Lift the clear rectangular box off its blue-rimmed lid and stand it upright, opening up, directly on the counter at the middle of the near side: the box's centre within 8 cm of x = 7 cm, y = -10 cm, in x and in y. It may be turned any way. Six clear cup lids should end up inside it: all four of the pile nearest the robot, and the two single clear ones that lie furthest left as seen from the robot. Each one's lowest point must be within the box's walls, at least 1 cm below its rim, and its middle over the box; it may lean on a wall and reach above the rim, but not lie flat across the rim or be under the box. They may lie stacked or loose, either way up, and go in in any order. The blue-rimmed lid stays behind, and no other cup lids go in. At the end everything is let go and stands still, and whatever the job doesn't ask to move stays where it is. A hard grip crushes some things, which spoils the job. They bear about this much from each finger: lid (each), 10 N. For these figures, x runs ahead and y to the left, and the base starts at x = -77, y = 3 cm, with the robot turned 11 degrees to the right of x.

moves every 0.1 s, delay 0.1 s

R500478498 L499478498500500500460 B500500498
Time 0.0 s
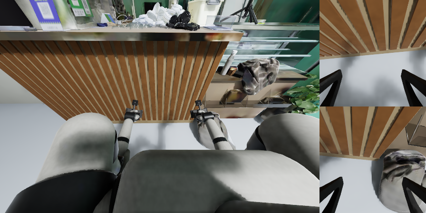C545 R588656383513566574597478503089e578604266 L447657383488566574598519499089e457604266

R501453498 L499456497500500500460
R502438499 L497443497501500500460
R505437500 L494443497501499500472
R504441498 L494445495500499501488
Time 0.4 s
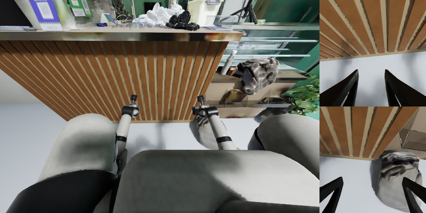C545 R588641381513567573597478503089e581603264 L448640382489566574598518498035e455604264

R502439499 L496444497
R501437500 L496441498
R500437500 L495441498
R500438499 L497442498
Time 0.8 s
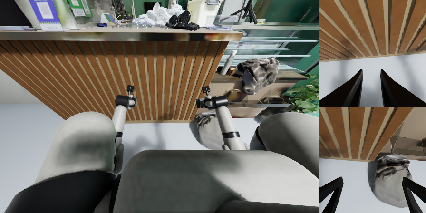C545 R589619379514567573597478502089e585601267 L447619379488567574598519499026e452601267

R501437499 L497442498
R500436499 L498441498
R500436499 L498440498
R499436498 L499440498
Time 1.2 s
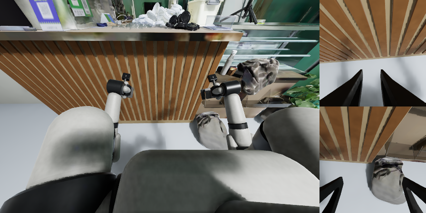C545 R590597378514568572597478502089e588595273 L446597378488567573598519499026e448595274

R500436498 L494440499503502501500
R504456498e515465506 L493461498500499501500e487467505
R507452499 L491460499501499501500
R501469499 L499473499498498500500
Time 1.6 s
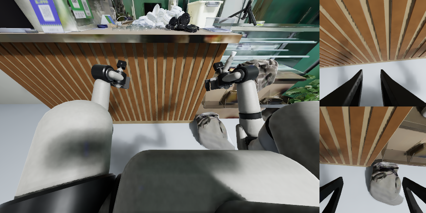C546 R587578377512566574597478503089e592583278 L443577376489564576598520498026e439583277

R500458498 L498462499501501500500
R503467499 L497470498498498500500
R503457499502500499500 L496461500501501500500
R501466499500501499500 L497470500500499500500
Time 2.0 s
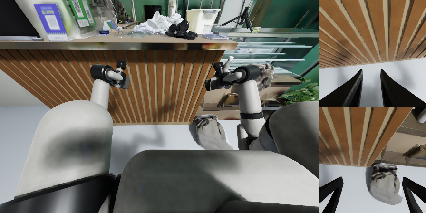C545 R588580382511566574598479504089e593585283 L444579382490565576598519497026e439586283

R500478499 L499482499497497500500
R501466499 L499470500500499500500
R498472499 L502474499498499499500
R499456502 L499461502501501499500
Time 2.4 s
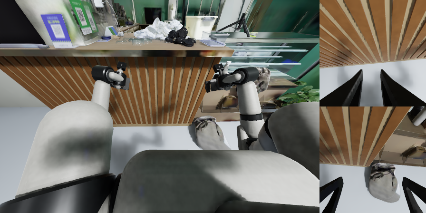C545 R587582378512567573598478504089e591585279 L441580378489565575598520498026e437586279

R500465502 L499469501499498500500
R500454503 L499459503501501500500
R500466502 L499469501498498500500
R500456504 L498460504501500500500
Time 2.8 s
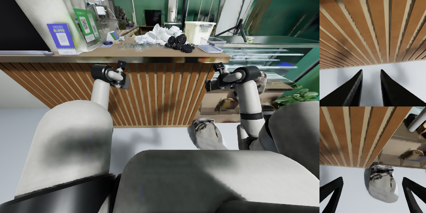C546 R587580378512566574598478503089e591585279 L442578378490565576598520496026e437585280

R501467503 L498470502498498500500
R500456504 L499460504500501499500
R500467503 L500470502498498499500
R499456504 L498459505501500500500
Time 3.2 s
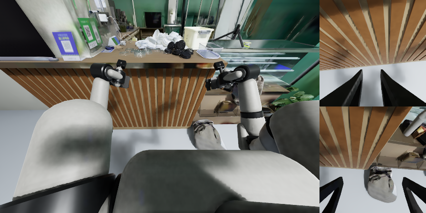C546 R588579380511566574598478504089e593584282 L442578379489565575598519497026e439584280

R499467503 L498469502498497500500
R499456505 L499460505500500500500
R499468503 L500470502498498500500
R499456504 L500459505501500500500
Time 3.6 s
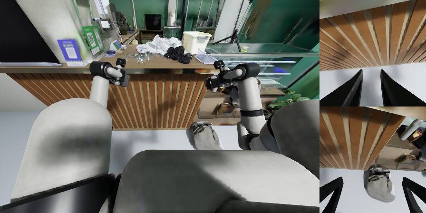C545 R591577381512566574598478503089e595582282 L445575381490565576598519497026e441582283

R498467503 L500470502498498500500
R499457505 L499461505500500500500
R499468503 L500471502498498500500
R505468495496495501500 L501473496495504500500
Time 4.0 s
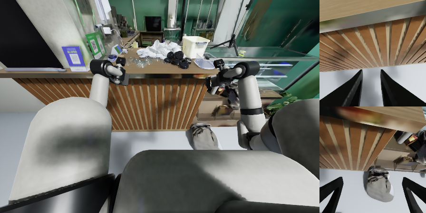C545 R590576382512566574598478503089e595579282 L443574382490565576598519497026e438580283

R510470487491490502500 L501476490491510499500
R517468484489487502500 L496475488489513500500
R520463485490488502500 L494471489491514500500
R518464485490487502500 L498473489492515499500
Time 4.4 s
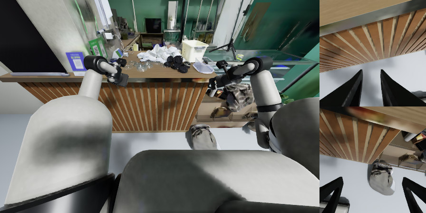C545 R591578376499576565597484520089e605571278 L443577377502573568597516480026e428573280

R518468484489487502500 L497478488491514499500
R518468484490487501500 L496479488491514500500
R518467483490488501500e519408472 L495475489492514500500e474419481
R519467483491488501500e506417476 L493473489492514500500e483419480
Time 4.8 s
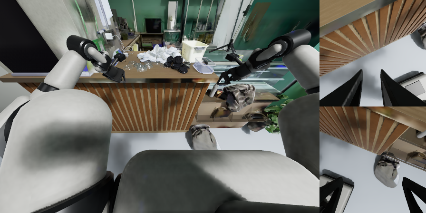C545 R596569369483585549591495540089e617543271 L445571372518581555590509457026e416551276

R522462484492488501500 L491470488492513500500
R514469493497493499500 L492472493496509501500
R503483499 L496480496498506500500
R497496501 L498489497498505499500
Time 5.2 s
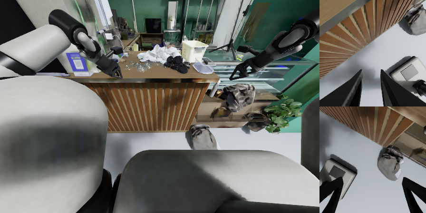C545 R603559364477589539586500550089e618522265 L444562368527586543581504442026e412529271

R496500500 L498493497497505499500
R496500500 L498491497497504500500e503482497
R497499500e498493499 L498487498498504500500e504482497
R497499500e498493499 L498488500
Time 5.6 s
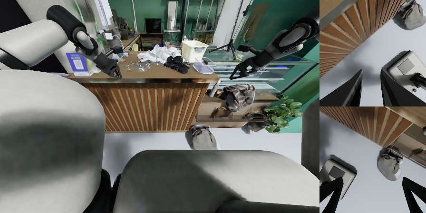C546 R602560361478589539587500549089e615522262 L443562366531588535576499435026e410524270

R500495502 L498492501
R502492503 L498497501
R502497501 L498498501
L499498500
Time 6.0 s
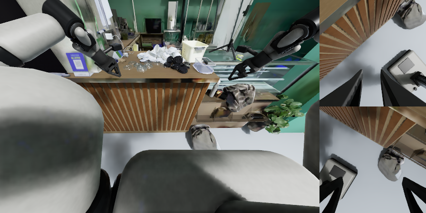C546 R601560361477589539587500550089e615521261 L443559366531588536575500434026e411522270

L499498500
hold
hold
hold
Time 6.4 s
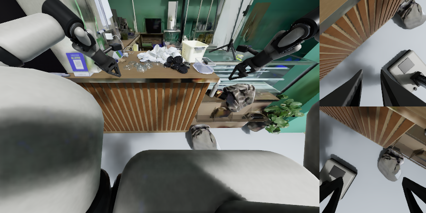C546 R601560361477589539587500550089e615521262 L443559366531588536575500434026e411522270

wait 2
B505500500
B510500500
B515500500
B518500500
B519501500
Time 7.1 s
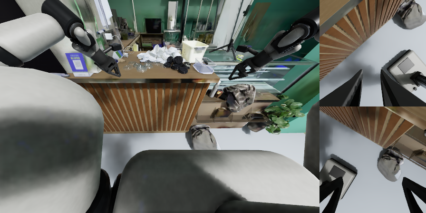C546 R602560362477589539587500550089e615521262 L443559367531588536575500434026e411522270

B520501500
B520501500
B520501500
B520501500
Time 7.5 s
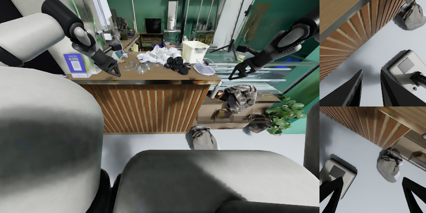C546 R602562365477589538585500552089e618523265 L443561366531588536576500436026e413523269

B519501500
B519501500
B519502500
B520502500
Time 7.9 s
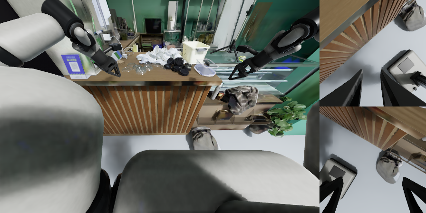C545 R600557365477589539586500551089e615518265 L441557368531588536576500434026e410519272

B520502500
B520501500
B520501500
B520501500
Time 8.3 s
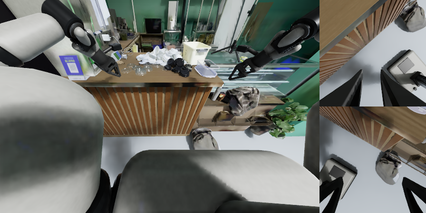C545 R601558365477589539586500551089e616519266 L442557367531588536576500435026e412520270

B520501500
B519502500
B519502500
B519502500
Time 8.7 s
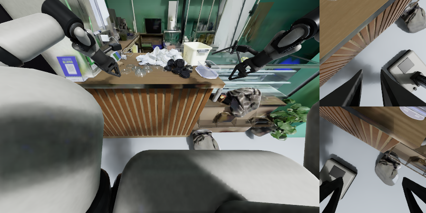C546 R602558365477589538586500552089e618520266 L443558367531588536576500435026e413520270

B520502500
B520501500
B520501500
B520501500
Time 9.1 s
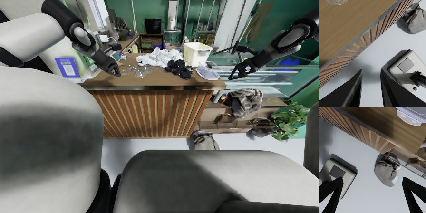C546 R604554365477589538586500552089e620515265 L445554367531588536576500435026e415516269

B520501500
B519502500
B519502500
B519502500
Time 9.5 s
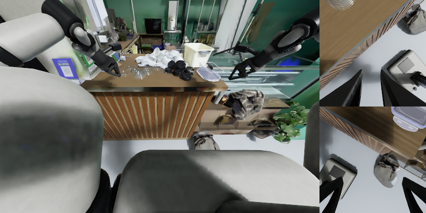C546 R602559365477589539586500551089e618520265 L444558367531588536576500435026e413521270

B520502500
B520501500
B520501500
B520501500
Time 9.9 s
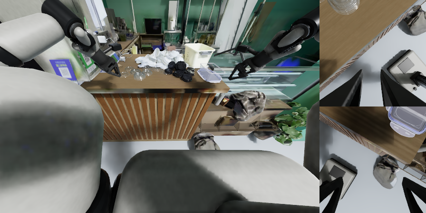C545 R600558367476589538586500552089e616519268 L442557368531588536576500436026e412520271

B520501500
B520502500
B520502500
B519502500
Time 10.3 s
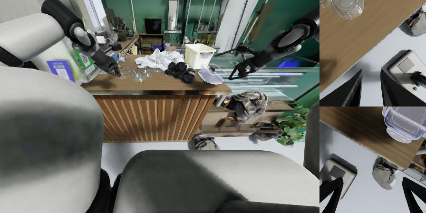C546 R606559370477589539586500551089e621520270 L447559372531588536576500435026e416521275

B519502500
B519501500
B520501500
B520501500
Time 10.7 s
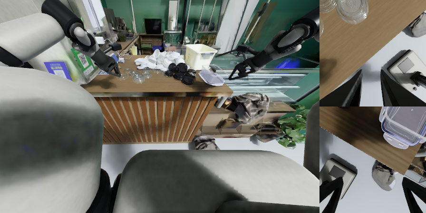C545 R603559369477589538586500552089e618520270 L444559371531588536576500435026e414521274

B520501500
B520502500
B520502500
B520502500
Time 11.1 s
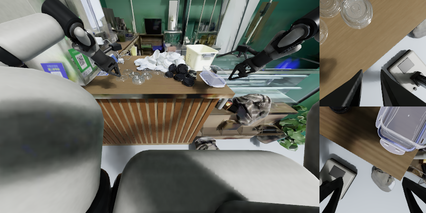C546 R600560365477589539586500551089e615521265 L442559368531588536576500435026e411522271

B520502500
B519501500
B519501500
B519501500
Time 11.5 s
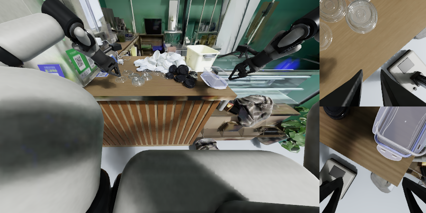C545 R604563366476589538585500552089e621524266 L445563366530588536577500436026e416525269

B519501500
B520502500
B520502500
B520502500
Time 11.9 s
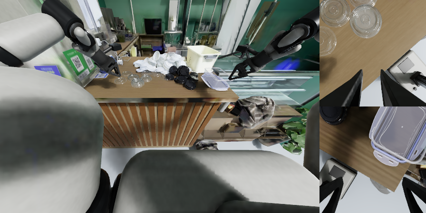C545 R601558364477589539586500551089e616519265 L442557367531588536576500435026e412520270

B520502500
B520501500
B520501500
B520501500
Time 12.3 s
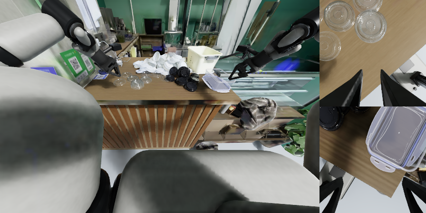C546 R602559364477589539586500551089e617521264 L443559366531588536576500435026e413521269

B519501500
B519502500
B519502500
B519502500
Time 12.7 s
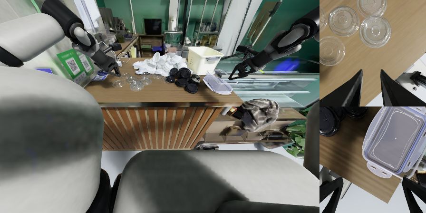C546 R601560365477589539586500551089e616521266 L442559368531588536576500435026e412522271

B520502500
B520501500
B520501500
B520501500
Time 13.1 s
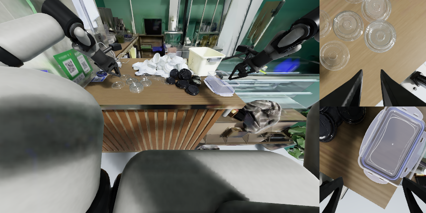C545 R601564368477589539586500551089e616525269 L442563370531588536576500435026e411525273

B520501500
B520502500
B520502500
B519502500
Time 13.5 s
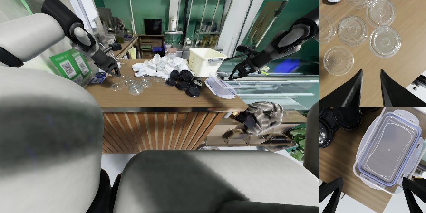C546 R603557365477589539586500550089e618518266 L445557369531588536575500434026e413519273

B519502500
B519501500
B520501500
B520501500
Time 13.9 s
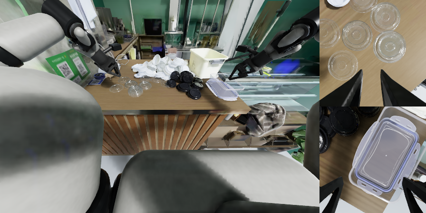C545 R603559365476589538586500552089e619520266 L444558367531588536576500436026e414521270

B520501500
B520502500
B520502500
B520502500
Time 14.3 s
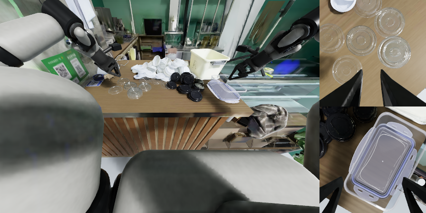C545 R602559367477589538586500552089e618520268 L443558369531588536576500435026e413521272

B520502500
B519501500
B519501500
B519501500
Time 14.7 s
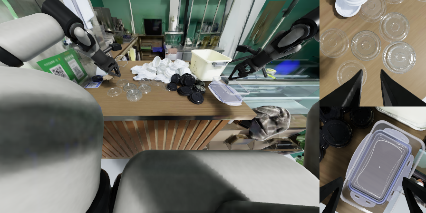C545 R604560366477589539586500551089e619521267 L445560370531588536576500435026e414522273

B515501500
B510501500
B505501500
hold
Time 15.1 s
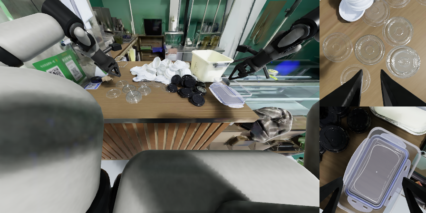C546 R605560364477589539586500551089e620521264 L446559367531588536576500435026e415522270

hold
hold
R509503501499507503460 L500499500500500500540
R518507502499513505460 L500499500500500500540
R525509502498517505460 L500499500500500500540
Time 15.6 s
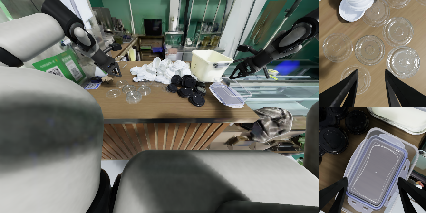C546 R604558363478589541589502545065e615520263 L443558367531588536575500434050e411521270

R523513501498516506477 L500499500500500500526
R520511502498515506493 L500500500500500500515
R517510501498513505500e499500502 L500499500500500500505
R513509501498510504500e498495501
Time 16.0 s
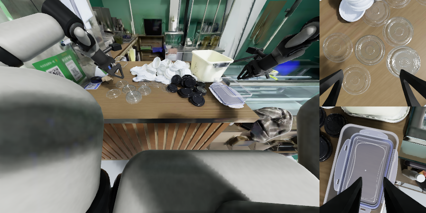C546 R613562363481588544597509524032e616524264 L443558367531588536575500434085e411521270

R508501501500505502500
R508494503502504501500
R506498502501505501500
R509500502500506501500 Le501493498
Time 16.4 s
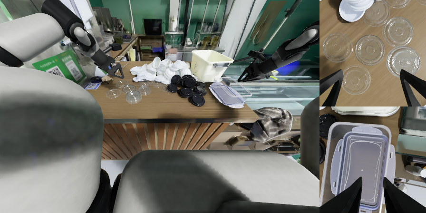C546 R616565363481588544598513516032e616524264 L443558367531588536575500434085e411520270

R508502501499505502500 Le502492498
R506503501499505502500e498494500 L499497501
R506503500499505502500e498492499 L498495502
R504498502501503501500 L498498501
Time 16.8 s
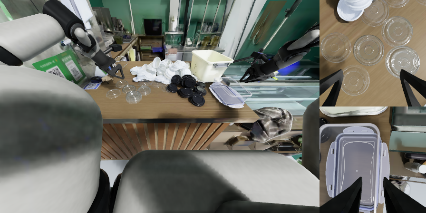C546 R619567363483588544598515508032e615523265 L443559367532588535575499434085e411519270

R503493503
R500496501
R501498500
R501498500
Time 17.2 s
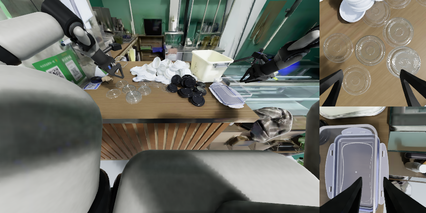C546 R620567363483588545598516507032e615523265 L443558367531588536575500434085e411519270

R501498500
hold
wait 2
R499507500
R498514500
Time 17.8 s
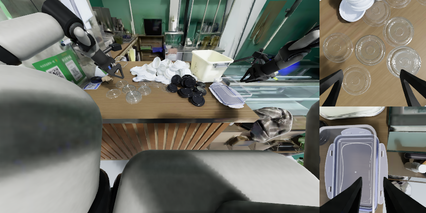C546 R620566364483587546599516506032e615523264 L443558367531588536575500434085e411519270

R497518498
R497518497
R498513498499501500500
R499510499
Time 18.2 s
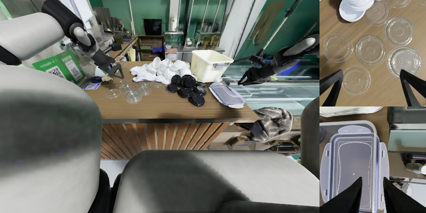C546 R620571364483587547599516506032e616524264 L443558367531588536575500434085e411519270

R498510499
R498511498
R497511498
R498509498
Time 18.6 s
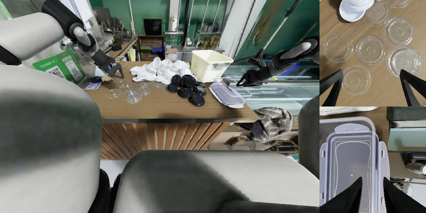C546 R620574364484587547599516505032e616524263 L443558367531588536575500434085e411519270

R498506499
R499503499
R498502499
R498502499
R498502499
R498502499
R499502499
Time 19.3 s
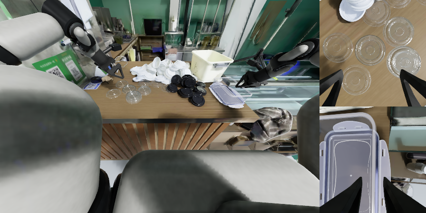C546 R619576364484587546599516505032e616525263 L443558367531588536575500434085e411519270

hold
hold
hold
hold
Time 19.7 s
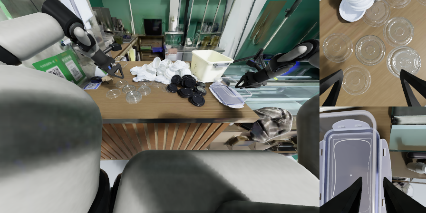C546 R619576363484587546599516505032e616525263 L443558367531588536575500434085e411519270

hold
R500499500500500500494
R500499500500500500494
R500499500500500500488
R500499500500500500488
R500499500500500500488
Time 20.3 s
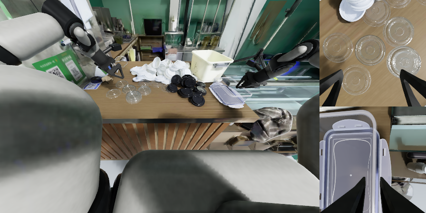C546 R619576363484587546599516505018e616525263 L443558367531588536575500434085e411519270

R500499500500500500491
R500499500500500500493
R500499500500500500495
hold
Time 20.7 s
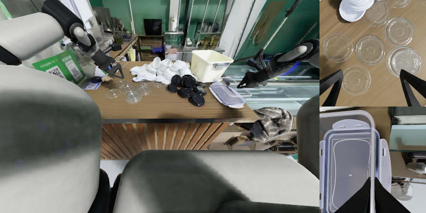C546 R619576363484587546599516505005e616524263 L443558367531588536575500434085e411519270

hold
R500499500500500500504
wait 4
R500479497
R500459493
R501448481
R503445474
R504467480
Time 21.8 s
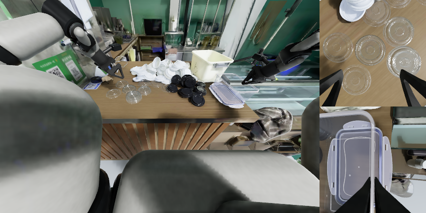C546 R618565358483588545598517505005e616519260 L443558367531588536575500434085e411519270

R505486493
R499498500
R497499501
R497499501
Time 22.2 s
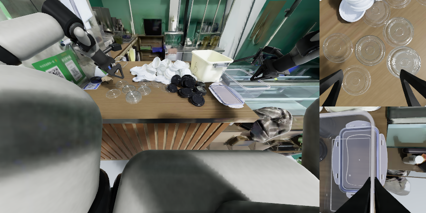C546 R620559355485587546599515505005e615513255 L443558367531588536575500434085e411519270

R497499501
R499498500
R499498500
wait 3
R485499496500496500500
R471498492500493500500
R463498490500491500500
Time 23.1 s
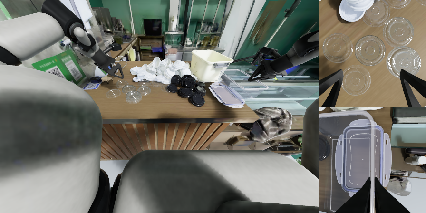C546 R615560354481588545598516509005e615513255 L443558367531588536575500434085e411519270

R482493495501496498500
R483493495501496498500
R475496493501494499500
R465496491501491499500
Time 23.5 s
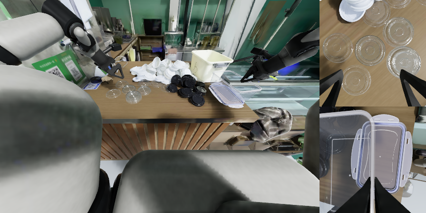C546 R603560351477588542597517518005e615511253 L443558367531588536575500434085e411519270

R481495495501495498500
R482495496501496498500
R475497496501495499500
R464497494501491500500
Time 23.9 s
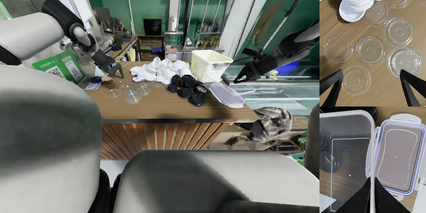C546 R593559349473588540595517527005e615510252 L443558367531588536575500434085e411519270

R477496498502494499500
R478497499501496499500
R472498499501496499500
R460498497501494500500
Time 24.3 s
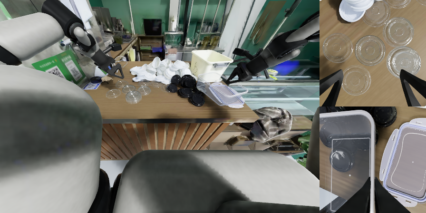C546 R582559348470587539592516534005e615511253 L443558367531588536575500434085e411519270

R475498498501496499500
R477497500501497499500
R472498501501497499500
R461499500501495500500
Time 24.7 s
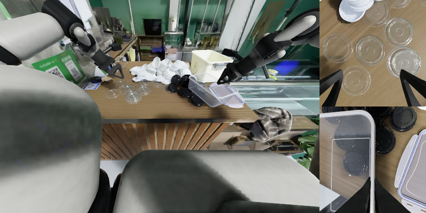C546 R571559347468587537590516539005e614513257 L443558367531588536575500434085e411519270

R474498500501496500500e493493508
R475496502501496500500e491490508
R473491506503497499500
R463491507504496499500
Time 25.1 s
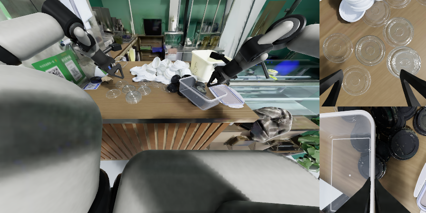C546 R558561346466588533588517545005e612513262 L443558367531588536575500434085e411519270

R475498502501497500500
R477497504501497499500
R474496506502498499500e484484511
R463496505502496499500
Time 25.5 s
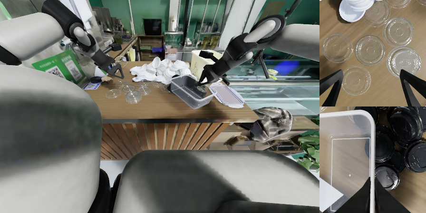C546 R547562347464588532585517550005e608512268 L443558367531588536575500434085e411519270

R476491505503497500500
R476492505502497500500
R472498504501497500500e483488512
R461499503501495500500
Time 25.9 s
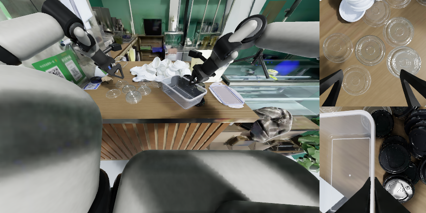C546 R536562348463588530583516554005e603508273 L443558367531588536575500434085e411519270

R474494503502497500500
R476501504502497500500e484490509
R476510507501498499500e481491512
R469510506501496500500
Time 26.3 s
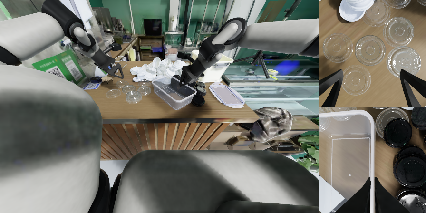C546 R525564348461588528580517558005e596506278 L443558367531588536575500434085e411519270

R478502504502497500500
R493508505
R501514507e492492500
R502518506e491490499
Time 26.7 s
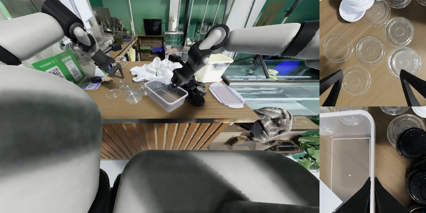C546 R517567349459587528577517561005e592505282 L443558367531588536575500434085e411519270

R500511505
R497501508
R500505506e492490498
R501506505e490488497
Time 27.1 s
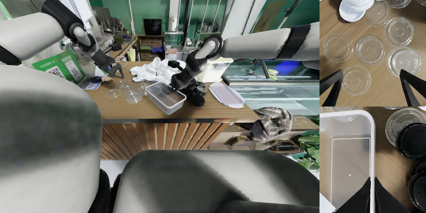C546 R517573350460587528577516561005e589504283 L443558367531588536575500434085e411519270

R501503504
R497498506
R499504504
R501503504e493493499
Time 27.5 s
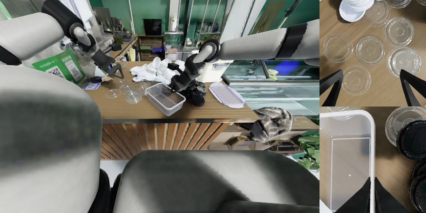C546 R516575351460587528577516561005e587502283 L443558367531588536575500434085e411519270

R502502503e494492498
R502496504
R500497502
R501498502
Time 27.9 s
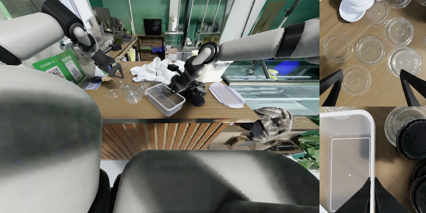C546 R517577351460587528578516561005e586501282 L443558367531588536575500434085e411519270

R501498502
R501498502
R501498502
R501498501
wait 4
R500499500500500500528 L510508493498505502500
R500499500500500500528 L520517486496510504500
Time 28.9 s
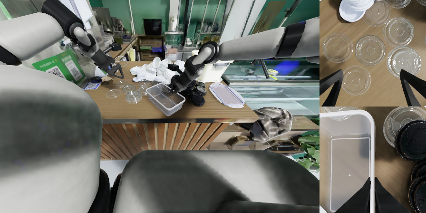C546 R517576352460587529578515561009e586500282 L443559367531588535575500434085e411519270

R500499500500500500519 L523519484495511504500
R502485501e494486492 L521516486496510504500
R504470502e493479487 L521514487497511504500
R505458506 L525516485496512504500
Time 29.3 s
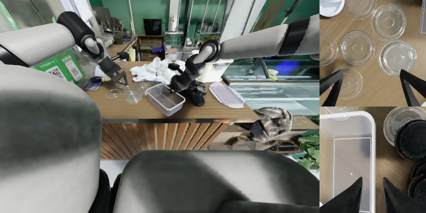C546 R517574352460587528578516560031e585498281 L449566361529592527566501425085e411519270

R501472502 L517510490497507502500
R515482500503497502500 L520511489497508502500
R527484496505494504500 L524517485496511504500
R530483497505495503500 L526519484495512504500
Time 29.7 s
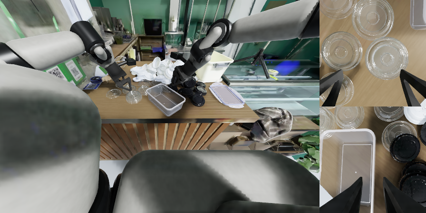C546 R520564353457585529575516564031e586494275 L455572357527594520557501418086e412520271

R530485497506494504500 L517508492497507501500
R531489495508491505500 L507498499
R537492495508493505500 L504496500
R539495495508494505500 L503498499
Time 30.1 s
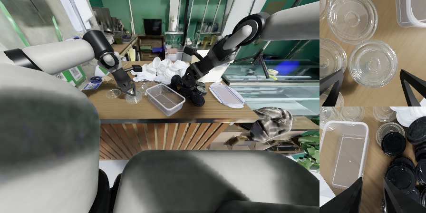C546 R532558351449579533567514573031e595494264 L460576353525596514551499414086e413521272

R537495493508492505500 L503498499
R537496493507492505500 L503498500
R538497493507493505500 L503498500
R536497492507493505500 L502499500
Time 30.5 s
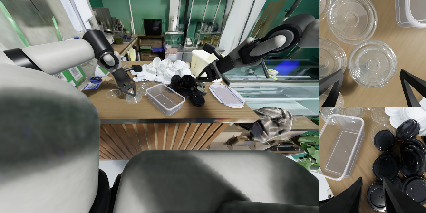C546 R547555349439571535558509581031e601495252 L460576353526596514550499414086e413521272

R534498493506493504500
R523499496503496502500
R520501497502498502500
R518500496503496502500
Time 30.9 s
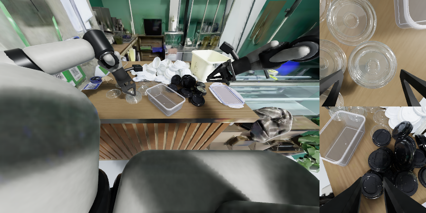C546 R556553347432565535550505586031e604497244 L460576353526596514550499413086e413521272

R521501497503497502500
R519502498502498501500
R513502497501498501500
R511502498501499501500
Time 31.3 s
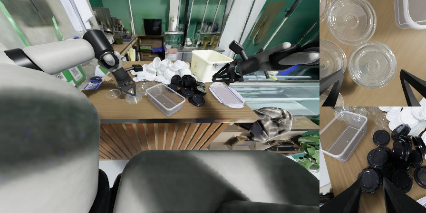C546 R562552346429561534545503589031e605498242 L460576353526596514550499413086e413521272

R511502498501499501500
R511503498
R511503498501499500500
R509502498
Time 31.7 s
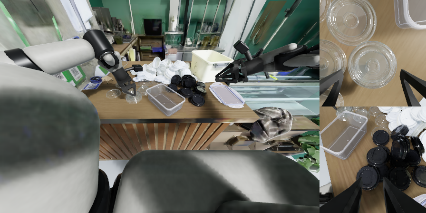C546 R565551345427559534544501590031e606499241 L460576353526596514550499413086e413521272

R506503499
R504504499
R503504499
R502503499
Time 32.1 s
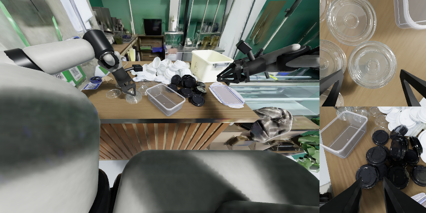C546 R567551345427558535543501590031e606499240 L460576353526596514550499413086e413521272

R502503499
R502503499
R502503499
R502501499
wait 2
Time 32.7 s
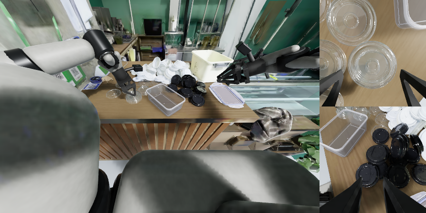C546 R567552345427559534543501590031e606499240 L460576353526596514550499413086e413521272

hold
L501503500
L501507500
L500508500
L500509500
L501508500
L501508500
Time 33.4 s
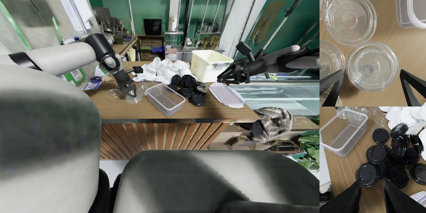C546 R567552345427559534543501590031e606499240 L460578354526596514550500413086e413522273

L501507499
L501505499
L501503499
hold
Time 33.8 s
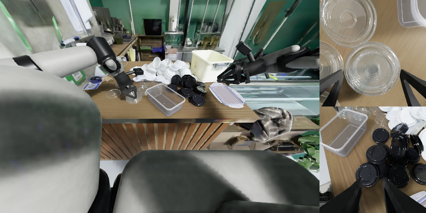C546 R567552345427559534543501590031e606499240 L461580354526596514550499413086e412523273

hold
L500501500500500500483
L500501500500500500483
L500500500500500500491
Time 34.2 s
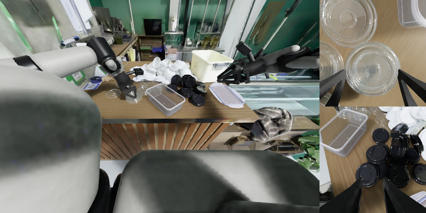C546 R567552345427559534543501590031e606499240 L461580354526596514550500413074e412523273

hold
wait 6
L500487500
L500475500
L500466500
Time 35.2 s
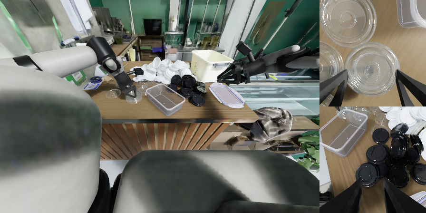C546 R567552345427559534543501590031e606499240 L461579353526595514549499413071e413522273

L499464501
L503467500
L509470499
L523481496500498500500
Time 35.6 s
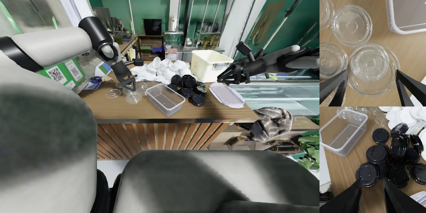C546 R567552345427559534543501590031e606499240 L463567353526596514549499413071e414518273

L532491494500497501500
L537497492501497500500
L539498491500498499500
L537499492500497500500e515506523
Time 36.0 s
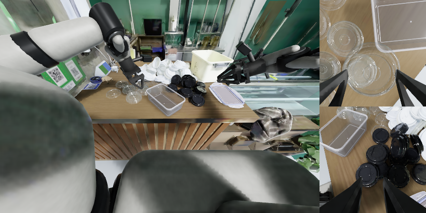C546 R567552345427559534543501590031e606499240 L474564350525596516554500416071e417520279

L538501491499497500500e518495519
L535495495501497500500
L534492496502497500500
L533496494500497500500e520469504
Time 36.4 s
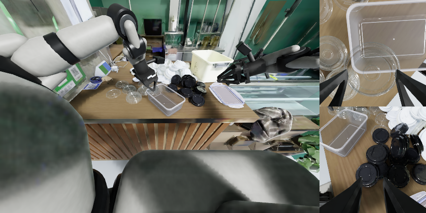C546 R567552345427559534543501590031e606499240 L489565346525596516557499418071e424520287

L521495498e515465496
L514487502504498501500
L515491500502498501500
L517497497
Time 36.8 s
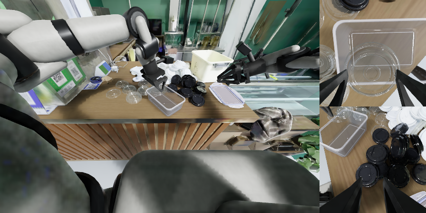C546 R567552345427559534543501590031e606499240 L498564344524596517559500420071e429511287

L513496499501499500500e514476495
L510495500e513473491
L508493500
L509492501501499500500
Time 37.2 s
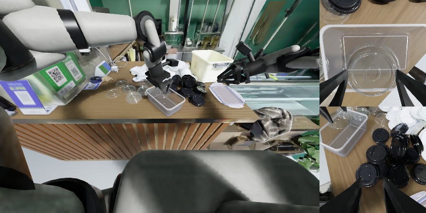C546 R567552345427559534543501590031e606499240 L502565343523596517560500420071e434505286

L507498498
L506499500e512482494
L506497501501499500500e513478491
L505493500
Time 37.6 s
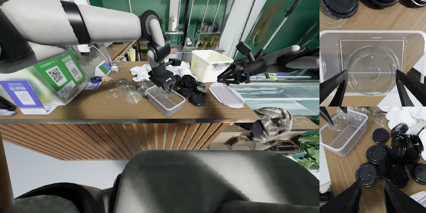C546 R567552345427559534543501590031e606499240 L505566342523596516562499421071e437501286

L503492502
L500497500
hold
hold
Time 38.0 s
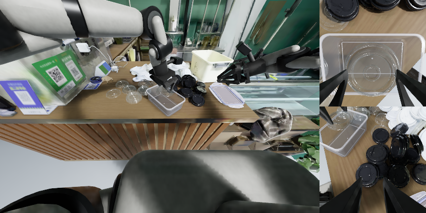C546 R567552345427559534543501590031e606499240 L506564342523596518561501421071e439498284

L499511499
L498524498499502500500
L497531499
L499528498e502501501
L500521499e505495498
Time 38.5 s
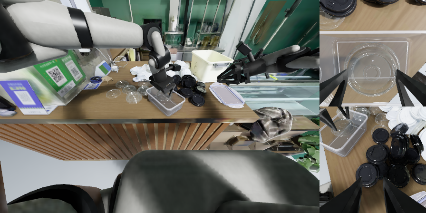C546 R567552345427559534543501590031e606499240 L505573342523596517561499421071e438501286

L502508500
L502503504
L500507502
L499509501e505494498
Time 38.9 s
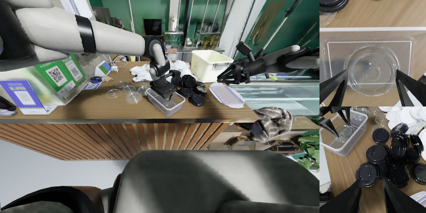C546 R567552345427559534543501590031e606499240 L506578341524596517560499420071e440501286

L498510501e506493498
L500505501
L503501503
L500505502
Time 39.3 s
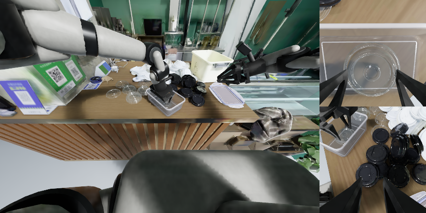C546 R567552345427559534543501590031e606499240 L506582341524596516560498420071e441500286

L499506501
L498504501e504494498
L499501502e504493497
L500497502
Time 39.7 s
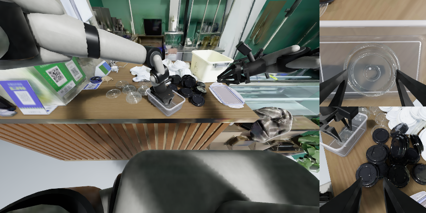C546 R567552345427559534543501590031e606499240 L506585341523596517560499420071e442500286

L501498500
L500498500
hold
L500498500
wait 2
L500499500501500500516
L500499500501500500516
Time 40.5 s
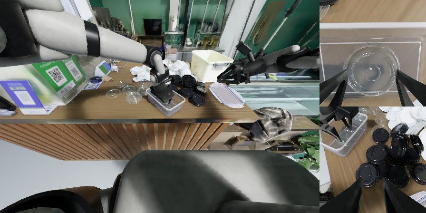C546 R567552345427559534543501590031e606499240 L506584342523596517560499420073e442499286

L499499501500500500510
hold
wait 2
L500476499
L500453499
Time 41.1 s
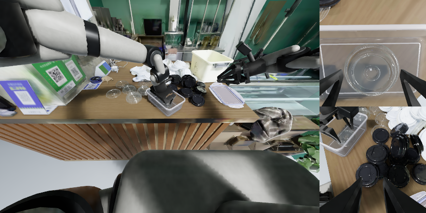C546 R567552345427559534543501590031e606499240 L506584341523596516560499420086e442498285

L487444506502497499500
L471454510502495499500
L458479511500493500500
L458492512500494501500
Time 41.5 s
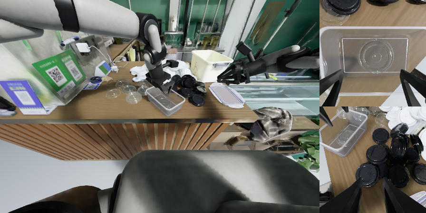C546 R567552345427559534543501590031e606499240 L500567343524595518562499422086e440492278

L461497510500494500500
L474499506500496500500
L473499506500496500500
L469500507499495500500
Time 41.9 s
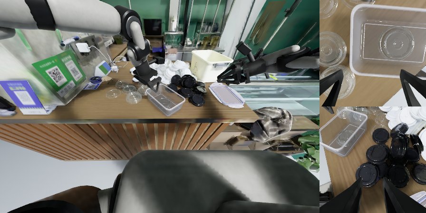C546 R567552345427559534543501590031e606499240 L488565347522595520567500425086e435493274

L460499510500493500500
L471499507500495500500e488506495
L474502505500496500500e488507496
L469505507499495500500
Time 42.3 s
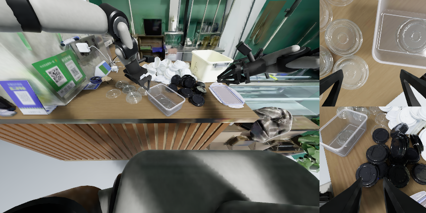C546 R567552345427559534543501590031e606499240 L476565350521595522571501430086e431494272

L464507506499494499500
L474504505500496499500
L484509503
L491515502500499500500
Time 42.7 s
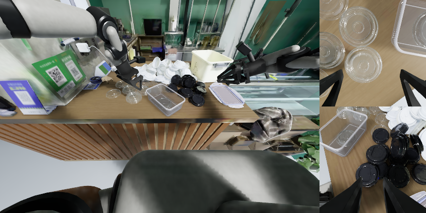C546 R567552345427559534543501590031e606499240 L466567352520595522575500433086e428496270

L491518501
L490514501
L491510502
L492508502
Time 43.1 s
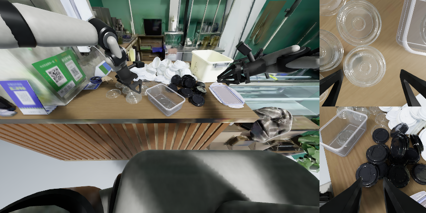C546 R567552345427559534543501590031e606499240 L465573353521595522575499433086e427498271

L493508502500498501500
L493507502
L493507502
L495507501
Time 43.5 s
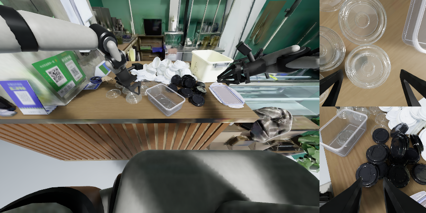C546 R567552345427559534543501590031e606499240 L463575353520596522575499434086e427499271

L495505501
L494502502
L495500502
L496500501
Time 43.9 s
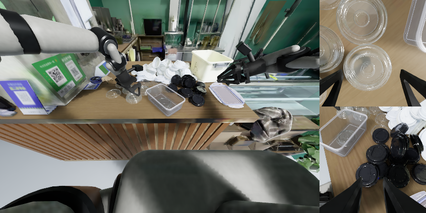C546 R567552345427559534543501590031e606499240 L463577353520596521575499434086e427500272

L496500501
L496500501
L497500501
L498500501
hold
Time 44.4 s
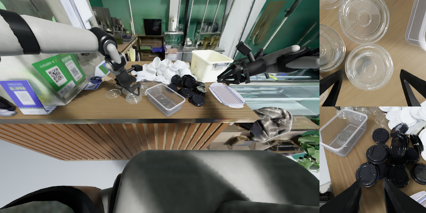C546 R567552345427559534543501590031e606499240 L462577353520596522576499435086e427500272

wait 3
L499503500
L498507500
L498509499
L498508499
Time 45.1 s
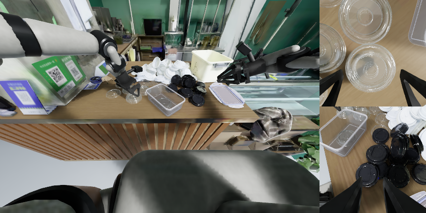C546 R567552345427559534543501590031e606499240 L461579354519596522576500435086e426501272

L499506500
L499506500
L500505499
L500502499
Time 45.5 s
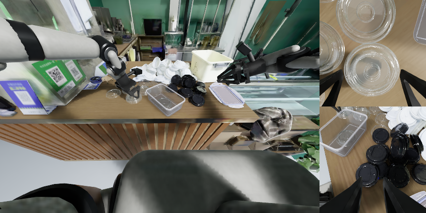C546 R567552345427559534543501590031e606499240 L461582354519596522576500435086e426502272

hold
L502499500
L502499500
L502498500
L502498500
L501498500
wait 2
L501499500500500500486
L501499500500500500486
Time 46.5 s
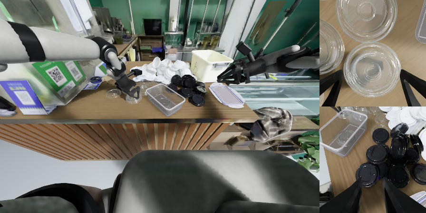C546 R567552345427559534543501590031e606499240 L460583353519596522576500435083e426502273

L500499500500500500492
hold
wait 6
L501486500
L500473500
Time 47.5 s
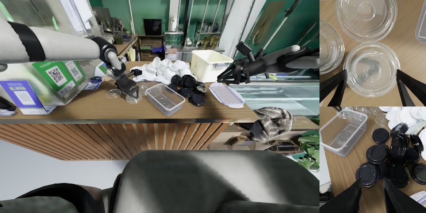C546 R567552345427559534543501590031e606499240 L460583353519596522576500435073e426501272

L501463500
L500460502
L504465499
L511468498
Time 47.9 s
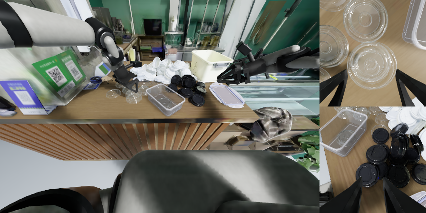C546 R567552345427559534543501590031e606499240 L461571353519596522576500435072e427498270

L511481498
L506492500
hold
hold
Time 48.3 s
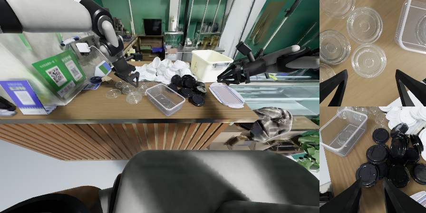C546 R567552345427559534543501590031e606499240 L464564353519595523576500435072e428495269

hold
L499508500499507500514
L497517501500513500514
L497522500499515499509
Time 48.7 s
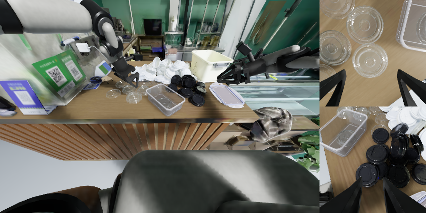C546 R567552345427559534543501590031e606499240 L463565354520595522572501431081e428496269

L496520497498513499500
L496514498499510500500
L498507498500505500500
L499506498500505499500
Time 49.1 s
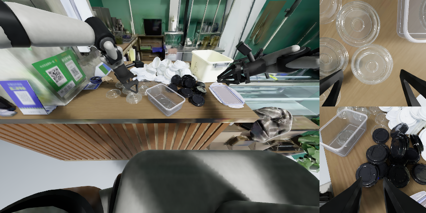C546 R567552345427559534543501590031e606499240 L462572354523596518560500420085e427498269

L498506499500506499500
L496509497499506500500
L497509497499505500500
L498508498499505499500
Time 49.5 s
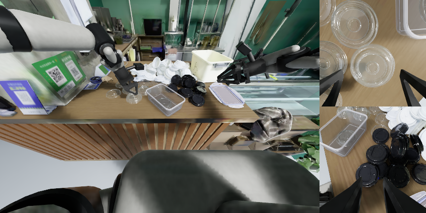C546 R567552345427559534543501590031e606499240 L462575354524596517554501416085e426499269

L498507498499505499500
L497505498499503500500
L497502498
L498500498
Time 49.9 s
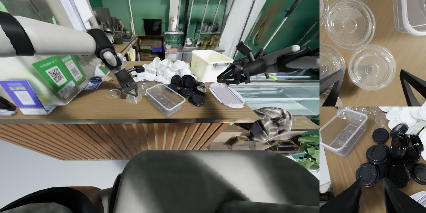C546 R567552345427559534543501590031e606499240 L462577354526596515549500413085e426499270

L498500498
L498500498
L498499499
hold
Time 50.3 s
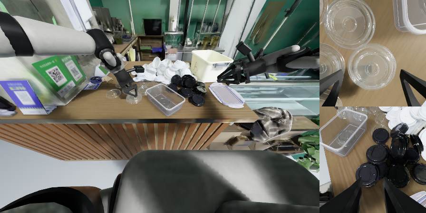C546 R567552345427559534543501590031e606499240 L462577354526596515549500413085e426499269

hold
hold
L500504500
L500507500
L499509500
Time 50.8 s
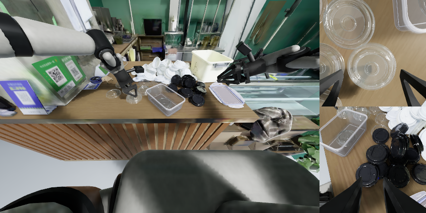C546 R567552345427559534543501590031e606499240 L462578353526596514549499413085e426500269

L499508500
L499507501
L499507501
L500506501
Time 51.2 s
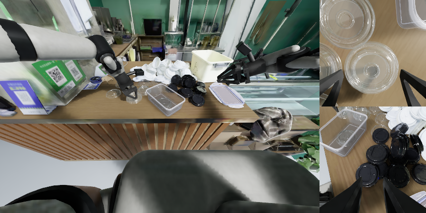C546 R567552345427559534543501590031e606499240 L461581353526596514549499413085e425501270

L500503501
hold
hold
hold
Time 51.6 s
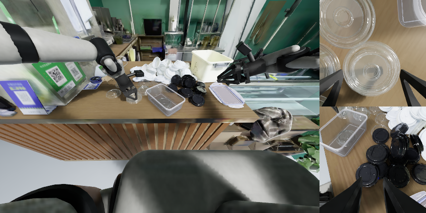C546 R567552345427559534543501590031e606499240 L461583353526596514549499413085e425501270

hold
hold
L501500500500500500486
L501499500500500500486
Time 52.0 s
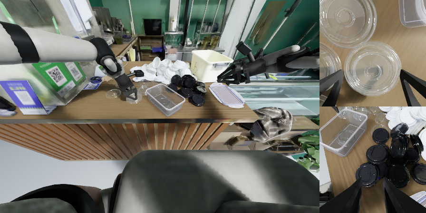C546 R567552345427559534543501590031e606499240 L461583353525596515550500413082e425501270

L500499500500500500492
hold
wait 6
L500484500
L500470500
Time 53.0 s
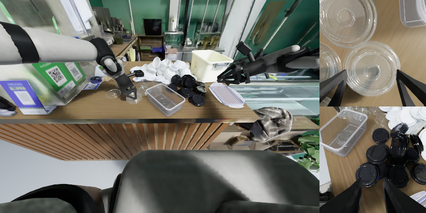C546 R567552345427559534543501590031e606499240 L461582353526596514550500413073e425501270

L500460500
L499457502
L503464500
L508470499
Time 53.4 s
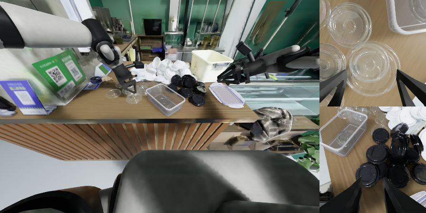C546 R567552345427559534543501590031e606499240 L462570353526596513548499412073e426497267

L507482499
L505492499
L502498499
L501498499
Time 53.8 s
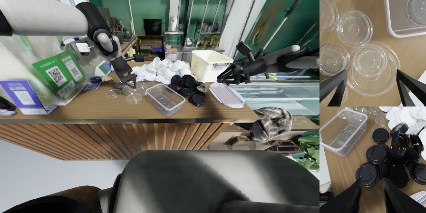C546 R567552345427559534543501590031e606499240 L463564353525596515549501413073e427495266

L501498499
L501499499
L501499500
L502498500
L502498500
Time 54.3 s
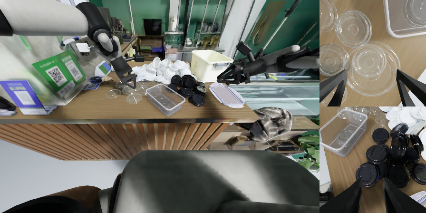C546 R567552345427559534543501590031e606499240 L464564352525596515549500413073e427495266

hold
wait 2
L515499496500499500500
L529499493500497500500
L529499495
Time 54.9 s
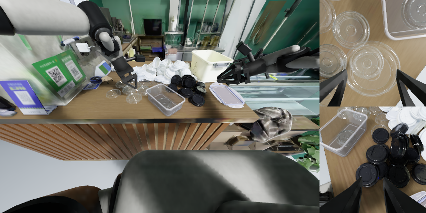C546 R567552345427559534543501590031e606499240 L466564351526596514552499414073e428495267

L530499494501498501500
L530499493501496501500
L529498494
L530499494501498500500
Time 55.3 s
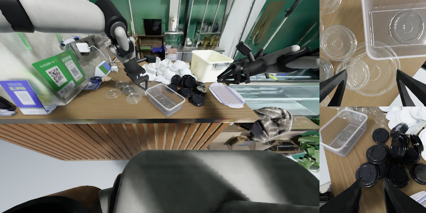C546 R567552345427559534543501590031e606499240 L479564348525596515555499416073e431494270

L530499494501496501500
L529499494
L530500494501498501500e508502515
L531499494501496501500e510502515
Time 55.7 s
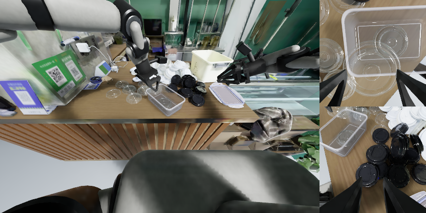C546 R567552345427559534543501590031e606499240 L491564346525595517558499419073e434494275

L529500493
L522506494
L518509496
L515517498
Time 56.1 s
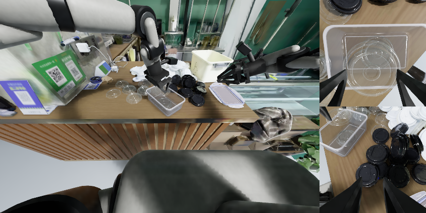C546 R567552345427559534543501590031e606499240 L502565342524596516560499420073e438495280

L510523499
L502526500
L499525500
L500519500
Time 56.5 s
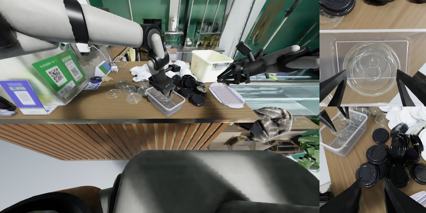C546 R567552345427559534543501590031e606499240 L505573342524596517560499420073e440497283

L499515501e505498501
L498512501e506496500
L499508501
L500503505
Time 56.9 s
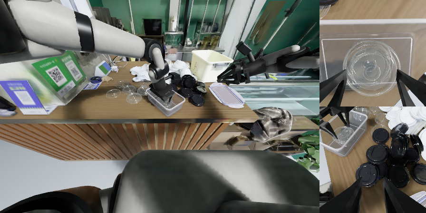C546 R567552345427559534543501590031e606499240 L506580340524596515560498420073e441498284

L499506504
L497508504
L496509503e505497500
L496506503e506494498
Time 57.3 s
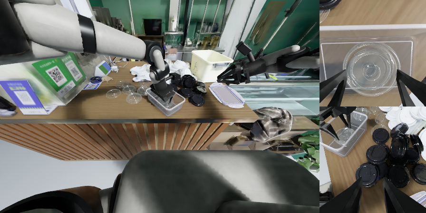C546 R567552345427559534543501590031e606499240 L506582341525596516559498420073e441498285

L498501502
L500497502
L499499502
L499499502
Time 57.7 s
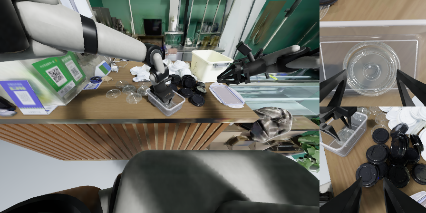C546 R567552345427559534543501590031e606499240 L506583341524596517559499420073e443497284

L499499502
hold
hold
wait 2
L500499500500499500513
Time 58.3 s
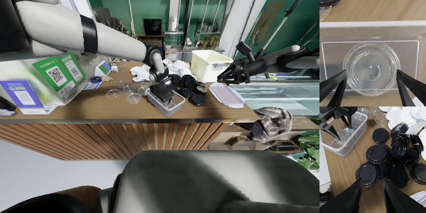C546 R567552345427559534543501590031e606499240 L505583341524596517560500420073e443497284

L500499500500499500513
L499499500500500500509
hold
hold
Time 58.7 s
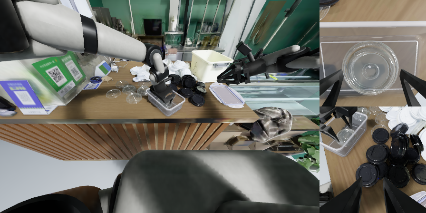C546 R567552345427559534543501590031e606499240 L506583341524596517560499420085e443497284

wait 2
L500476500
L500453500
L484447507501496499500
L466459511501493500500
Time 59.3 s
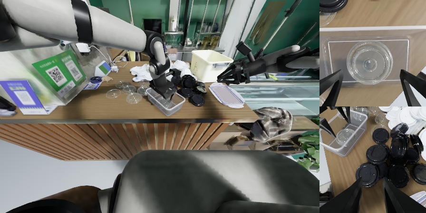C546 R567552345427559534543501590031e606499240 L506573341524596517559499420086e443494281

L456483510499492500500
L460493510500493500500
L463497508500493499500
L475499505499495499500e487505495
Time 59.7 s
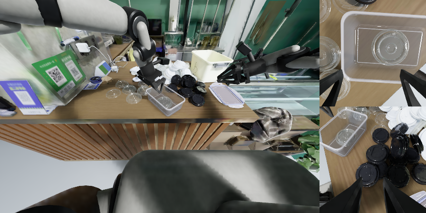C546 R567552345427559534543501590031e606499240 L491565346522595520567500425086e438491275

L474500505499495500500e487506496
L470501506499495500500
L462500507499493499500
L473499506500495499500
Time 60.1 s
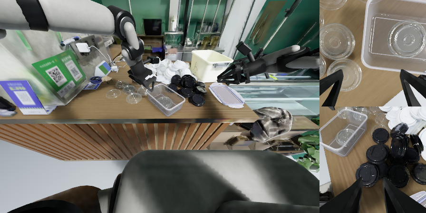C546 R567552345427559534543501590031e606499240 L480566349520596521571500430086e434493273

L475503505500495499500
L472507506499494499500
L466509508499493499500
L475506505500495500500
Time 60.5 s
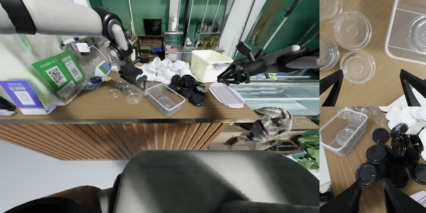C546 R567552345427559534543501590031e606499240 L469567352519596523576500436086e431494271

L489512501
L495516501
L493519500
L493516500
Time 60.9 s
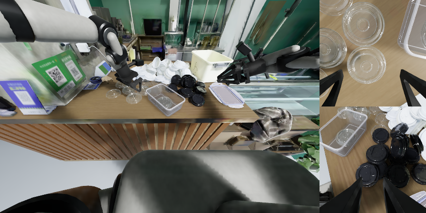C546 R567552345427559534543501590031e606499240 L464571353519595523578500438086e429496271

L494511501
L496509500
L496508500500499500500
L495508500e495506502
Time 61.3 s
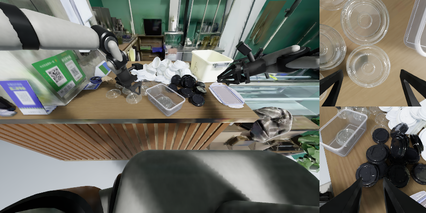C546 R567552345427559534543501590031e606499240 L463576353518595523578500438086e428498272

L496508500e495506502
L496508499
L498504500
hold
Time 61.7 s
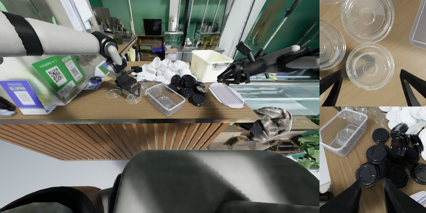C546 R567552345427559534543501590031e606499240 L462579353518596523579500439086e427500272

hold
hold
hold
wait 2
L501498500
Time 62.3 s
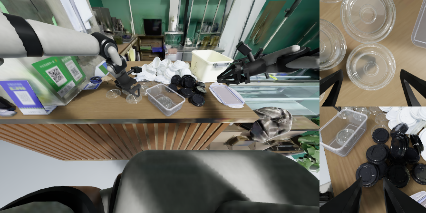C546 R567552345427559534543501590031e606499240 L461579353518596523579500439086e427500272

L501498500
L500502500
L500505500
L500508499
L500508499
L499509499
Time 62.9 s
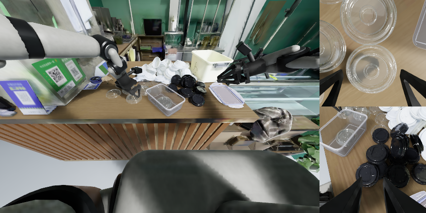C546 R567552345427559534543501590031e606499240 L462581354518595524579500439086e427501273

L499510498
L499507498
L500503499
hold
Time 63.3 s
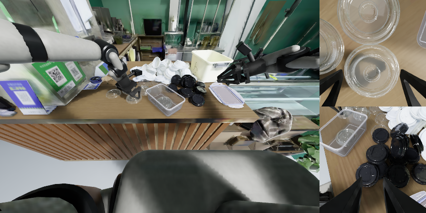C546 R567552345427559534543501590031e606499240 L461583354518595524579500439086e427502273

hold
hold
L500502499
L499503498
L500502499
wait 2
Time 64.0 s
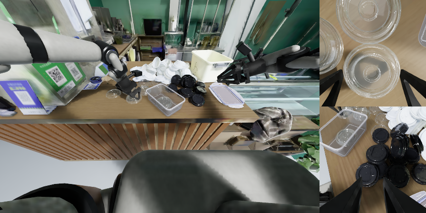C546 R567552345427559534543501590031e606499240 L461584354518595524579500439086e426502273

hold
L500499500499499500485
L500499500499500500485
L501499499500500500492
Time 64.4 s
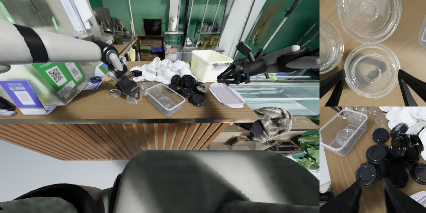C546 R567552345427559534543501590031e606499240 L461584354518595524579500439076e426502273

L502499499
hold
hold
hold
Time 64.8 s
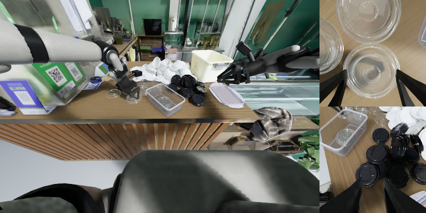C546 R567552345427559534543501590031e606499240 L461584354518595524579500439072e427502273

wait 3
L500483500
L500466500
L501455501
L501452503
L503464500
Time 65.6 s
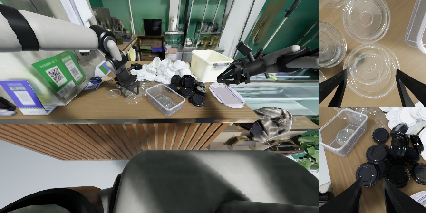C546 R567552345427559534543501590031e606499240 L462573353518596522579499438072e428498271

L507472498
L507484498
L503492501
L500497501
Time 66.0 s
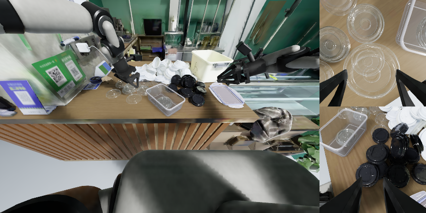C546 R567552345427559534543501590031e606499240 L464564353518596523579500439072e429495269

L499498501
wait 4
L515499496500503500500
L530499493500506500500
L532499493500507500500
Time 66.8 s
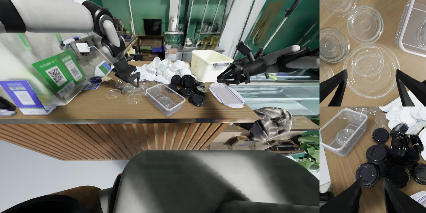C546 R567552345427559534543501590031e606499240 L466564352518596523579500438072e430495270

L534499492500508500500
L534498492500507500500
L532498493500507500500
L532498493501507500500
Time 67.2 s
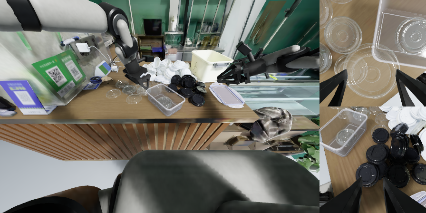C546 R567552345427559534543501590031e606499240 L478564349521596520572499431072e432494272

L534499492501507500500
L532499493501507500500
L533498493501507500500e507502512
L535498493501507500500e508502513
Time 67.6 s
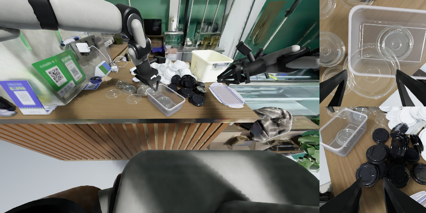C546 R567552345427559534543501590031e606499240 L490564346522596519566500425072e436493276

L532500491499507500500
L525508491499504501500
L522510493
L517519494
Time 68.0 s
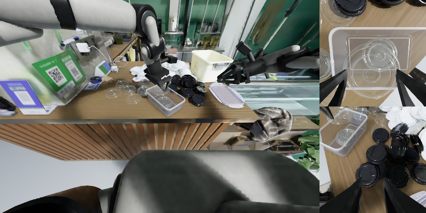C546 R567552345427559534543501590031e606499240 L502564344523596518561500421072e439494280

L512523496
L505518497
L503517497
L501516498
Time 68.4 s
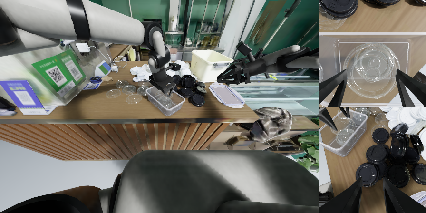C546 R567552345427559534543501590031e606499240 L505571343523596518561501421072e441496283

L500516498
L500515498e504498501
L501511499e505496500
L502507498
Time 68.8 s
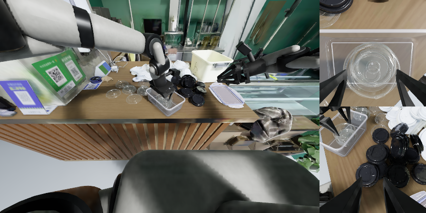C546 R567552345427559534543501590031e606499240 L506578342523596517561500421072e442497284

L502504502
L500506501
L499508501
L499507500e504496499
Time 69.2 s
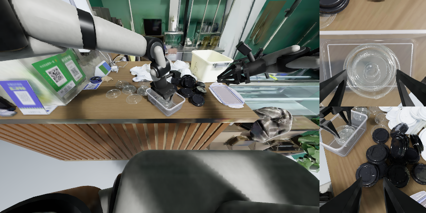C546 R567552345427559534543501590031e606499240 L506579342524596518560500420072e442497284

L499504500e505495498
hold
L502498500
hold
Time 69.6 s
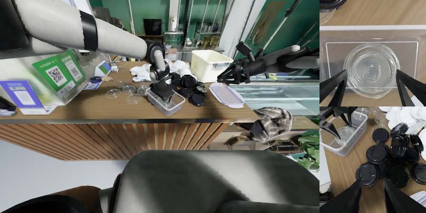C546 R567552345427559534543501590031e606499240 L505581342522596518560501420072e443496284

hold
hold
hold
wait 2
L500499500500500500514
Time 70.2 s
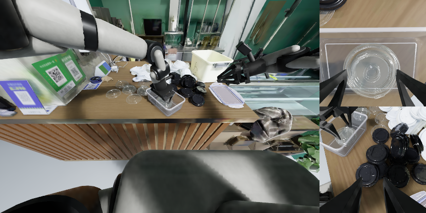C546 R567552345427559534543501590031e606499240 L506581342523596518560500420072e443496284

L499500500500500500514
L499500500499500500509
hold
hold
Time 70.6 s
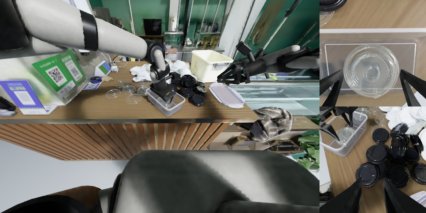C546 R567552345427559534543501590031e606499240 L506581342524596517560499420085e444496284

hold
L499476500
L498452500
L486453507502497499500
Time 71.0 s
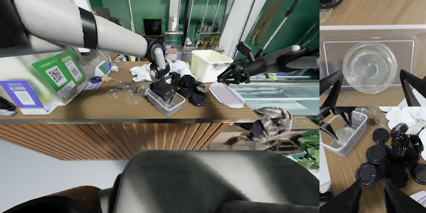C546 R567552345427559534543501590031e606499240 L506577341523596515559498420085e443495283

L469471511502493499500
L459489508499491500500
L459493509500491501500
L460496509500492501500
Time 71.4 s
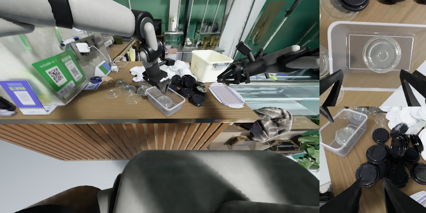C546 R567552345427559534543501590031e606499240 L497566345523595519565499424085e440491277

L459499509500492500500e482506491
L471499506500494500500e486506494
L471501505499494500500
L466500507500493500500
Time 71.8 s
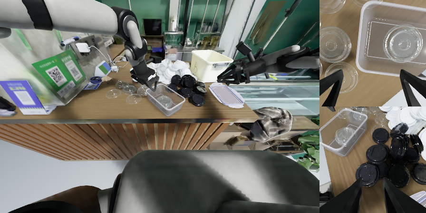C546 R567552345427559534543501590031e606499240 L485565348521596521572500430085e435493273

L459499509500491500500
L470499507500494500500
L474505505500495500500
L470511506499493500500
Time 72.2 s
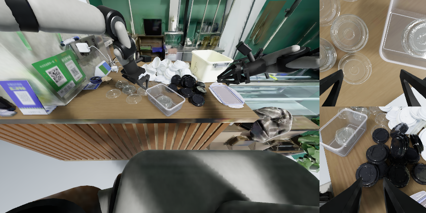C546 R567552345427559534543501590031e606499240 L474566351519595523577500436085e432494271

L463513507500491500500
L473510504500494500500
L486513501
L494516501
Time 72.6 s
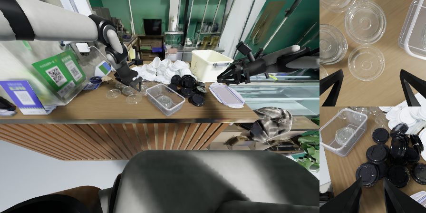C546 R567552345427559534543501590031e606499240 L464570353517596524581500442085e430496271

L493519500
L491516500
L493511501e494508502
L493509500e494507502
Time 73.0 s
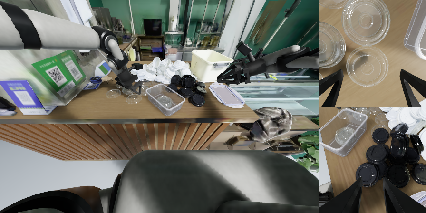C546 R567552345427559534543501590031e606499240 L463576354518595524581499442085e429498272

L495509499
L495507500
L495507501
L495508500
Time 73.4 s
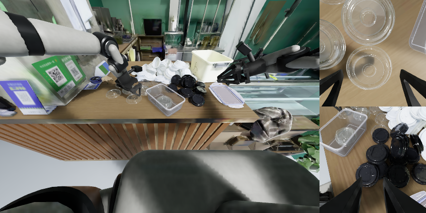C546 R567552345427559534543501590031e606499240 L462579354518595524582499442085e428500273

L495506500
L495503499
L496500500
L496500500
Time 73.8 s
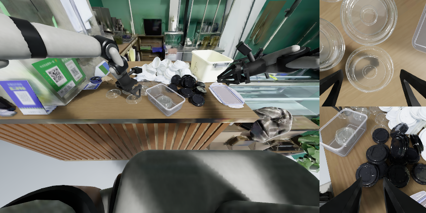C546 R567552345427559534543501590031e606499240 L462581354518595524582499442085e427501273

L496500500
L496500500
L497500500
L498500499
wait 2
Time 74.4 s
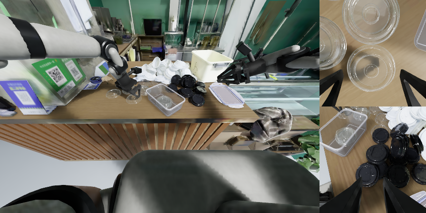C546 R567552345427559534543501590031e606499240 L461581354517596524582500443085e427501273

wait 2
L500503500
L500506499
L500508498
L500507498
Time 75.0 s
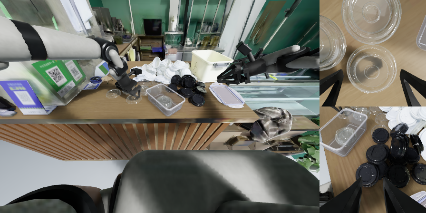C546 R567552345427559534543501590031e606499240 L461583354517595524582500443085e427501273

L499506499
L499507499
L500505499
hold
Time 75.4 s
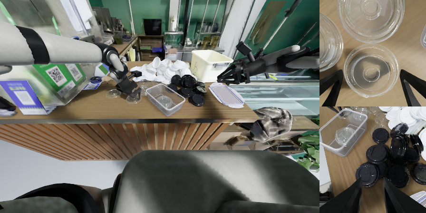C546 R567552345427559534543501590031e606499240 L461585353517596524582500443085e427502274

hold
hold
hold
L501499500500499500485
L500499500500499500485
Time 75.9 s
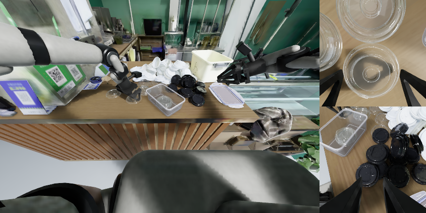C546 R567552345427559534543501590031e606499240 L461586353517596524582500443082e426502274

L501499500499500499491
hold
hold
hold
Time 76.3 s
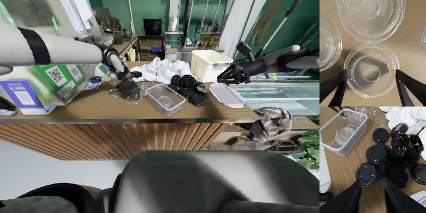C546 R567552345427559534543501590031e606499240 L461586353517595524582500443072e426502274

hold
hold
hold
hold
hold
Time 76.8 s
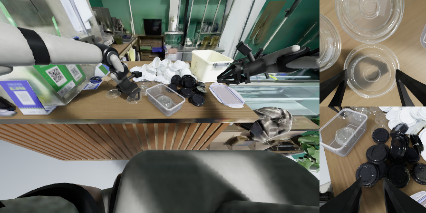C546 R567552345427559534543501590031e606499240 L461586353518595524582499443072e427502273

L500482500
L500464500
L499451502
L499445505503499501500
L502459501
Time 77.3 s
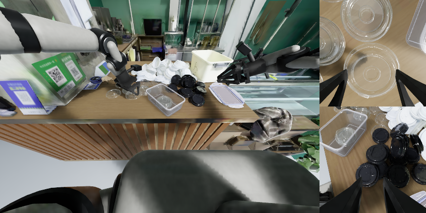C546 R567552345427559534543501590031e606499240 L462574352518596522582498442072e428499272

L508469500
L507482500
L502491502
L499495502
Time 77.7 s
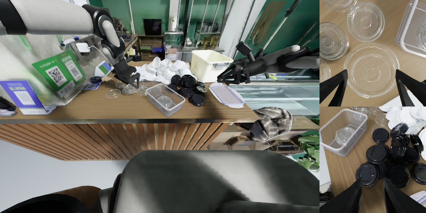C546 R567552345427559534543501590031e606499240 L464565352518596522582498443072e429495270

L499496502
L499496502
L499496502
L500496501
L500497501
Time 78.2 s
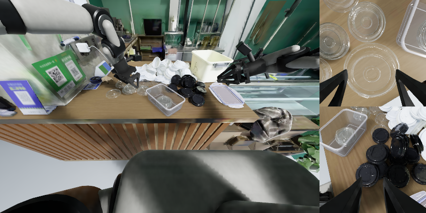C546 R567552345427559534543501590031e606499240 L464565352517596523582499443072e429495270

L500498501
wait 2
L515499497501504500500
L529499494501508500500
L532499492500508500500
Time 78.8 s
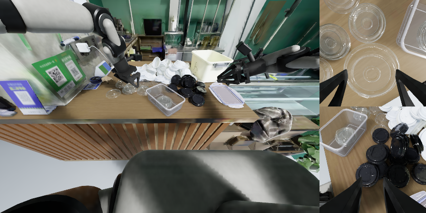C546 R567552345427559534543501590031e606499240 L465564352517596524581500442072e430495270

L534500493500508499500
L535499493500509500500
L533499493500508500500
L534499492500509500500
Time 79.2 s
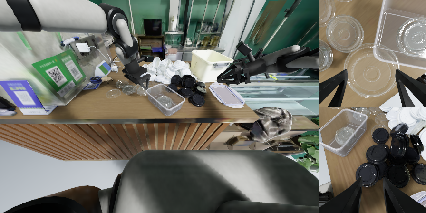C546 R567552345427559534543501590031e606499240 L478564349519596521575500433072e432494272

L535499492500509499500
L532499493500508499500
L533499493500508499500e506502512
L535499492500509500500e507503514
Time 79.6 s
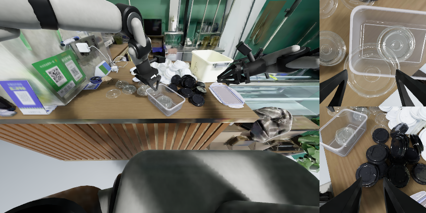C546 R567552345427559534543501590031e606499240 L490564346522596520567500426072e436493276

L533502491499508500500
L526509490499505500500
L523511492
L518519494
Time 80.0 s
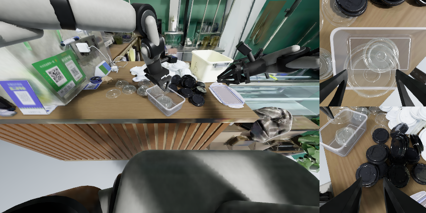C546 R567552345427559534543501590031e606499240 L501564344523595519561501421072e439494280

L512523495
L505520496
L503517496
L503514498
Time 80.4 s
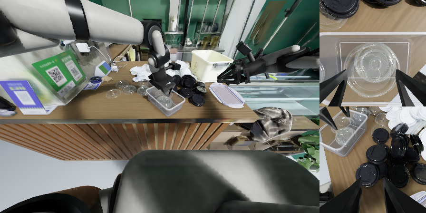C546 R567552345427559534543501590031e606499240 L505570343523595519561501421072e441496283

L501515497e505498501
L501513497e505496500
L502508498
L503504501
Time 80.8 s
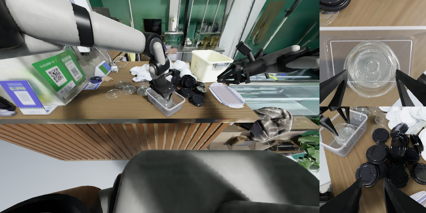C546 R567552345427559534543501590031e606499240 L506576342523596517560500420072e442496283

L501508499
L500509499
L499508499e504497500
L500505499e505496499
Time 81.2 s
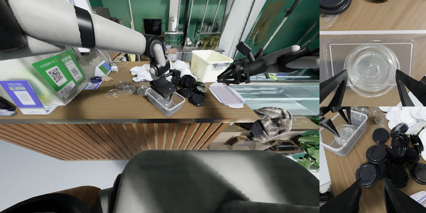C546 R567552345427559534543501590031e606499240 L506578342524596518560500420072e442497284

hold
L502499500
hold
hold
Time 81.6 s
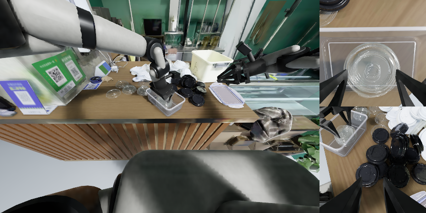C546 R567552345427559534543501590031e606499240 L506579342523596518560500420072e443496284

hold
hold
hold
hold
L500499500500500500515
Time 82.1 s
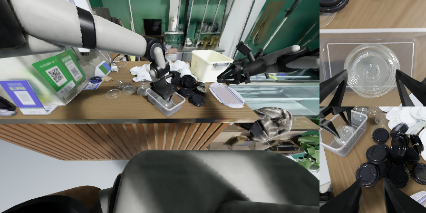C546 R567552345427559534543501590031e606499240 L506579342524596517560500420072e443496284

L500499500500500500515
L500499500500500500509
hold
hold
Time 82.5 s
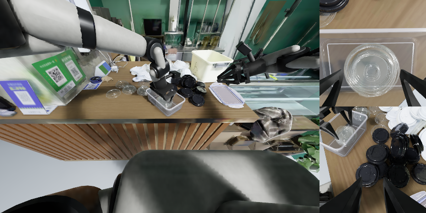C546 R567552345427559534543501590031e606499240 L506579342524596517560500420085e443496283

hold
L498477500
L495455501
L482457507501498500500
L467476512501496500500
L459494510499495501500
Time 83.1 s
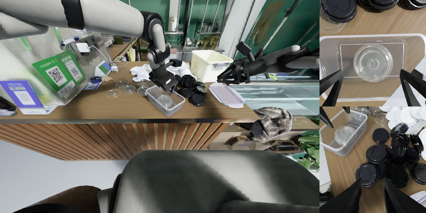C546 R567552345427559534543501590031e606499240 L504566343525595518559500420085e442492279

L460497509500495501500
L461498509500496501500
L459499509500496500500e481507492
L458500510499495500500e481508492
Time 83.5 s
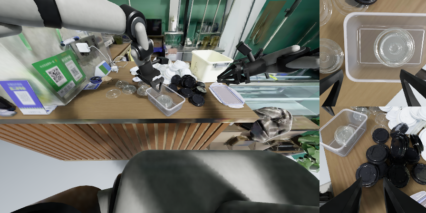C546 R567552345427559534543501590031e606499240 L490565348523595519563500422085e437492275

L458501509499495500500
L462501508499496500500
L460498510500496500500
L460499510500496500500
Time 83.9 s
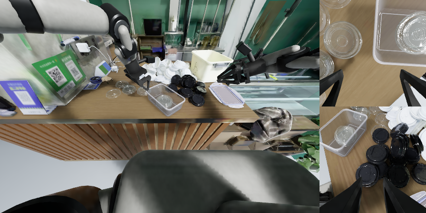C546 R567552345427559534543501590031e606499240 L475566351522596519567499425085e432495272

L461499510500496500500
L460500510500496500500
L460500510500495500500
L460501508500495500500
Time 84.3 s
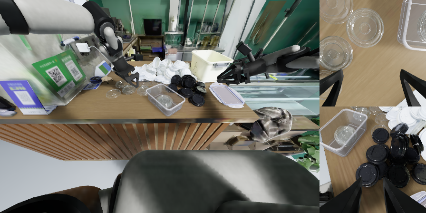C546 R567552345427559534543501590031e606499240 L461565356521596520570500428085e429496270

L460504508500496500500
L460506508500496500500e490509499
L460508507499496500500e491510501
L463515507499496500500
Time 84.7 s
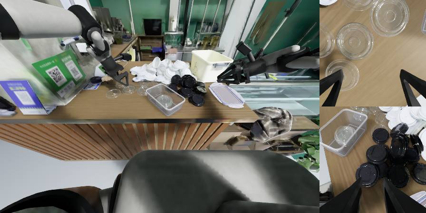C546 R567552345427559534543501590031e606499240 L447566361520596521573500431085e427498270

L465519507500496500500
L470521505500497500500
L479514502
L483511502
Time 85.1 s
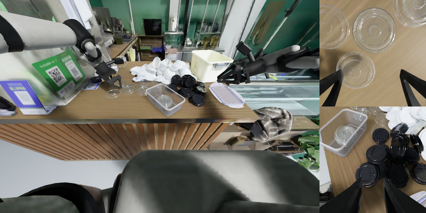C546 R567552345427559534543501590031e606499240 L435573364520595522575500434085e425502272

L485511502499498500500
L484512502
L488510502
L492506503
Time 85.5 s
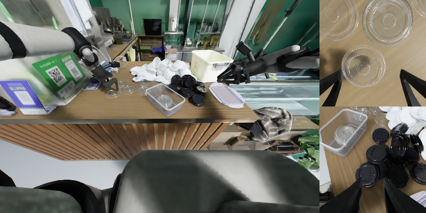C546 R567552345427559534543501590031e606499240 L429577365519596522577499436085e424504273

L494505502
L494505502500499500500
L494505502
L494504502
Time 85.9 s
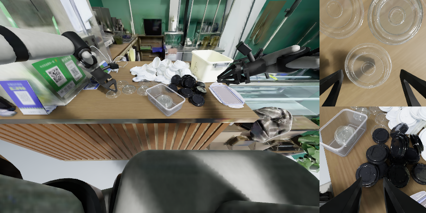C546 R567552345427559534543501590031e606499240 L427580366519596522577499436085e424505273

L495504502
L497502501
hold
hold
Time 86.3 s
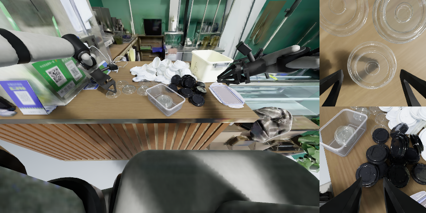C546 R567552345427559534543501590031e606499240 L425581366519596522577499437085e424506274

hold
L501503501
L501506501
L501509500
L501508501
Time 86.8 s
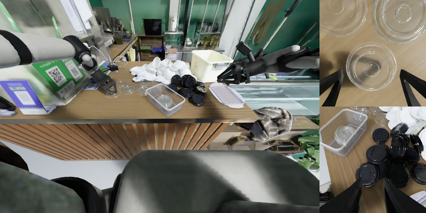C546 R567552345427559534543501590031e606499240 L425583366519596522577499436085e424506274

L501507501
L502507501
L501506500
L501503500
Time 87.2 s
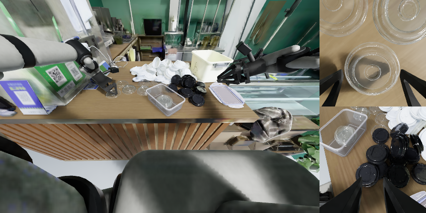C546 R567552345427559534543501590031e606499240 L425585366519596522577499437085e423507275

hold
hold
hold
hold
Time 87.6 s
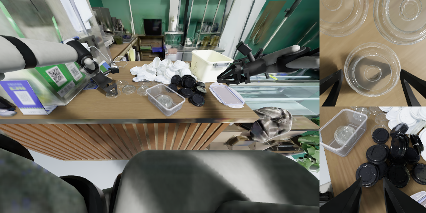C546 R567552345427559534543501590031e606499240 L425586366519596522577499437085e423508275

hold
L500499500500500500483
L500499500500500500483
L500499500500500500491
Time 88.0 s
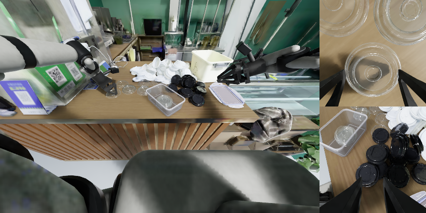C546 R567552345427559534543501590031e606499240 L425586366519596522578500437074e423508275

hold
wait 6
L500487500
L500474500
L512461497
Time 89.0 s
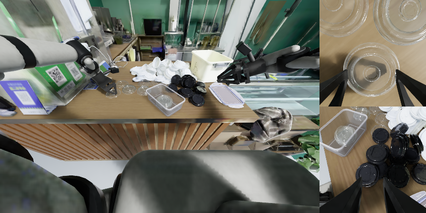C546 R567552345427559534543501590031e606499240 L425584366519596522578499437071e424507275

L523455495
L531455492
L530456491
L517472495
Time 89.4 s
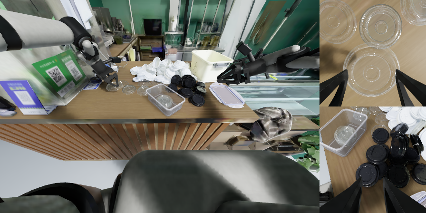C546 R567552345427559534543501590031e606499240 L434569364519596522578499437071e425501272

L507488499
hold
hold
hold
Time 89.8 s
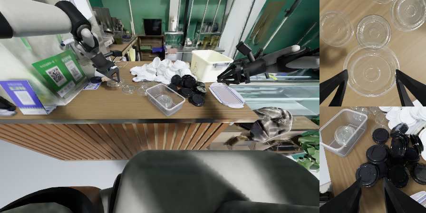C546 R567552345427559534543501590031e606499240 L437563364519595523577500437071e426498270

hold
L514500495500501500500
L529499491500503500500
L535498490500504500500
L532495491501503501500
L533496491501504501500
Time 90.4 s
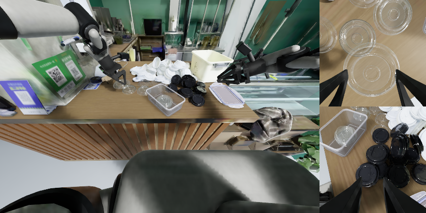C546 R567552345427559534543501590031e606499240 L448565360520596521575499434071e427498270

L535496491501504501500
L534496492501504501500
L535496492501504501500
L535496492501504500500
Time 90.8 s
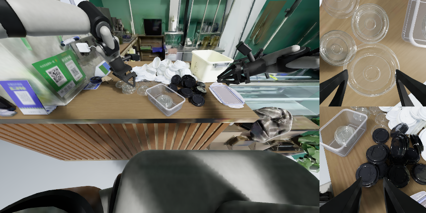C546 R567552345427559534543501590031e606499240 L461565355521596520572499430071e428497270

L536495492501504500500
L536494492501504501500e503501509
L536495492501505501500e504502510
L536498491501505500500
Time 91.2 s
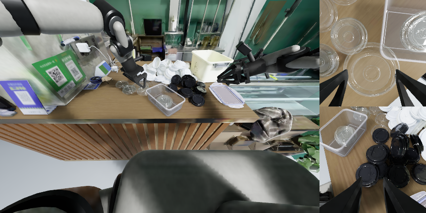C546 R567552345427559534543501590031e606499240 L476563352522595520568499427071e430497273

L534502489500504501500
L534499490500504501500
L535498490500504501500
L536496491501504501500
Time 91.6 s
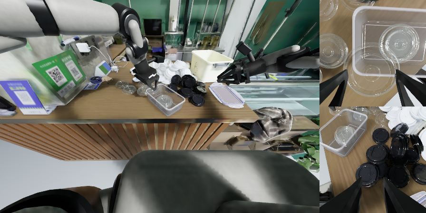C546 R567552345427559534543501590031e606499240 L489564347524595518564498423071e433497277

L535497491501505501500
L531502492501503501500
L526506493
L517512496
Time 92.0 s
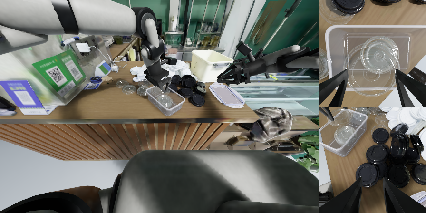C546 R567552345427559534543501590031e606499240 L502565343524596516561499421071e438496281

L509514500
L504514500
L503509499
L502507499
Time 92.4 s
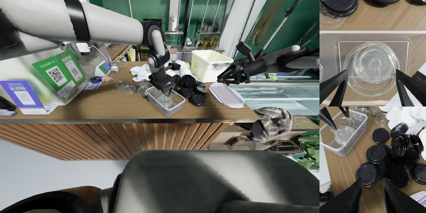C546 R567552345427559534543501590031e606499240 L505571342523596517561500421071e440497283

L501507501e504495498
L501509500e505495498
L502505500
L502500504
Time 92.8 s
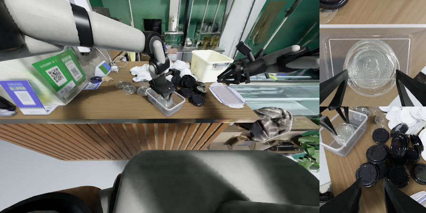C546 R567552345427559534543501590031e606499240 L505576341523596516561499420071e441497284

L500503503
L500505502
L500503502e504496499
L500500503e504495498
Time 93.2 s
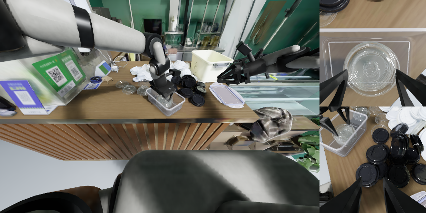C546 R567552345427559534543501590031e606499240 L506577341524596516561498420071e441497284

L500496503
L500497502
L500497502
L500498502
L500498502
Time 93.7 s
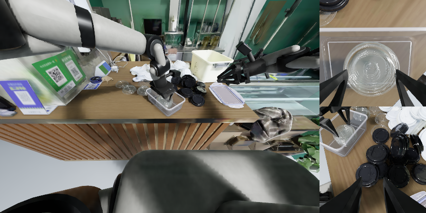C546 R567552345427559534543501590031e606499240 L506577341523596516561499420071e442497284

L500498501
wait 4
L500499500500500500516
L500499500500500500516
L500499500500500500510
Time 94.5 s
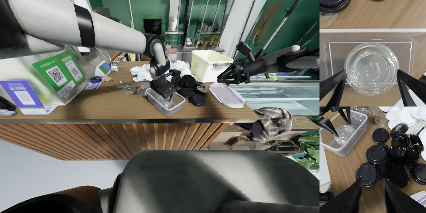C546 R567552345427559534543501590031e606499240 L506577342523596517561499420080e442496284

hold
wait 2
L495478504
L490456507501498499500
L479461516503494499500
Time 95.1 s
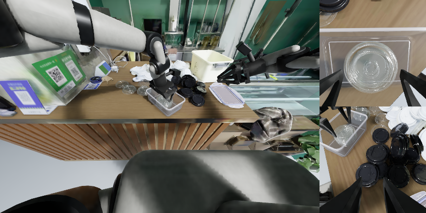C546 R567552345427559534543501590031e606499240 L506573342524596516560498420085e442496283

L469481521503491499500
L464499520501490499500
L475501512500493499500
L476500512500493499500
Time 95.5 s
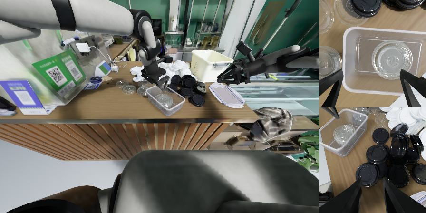C546 R567552345427559534543501590031e606499240 L496565350523595523568501426085e440493279

L473500516501492499500
L465500521502490499500
L475500514501493499500
L477500514501494499500
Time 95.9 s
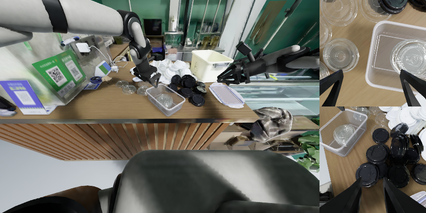C546 R567552345427559534543501590031e606499240 L486565356521594527575502434085e437495278

L474500517501492498500
L466499521502490498500e490510503
L477499514501493499500e491508502
L476501513501494499500
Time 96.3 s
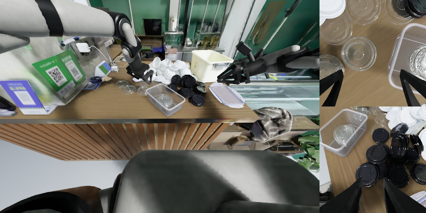C546 R567552345427559534543501590031e606499240 L477565363521593531581502441085e435497279

L471501516501492499500
L465500521501490499500
L476499514501493499500
L479500513501494499500
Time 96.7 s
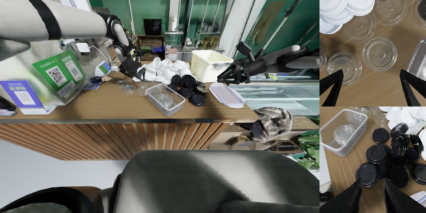C546 R567552345427559534543501590031e606499240 L466565371518592535587502450085e434499280

L476500516501493498500
L468499521502491498500
L480501512501494499500
L483504513501495499500
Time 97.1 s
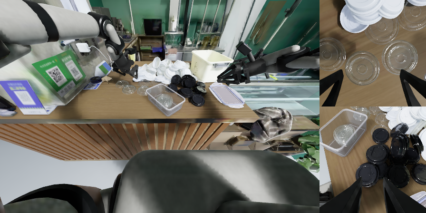C546 R567552345427559534543501590031e606499240 L455565377515591538591502459085e434501282

L478504518501493499500
L470505521502491498500
L481505512500494499500
L485511512500496499500
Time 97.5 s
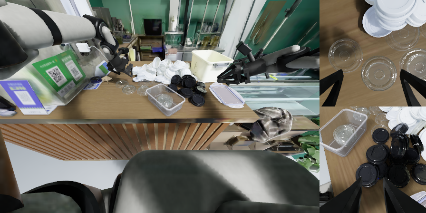C546 R567552345427559534543501590031e606499240 L445566384512590542595502469085e434504285

L484517515501495498500e499515512
L478522515501494498500e498518512
L482520509500495499500
L488515508500496499500
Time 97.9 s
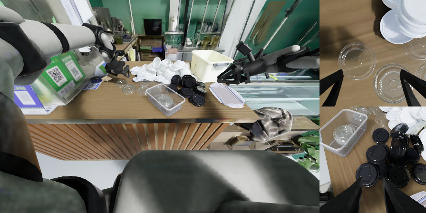C546 R567552345427559534543501590031e606499240 L438572389510589544597501475085e435509289

L492511509501497499500
L492511509
L492512505500498499500
L495511504
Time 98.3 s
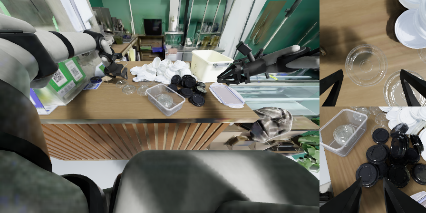C546 R567552345427559534543501590031e606499240 L434576392509589545598501479085e436512292

L497507505500498499500
L498505505
L498505504500498499500
L497506503
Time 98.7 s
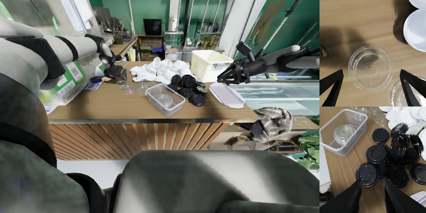C546 R567552345427559534543501590031e606499240 L432579394508589546598501481085e437514293

L496506503
L498504502
L501502501
L502500501
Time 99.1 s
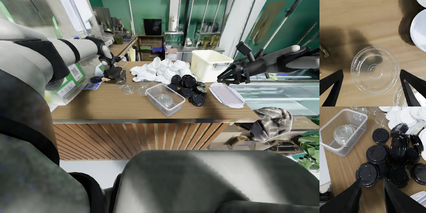C546 R567552345427559534543501590031e606499240 L430581395508589546598501482085e437515294

L502499501
L502500501
hold
hold
hold
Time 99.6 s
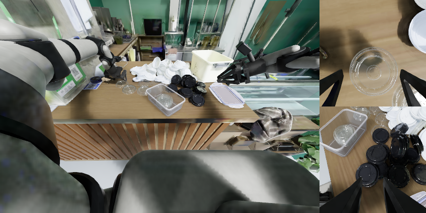C546 R567552345427559534543501590031e606499240 L430581395508589546598500482085e438515295

hold
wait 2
L502502499
L503505498
L501505497
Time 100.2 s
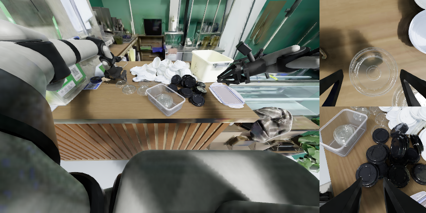C546 R567552345427559534543501590031e606499240 L431581395509588546598499482085e437515295

L499506497
L494506497
L494508497
L496509498
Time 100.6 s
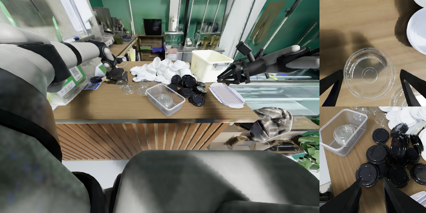C546 R567552345427559534543501590031e606499240 L432584395509588546598499482085e437516295

L497506498
L497503498
L498500499
L498500499
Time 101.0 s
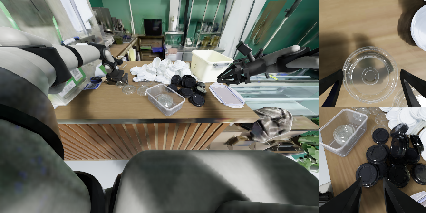C546 R567552345427559534543501590031e606499240 L432586395509588546598499482085e437517295

L497500498
L498500498
L498499499
L498499500
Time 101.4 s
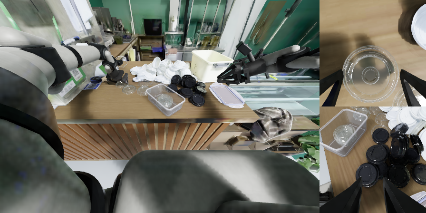C546 R567552345427559534543501590031e606499240 L432586395509589546598500482085e436517295

hold
hold
L500499500500499500486
L500499500500499500486
L500499500500500500492
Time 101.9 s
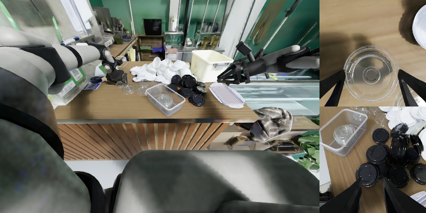C546 R567552345427559534543501590031e606499240 L431586395508588546599500483076e436517295

hold
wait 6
L500486500
L500473500
L511461493
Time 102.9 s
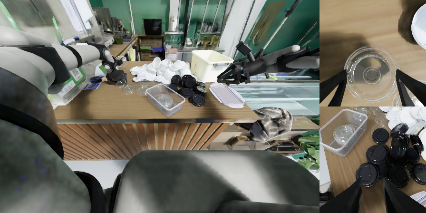C546 R567552345427559534543501590031e606499240 L432585394509589545598499482072e436516294

L521452490
L525452484
L522455483
L510472489
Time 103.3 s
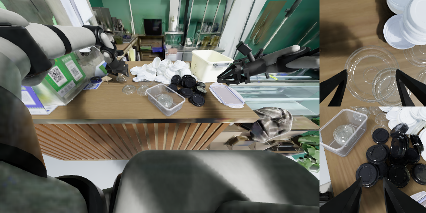C546 R567552345427559534543501590031e606499240 L440569389510589545598498482072e435509290

L501488497
L497499499
L497501499
L497500499
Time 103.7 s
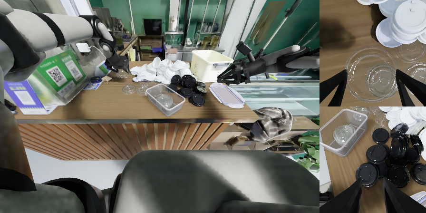C546 R567552345427559534543501590031e606499240 L443563388510588546598499482072e435506287

L497499499
L498499500
hold
hold
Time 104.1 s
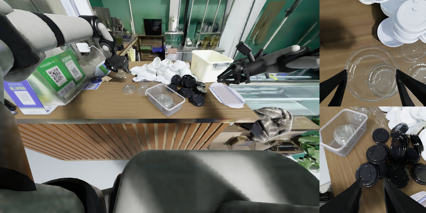C546 R567552345427559534543501590031e606499240 L442564388508588546598500483072e434506287

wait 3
L513499492500504500500
L526499483500509500500
L532498479501511500500
L519493488502507500500
L517493487501507500500
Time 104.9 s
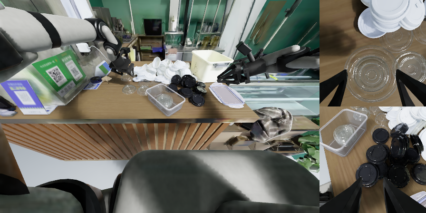C546 R567552345427559534543501590031e606499240 L451565381513589544596500471072e432504283

L524496483501509499500
L532497479501511499500
L523496487501508499500
L521496487500507499500
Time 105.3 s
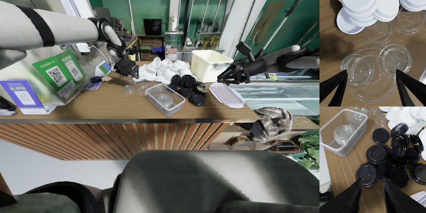C546 R567552345427559534543501590031e606499240 L461565374518589542592501460072e430502279

L527497483500509499500
L533497479501512499500
L524496486501509498500
L520496486500507499500
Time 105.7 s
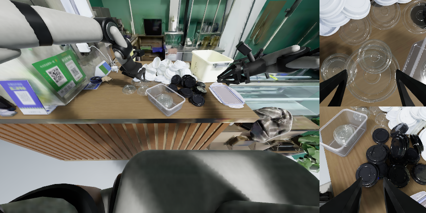C546 R567552345427559534543501590031e606499240 L471565367524589540586500449072e429500277

L524497483500509500500
L532497479501512499500
L524496486501508499500
L520497486500507499500
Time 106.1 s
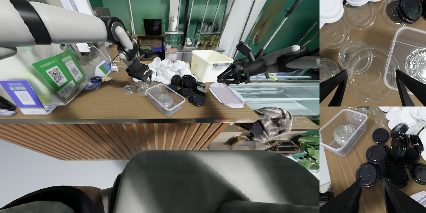C546 R567552345427559534543501590031e606499240 L481564360529589536579500439072e429499275

L525498483500509500500
L534498478500512500500
L524498486501509499500
L525498485500509499500
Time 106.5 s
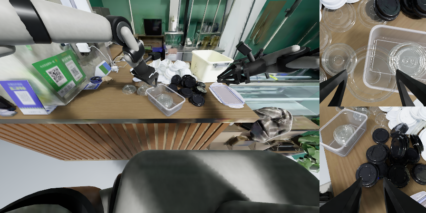C546 R567552345427559534543501590031e606499240 L489564354532589533572500431072e430498274

L529499482500510499500
L535498477500512499500
L526498484500509499500
L520503488500505500500
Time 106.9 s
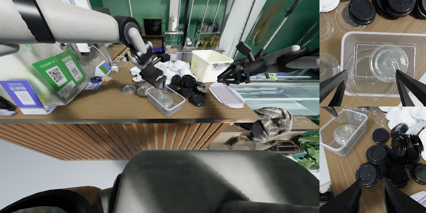C546 R567552345427559534543501590031e606499240 L499564347537588529563499422072e430497274

L520507488
L517505490
L511508494
L506511498
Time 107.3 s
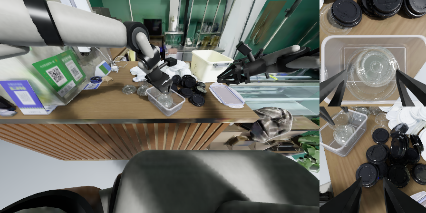C546 R567552345427559534543501590031e606499240 L504566344537588528561500421072e432497276

L506514497
L506512496
L505510498
L504508499
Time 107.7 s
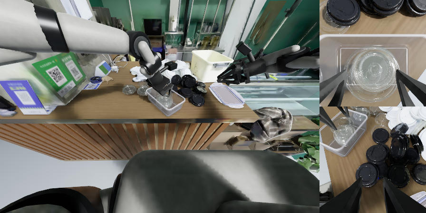C546 R567552345427559534543501590031e606499240 L505571343537588528561500421072e432499277

L503508499
L502508499e504496500
L503508499e505495500
L504504499
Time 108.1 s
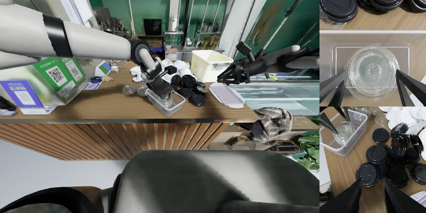C546 R567552345427559534543501590031e606499240 L505575342537589528561499421072e432499278

L504498502
L502498501
L502499500
L502499500
L502498500
L502499500
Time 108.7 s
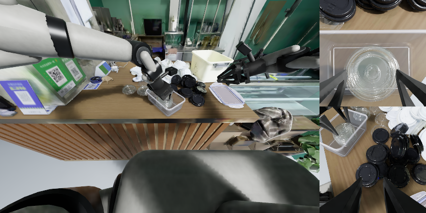C546 R567552345427559534543501590031e606499240 L506576342537588528560500420072e433499278

hold
hold
hold
hold
L500499500500500500517
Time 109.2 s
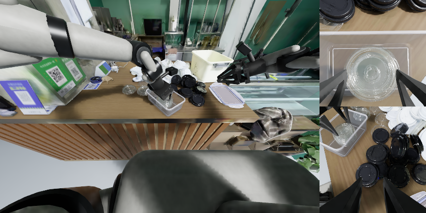C546 R567552345427559534543501590031e606499240 L507576342538588528560499420072e433499278

L500499500500500500517
L500499500500500500511
hold
hold
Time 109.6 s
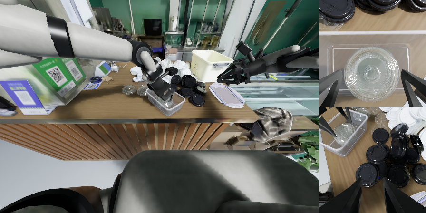C546 R567552345427559534543501590031e606499240 L507576342538588528560499420089e433499278

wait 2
L500477500
L500454500
L500438502
L498438503
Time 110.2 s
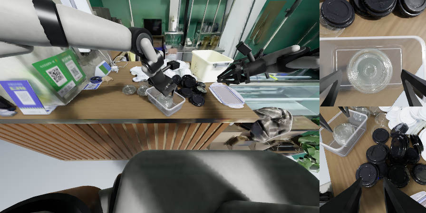C546 R567552345427559534543501590031e606499240 L508565342538589527559499419089e434495276

L496465500
L498487500
L498501498
L498502498
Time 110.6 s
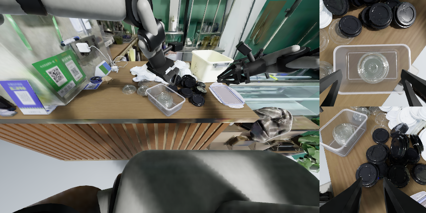C546 R567552345427559534543501590031e606499240 L507552343538588529559501419089e435491272

L498501498
L499501498
L498500499
hold
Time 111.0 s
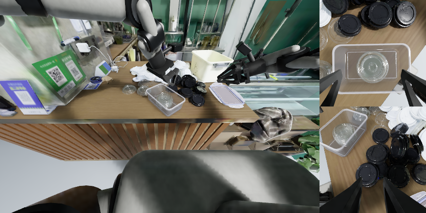C546 R567552345427559534543501590031e606499240 L507553343538588529560500420089e435491272

hold
hold
hold
hold
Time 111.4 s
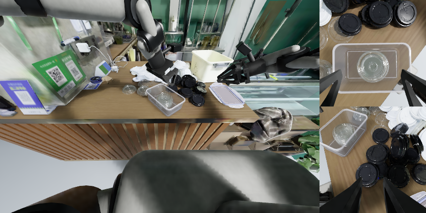C546 R567552345427559534543501590031e606499240 L507553343538588528560500420089e435491272

hold
hold
hold
hold
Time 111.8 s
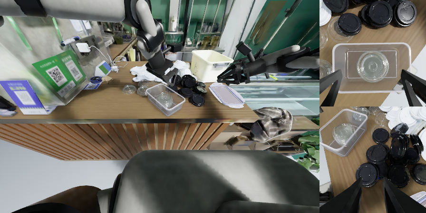C546 R567552345427559534543501590031e606499240 L507553343538588528560500420089e435491272

hold
hold
hold
hold
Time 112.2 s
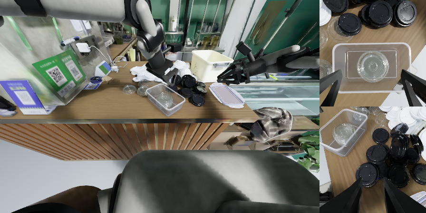C546 R567552345427559534543501590031e606499240 L507553343538588528560500420089e435491272

hold
hold
hold
hold
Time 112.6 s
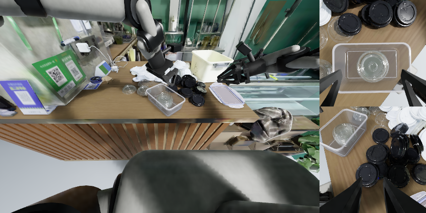C546 R567552345427559534543501590031e606499240 L507553343538588528560500420089e435491272

done
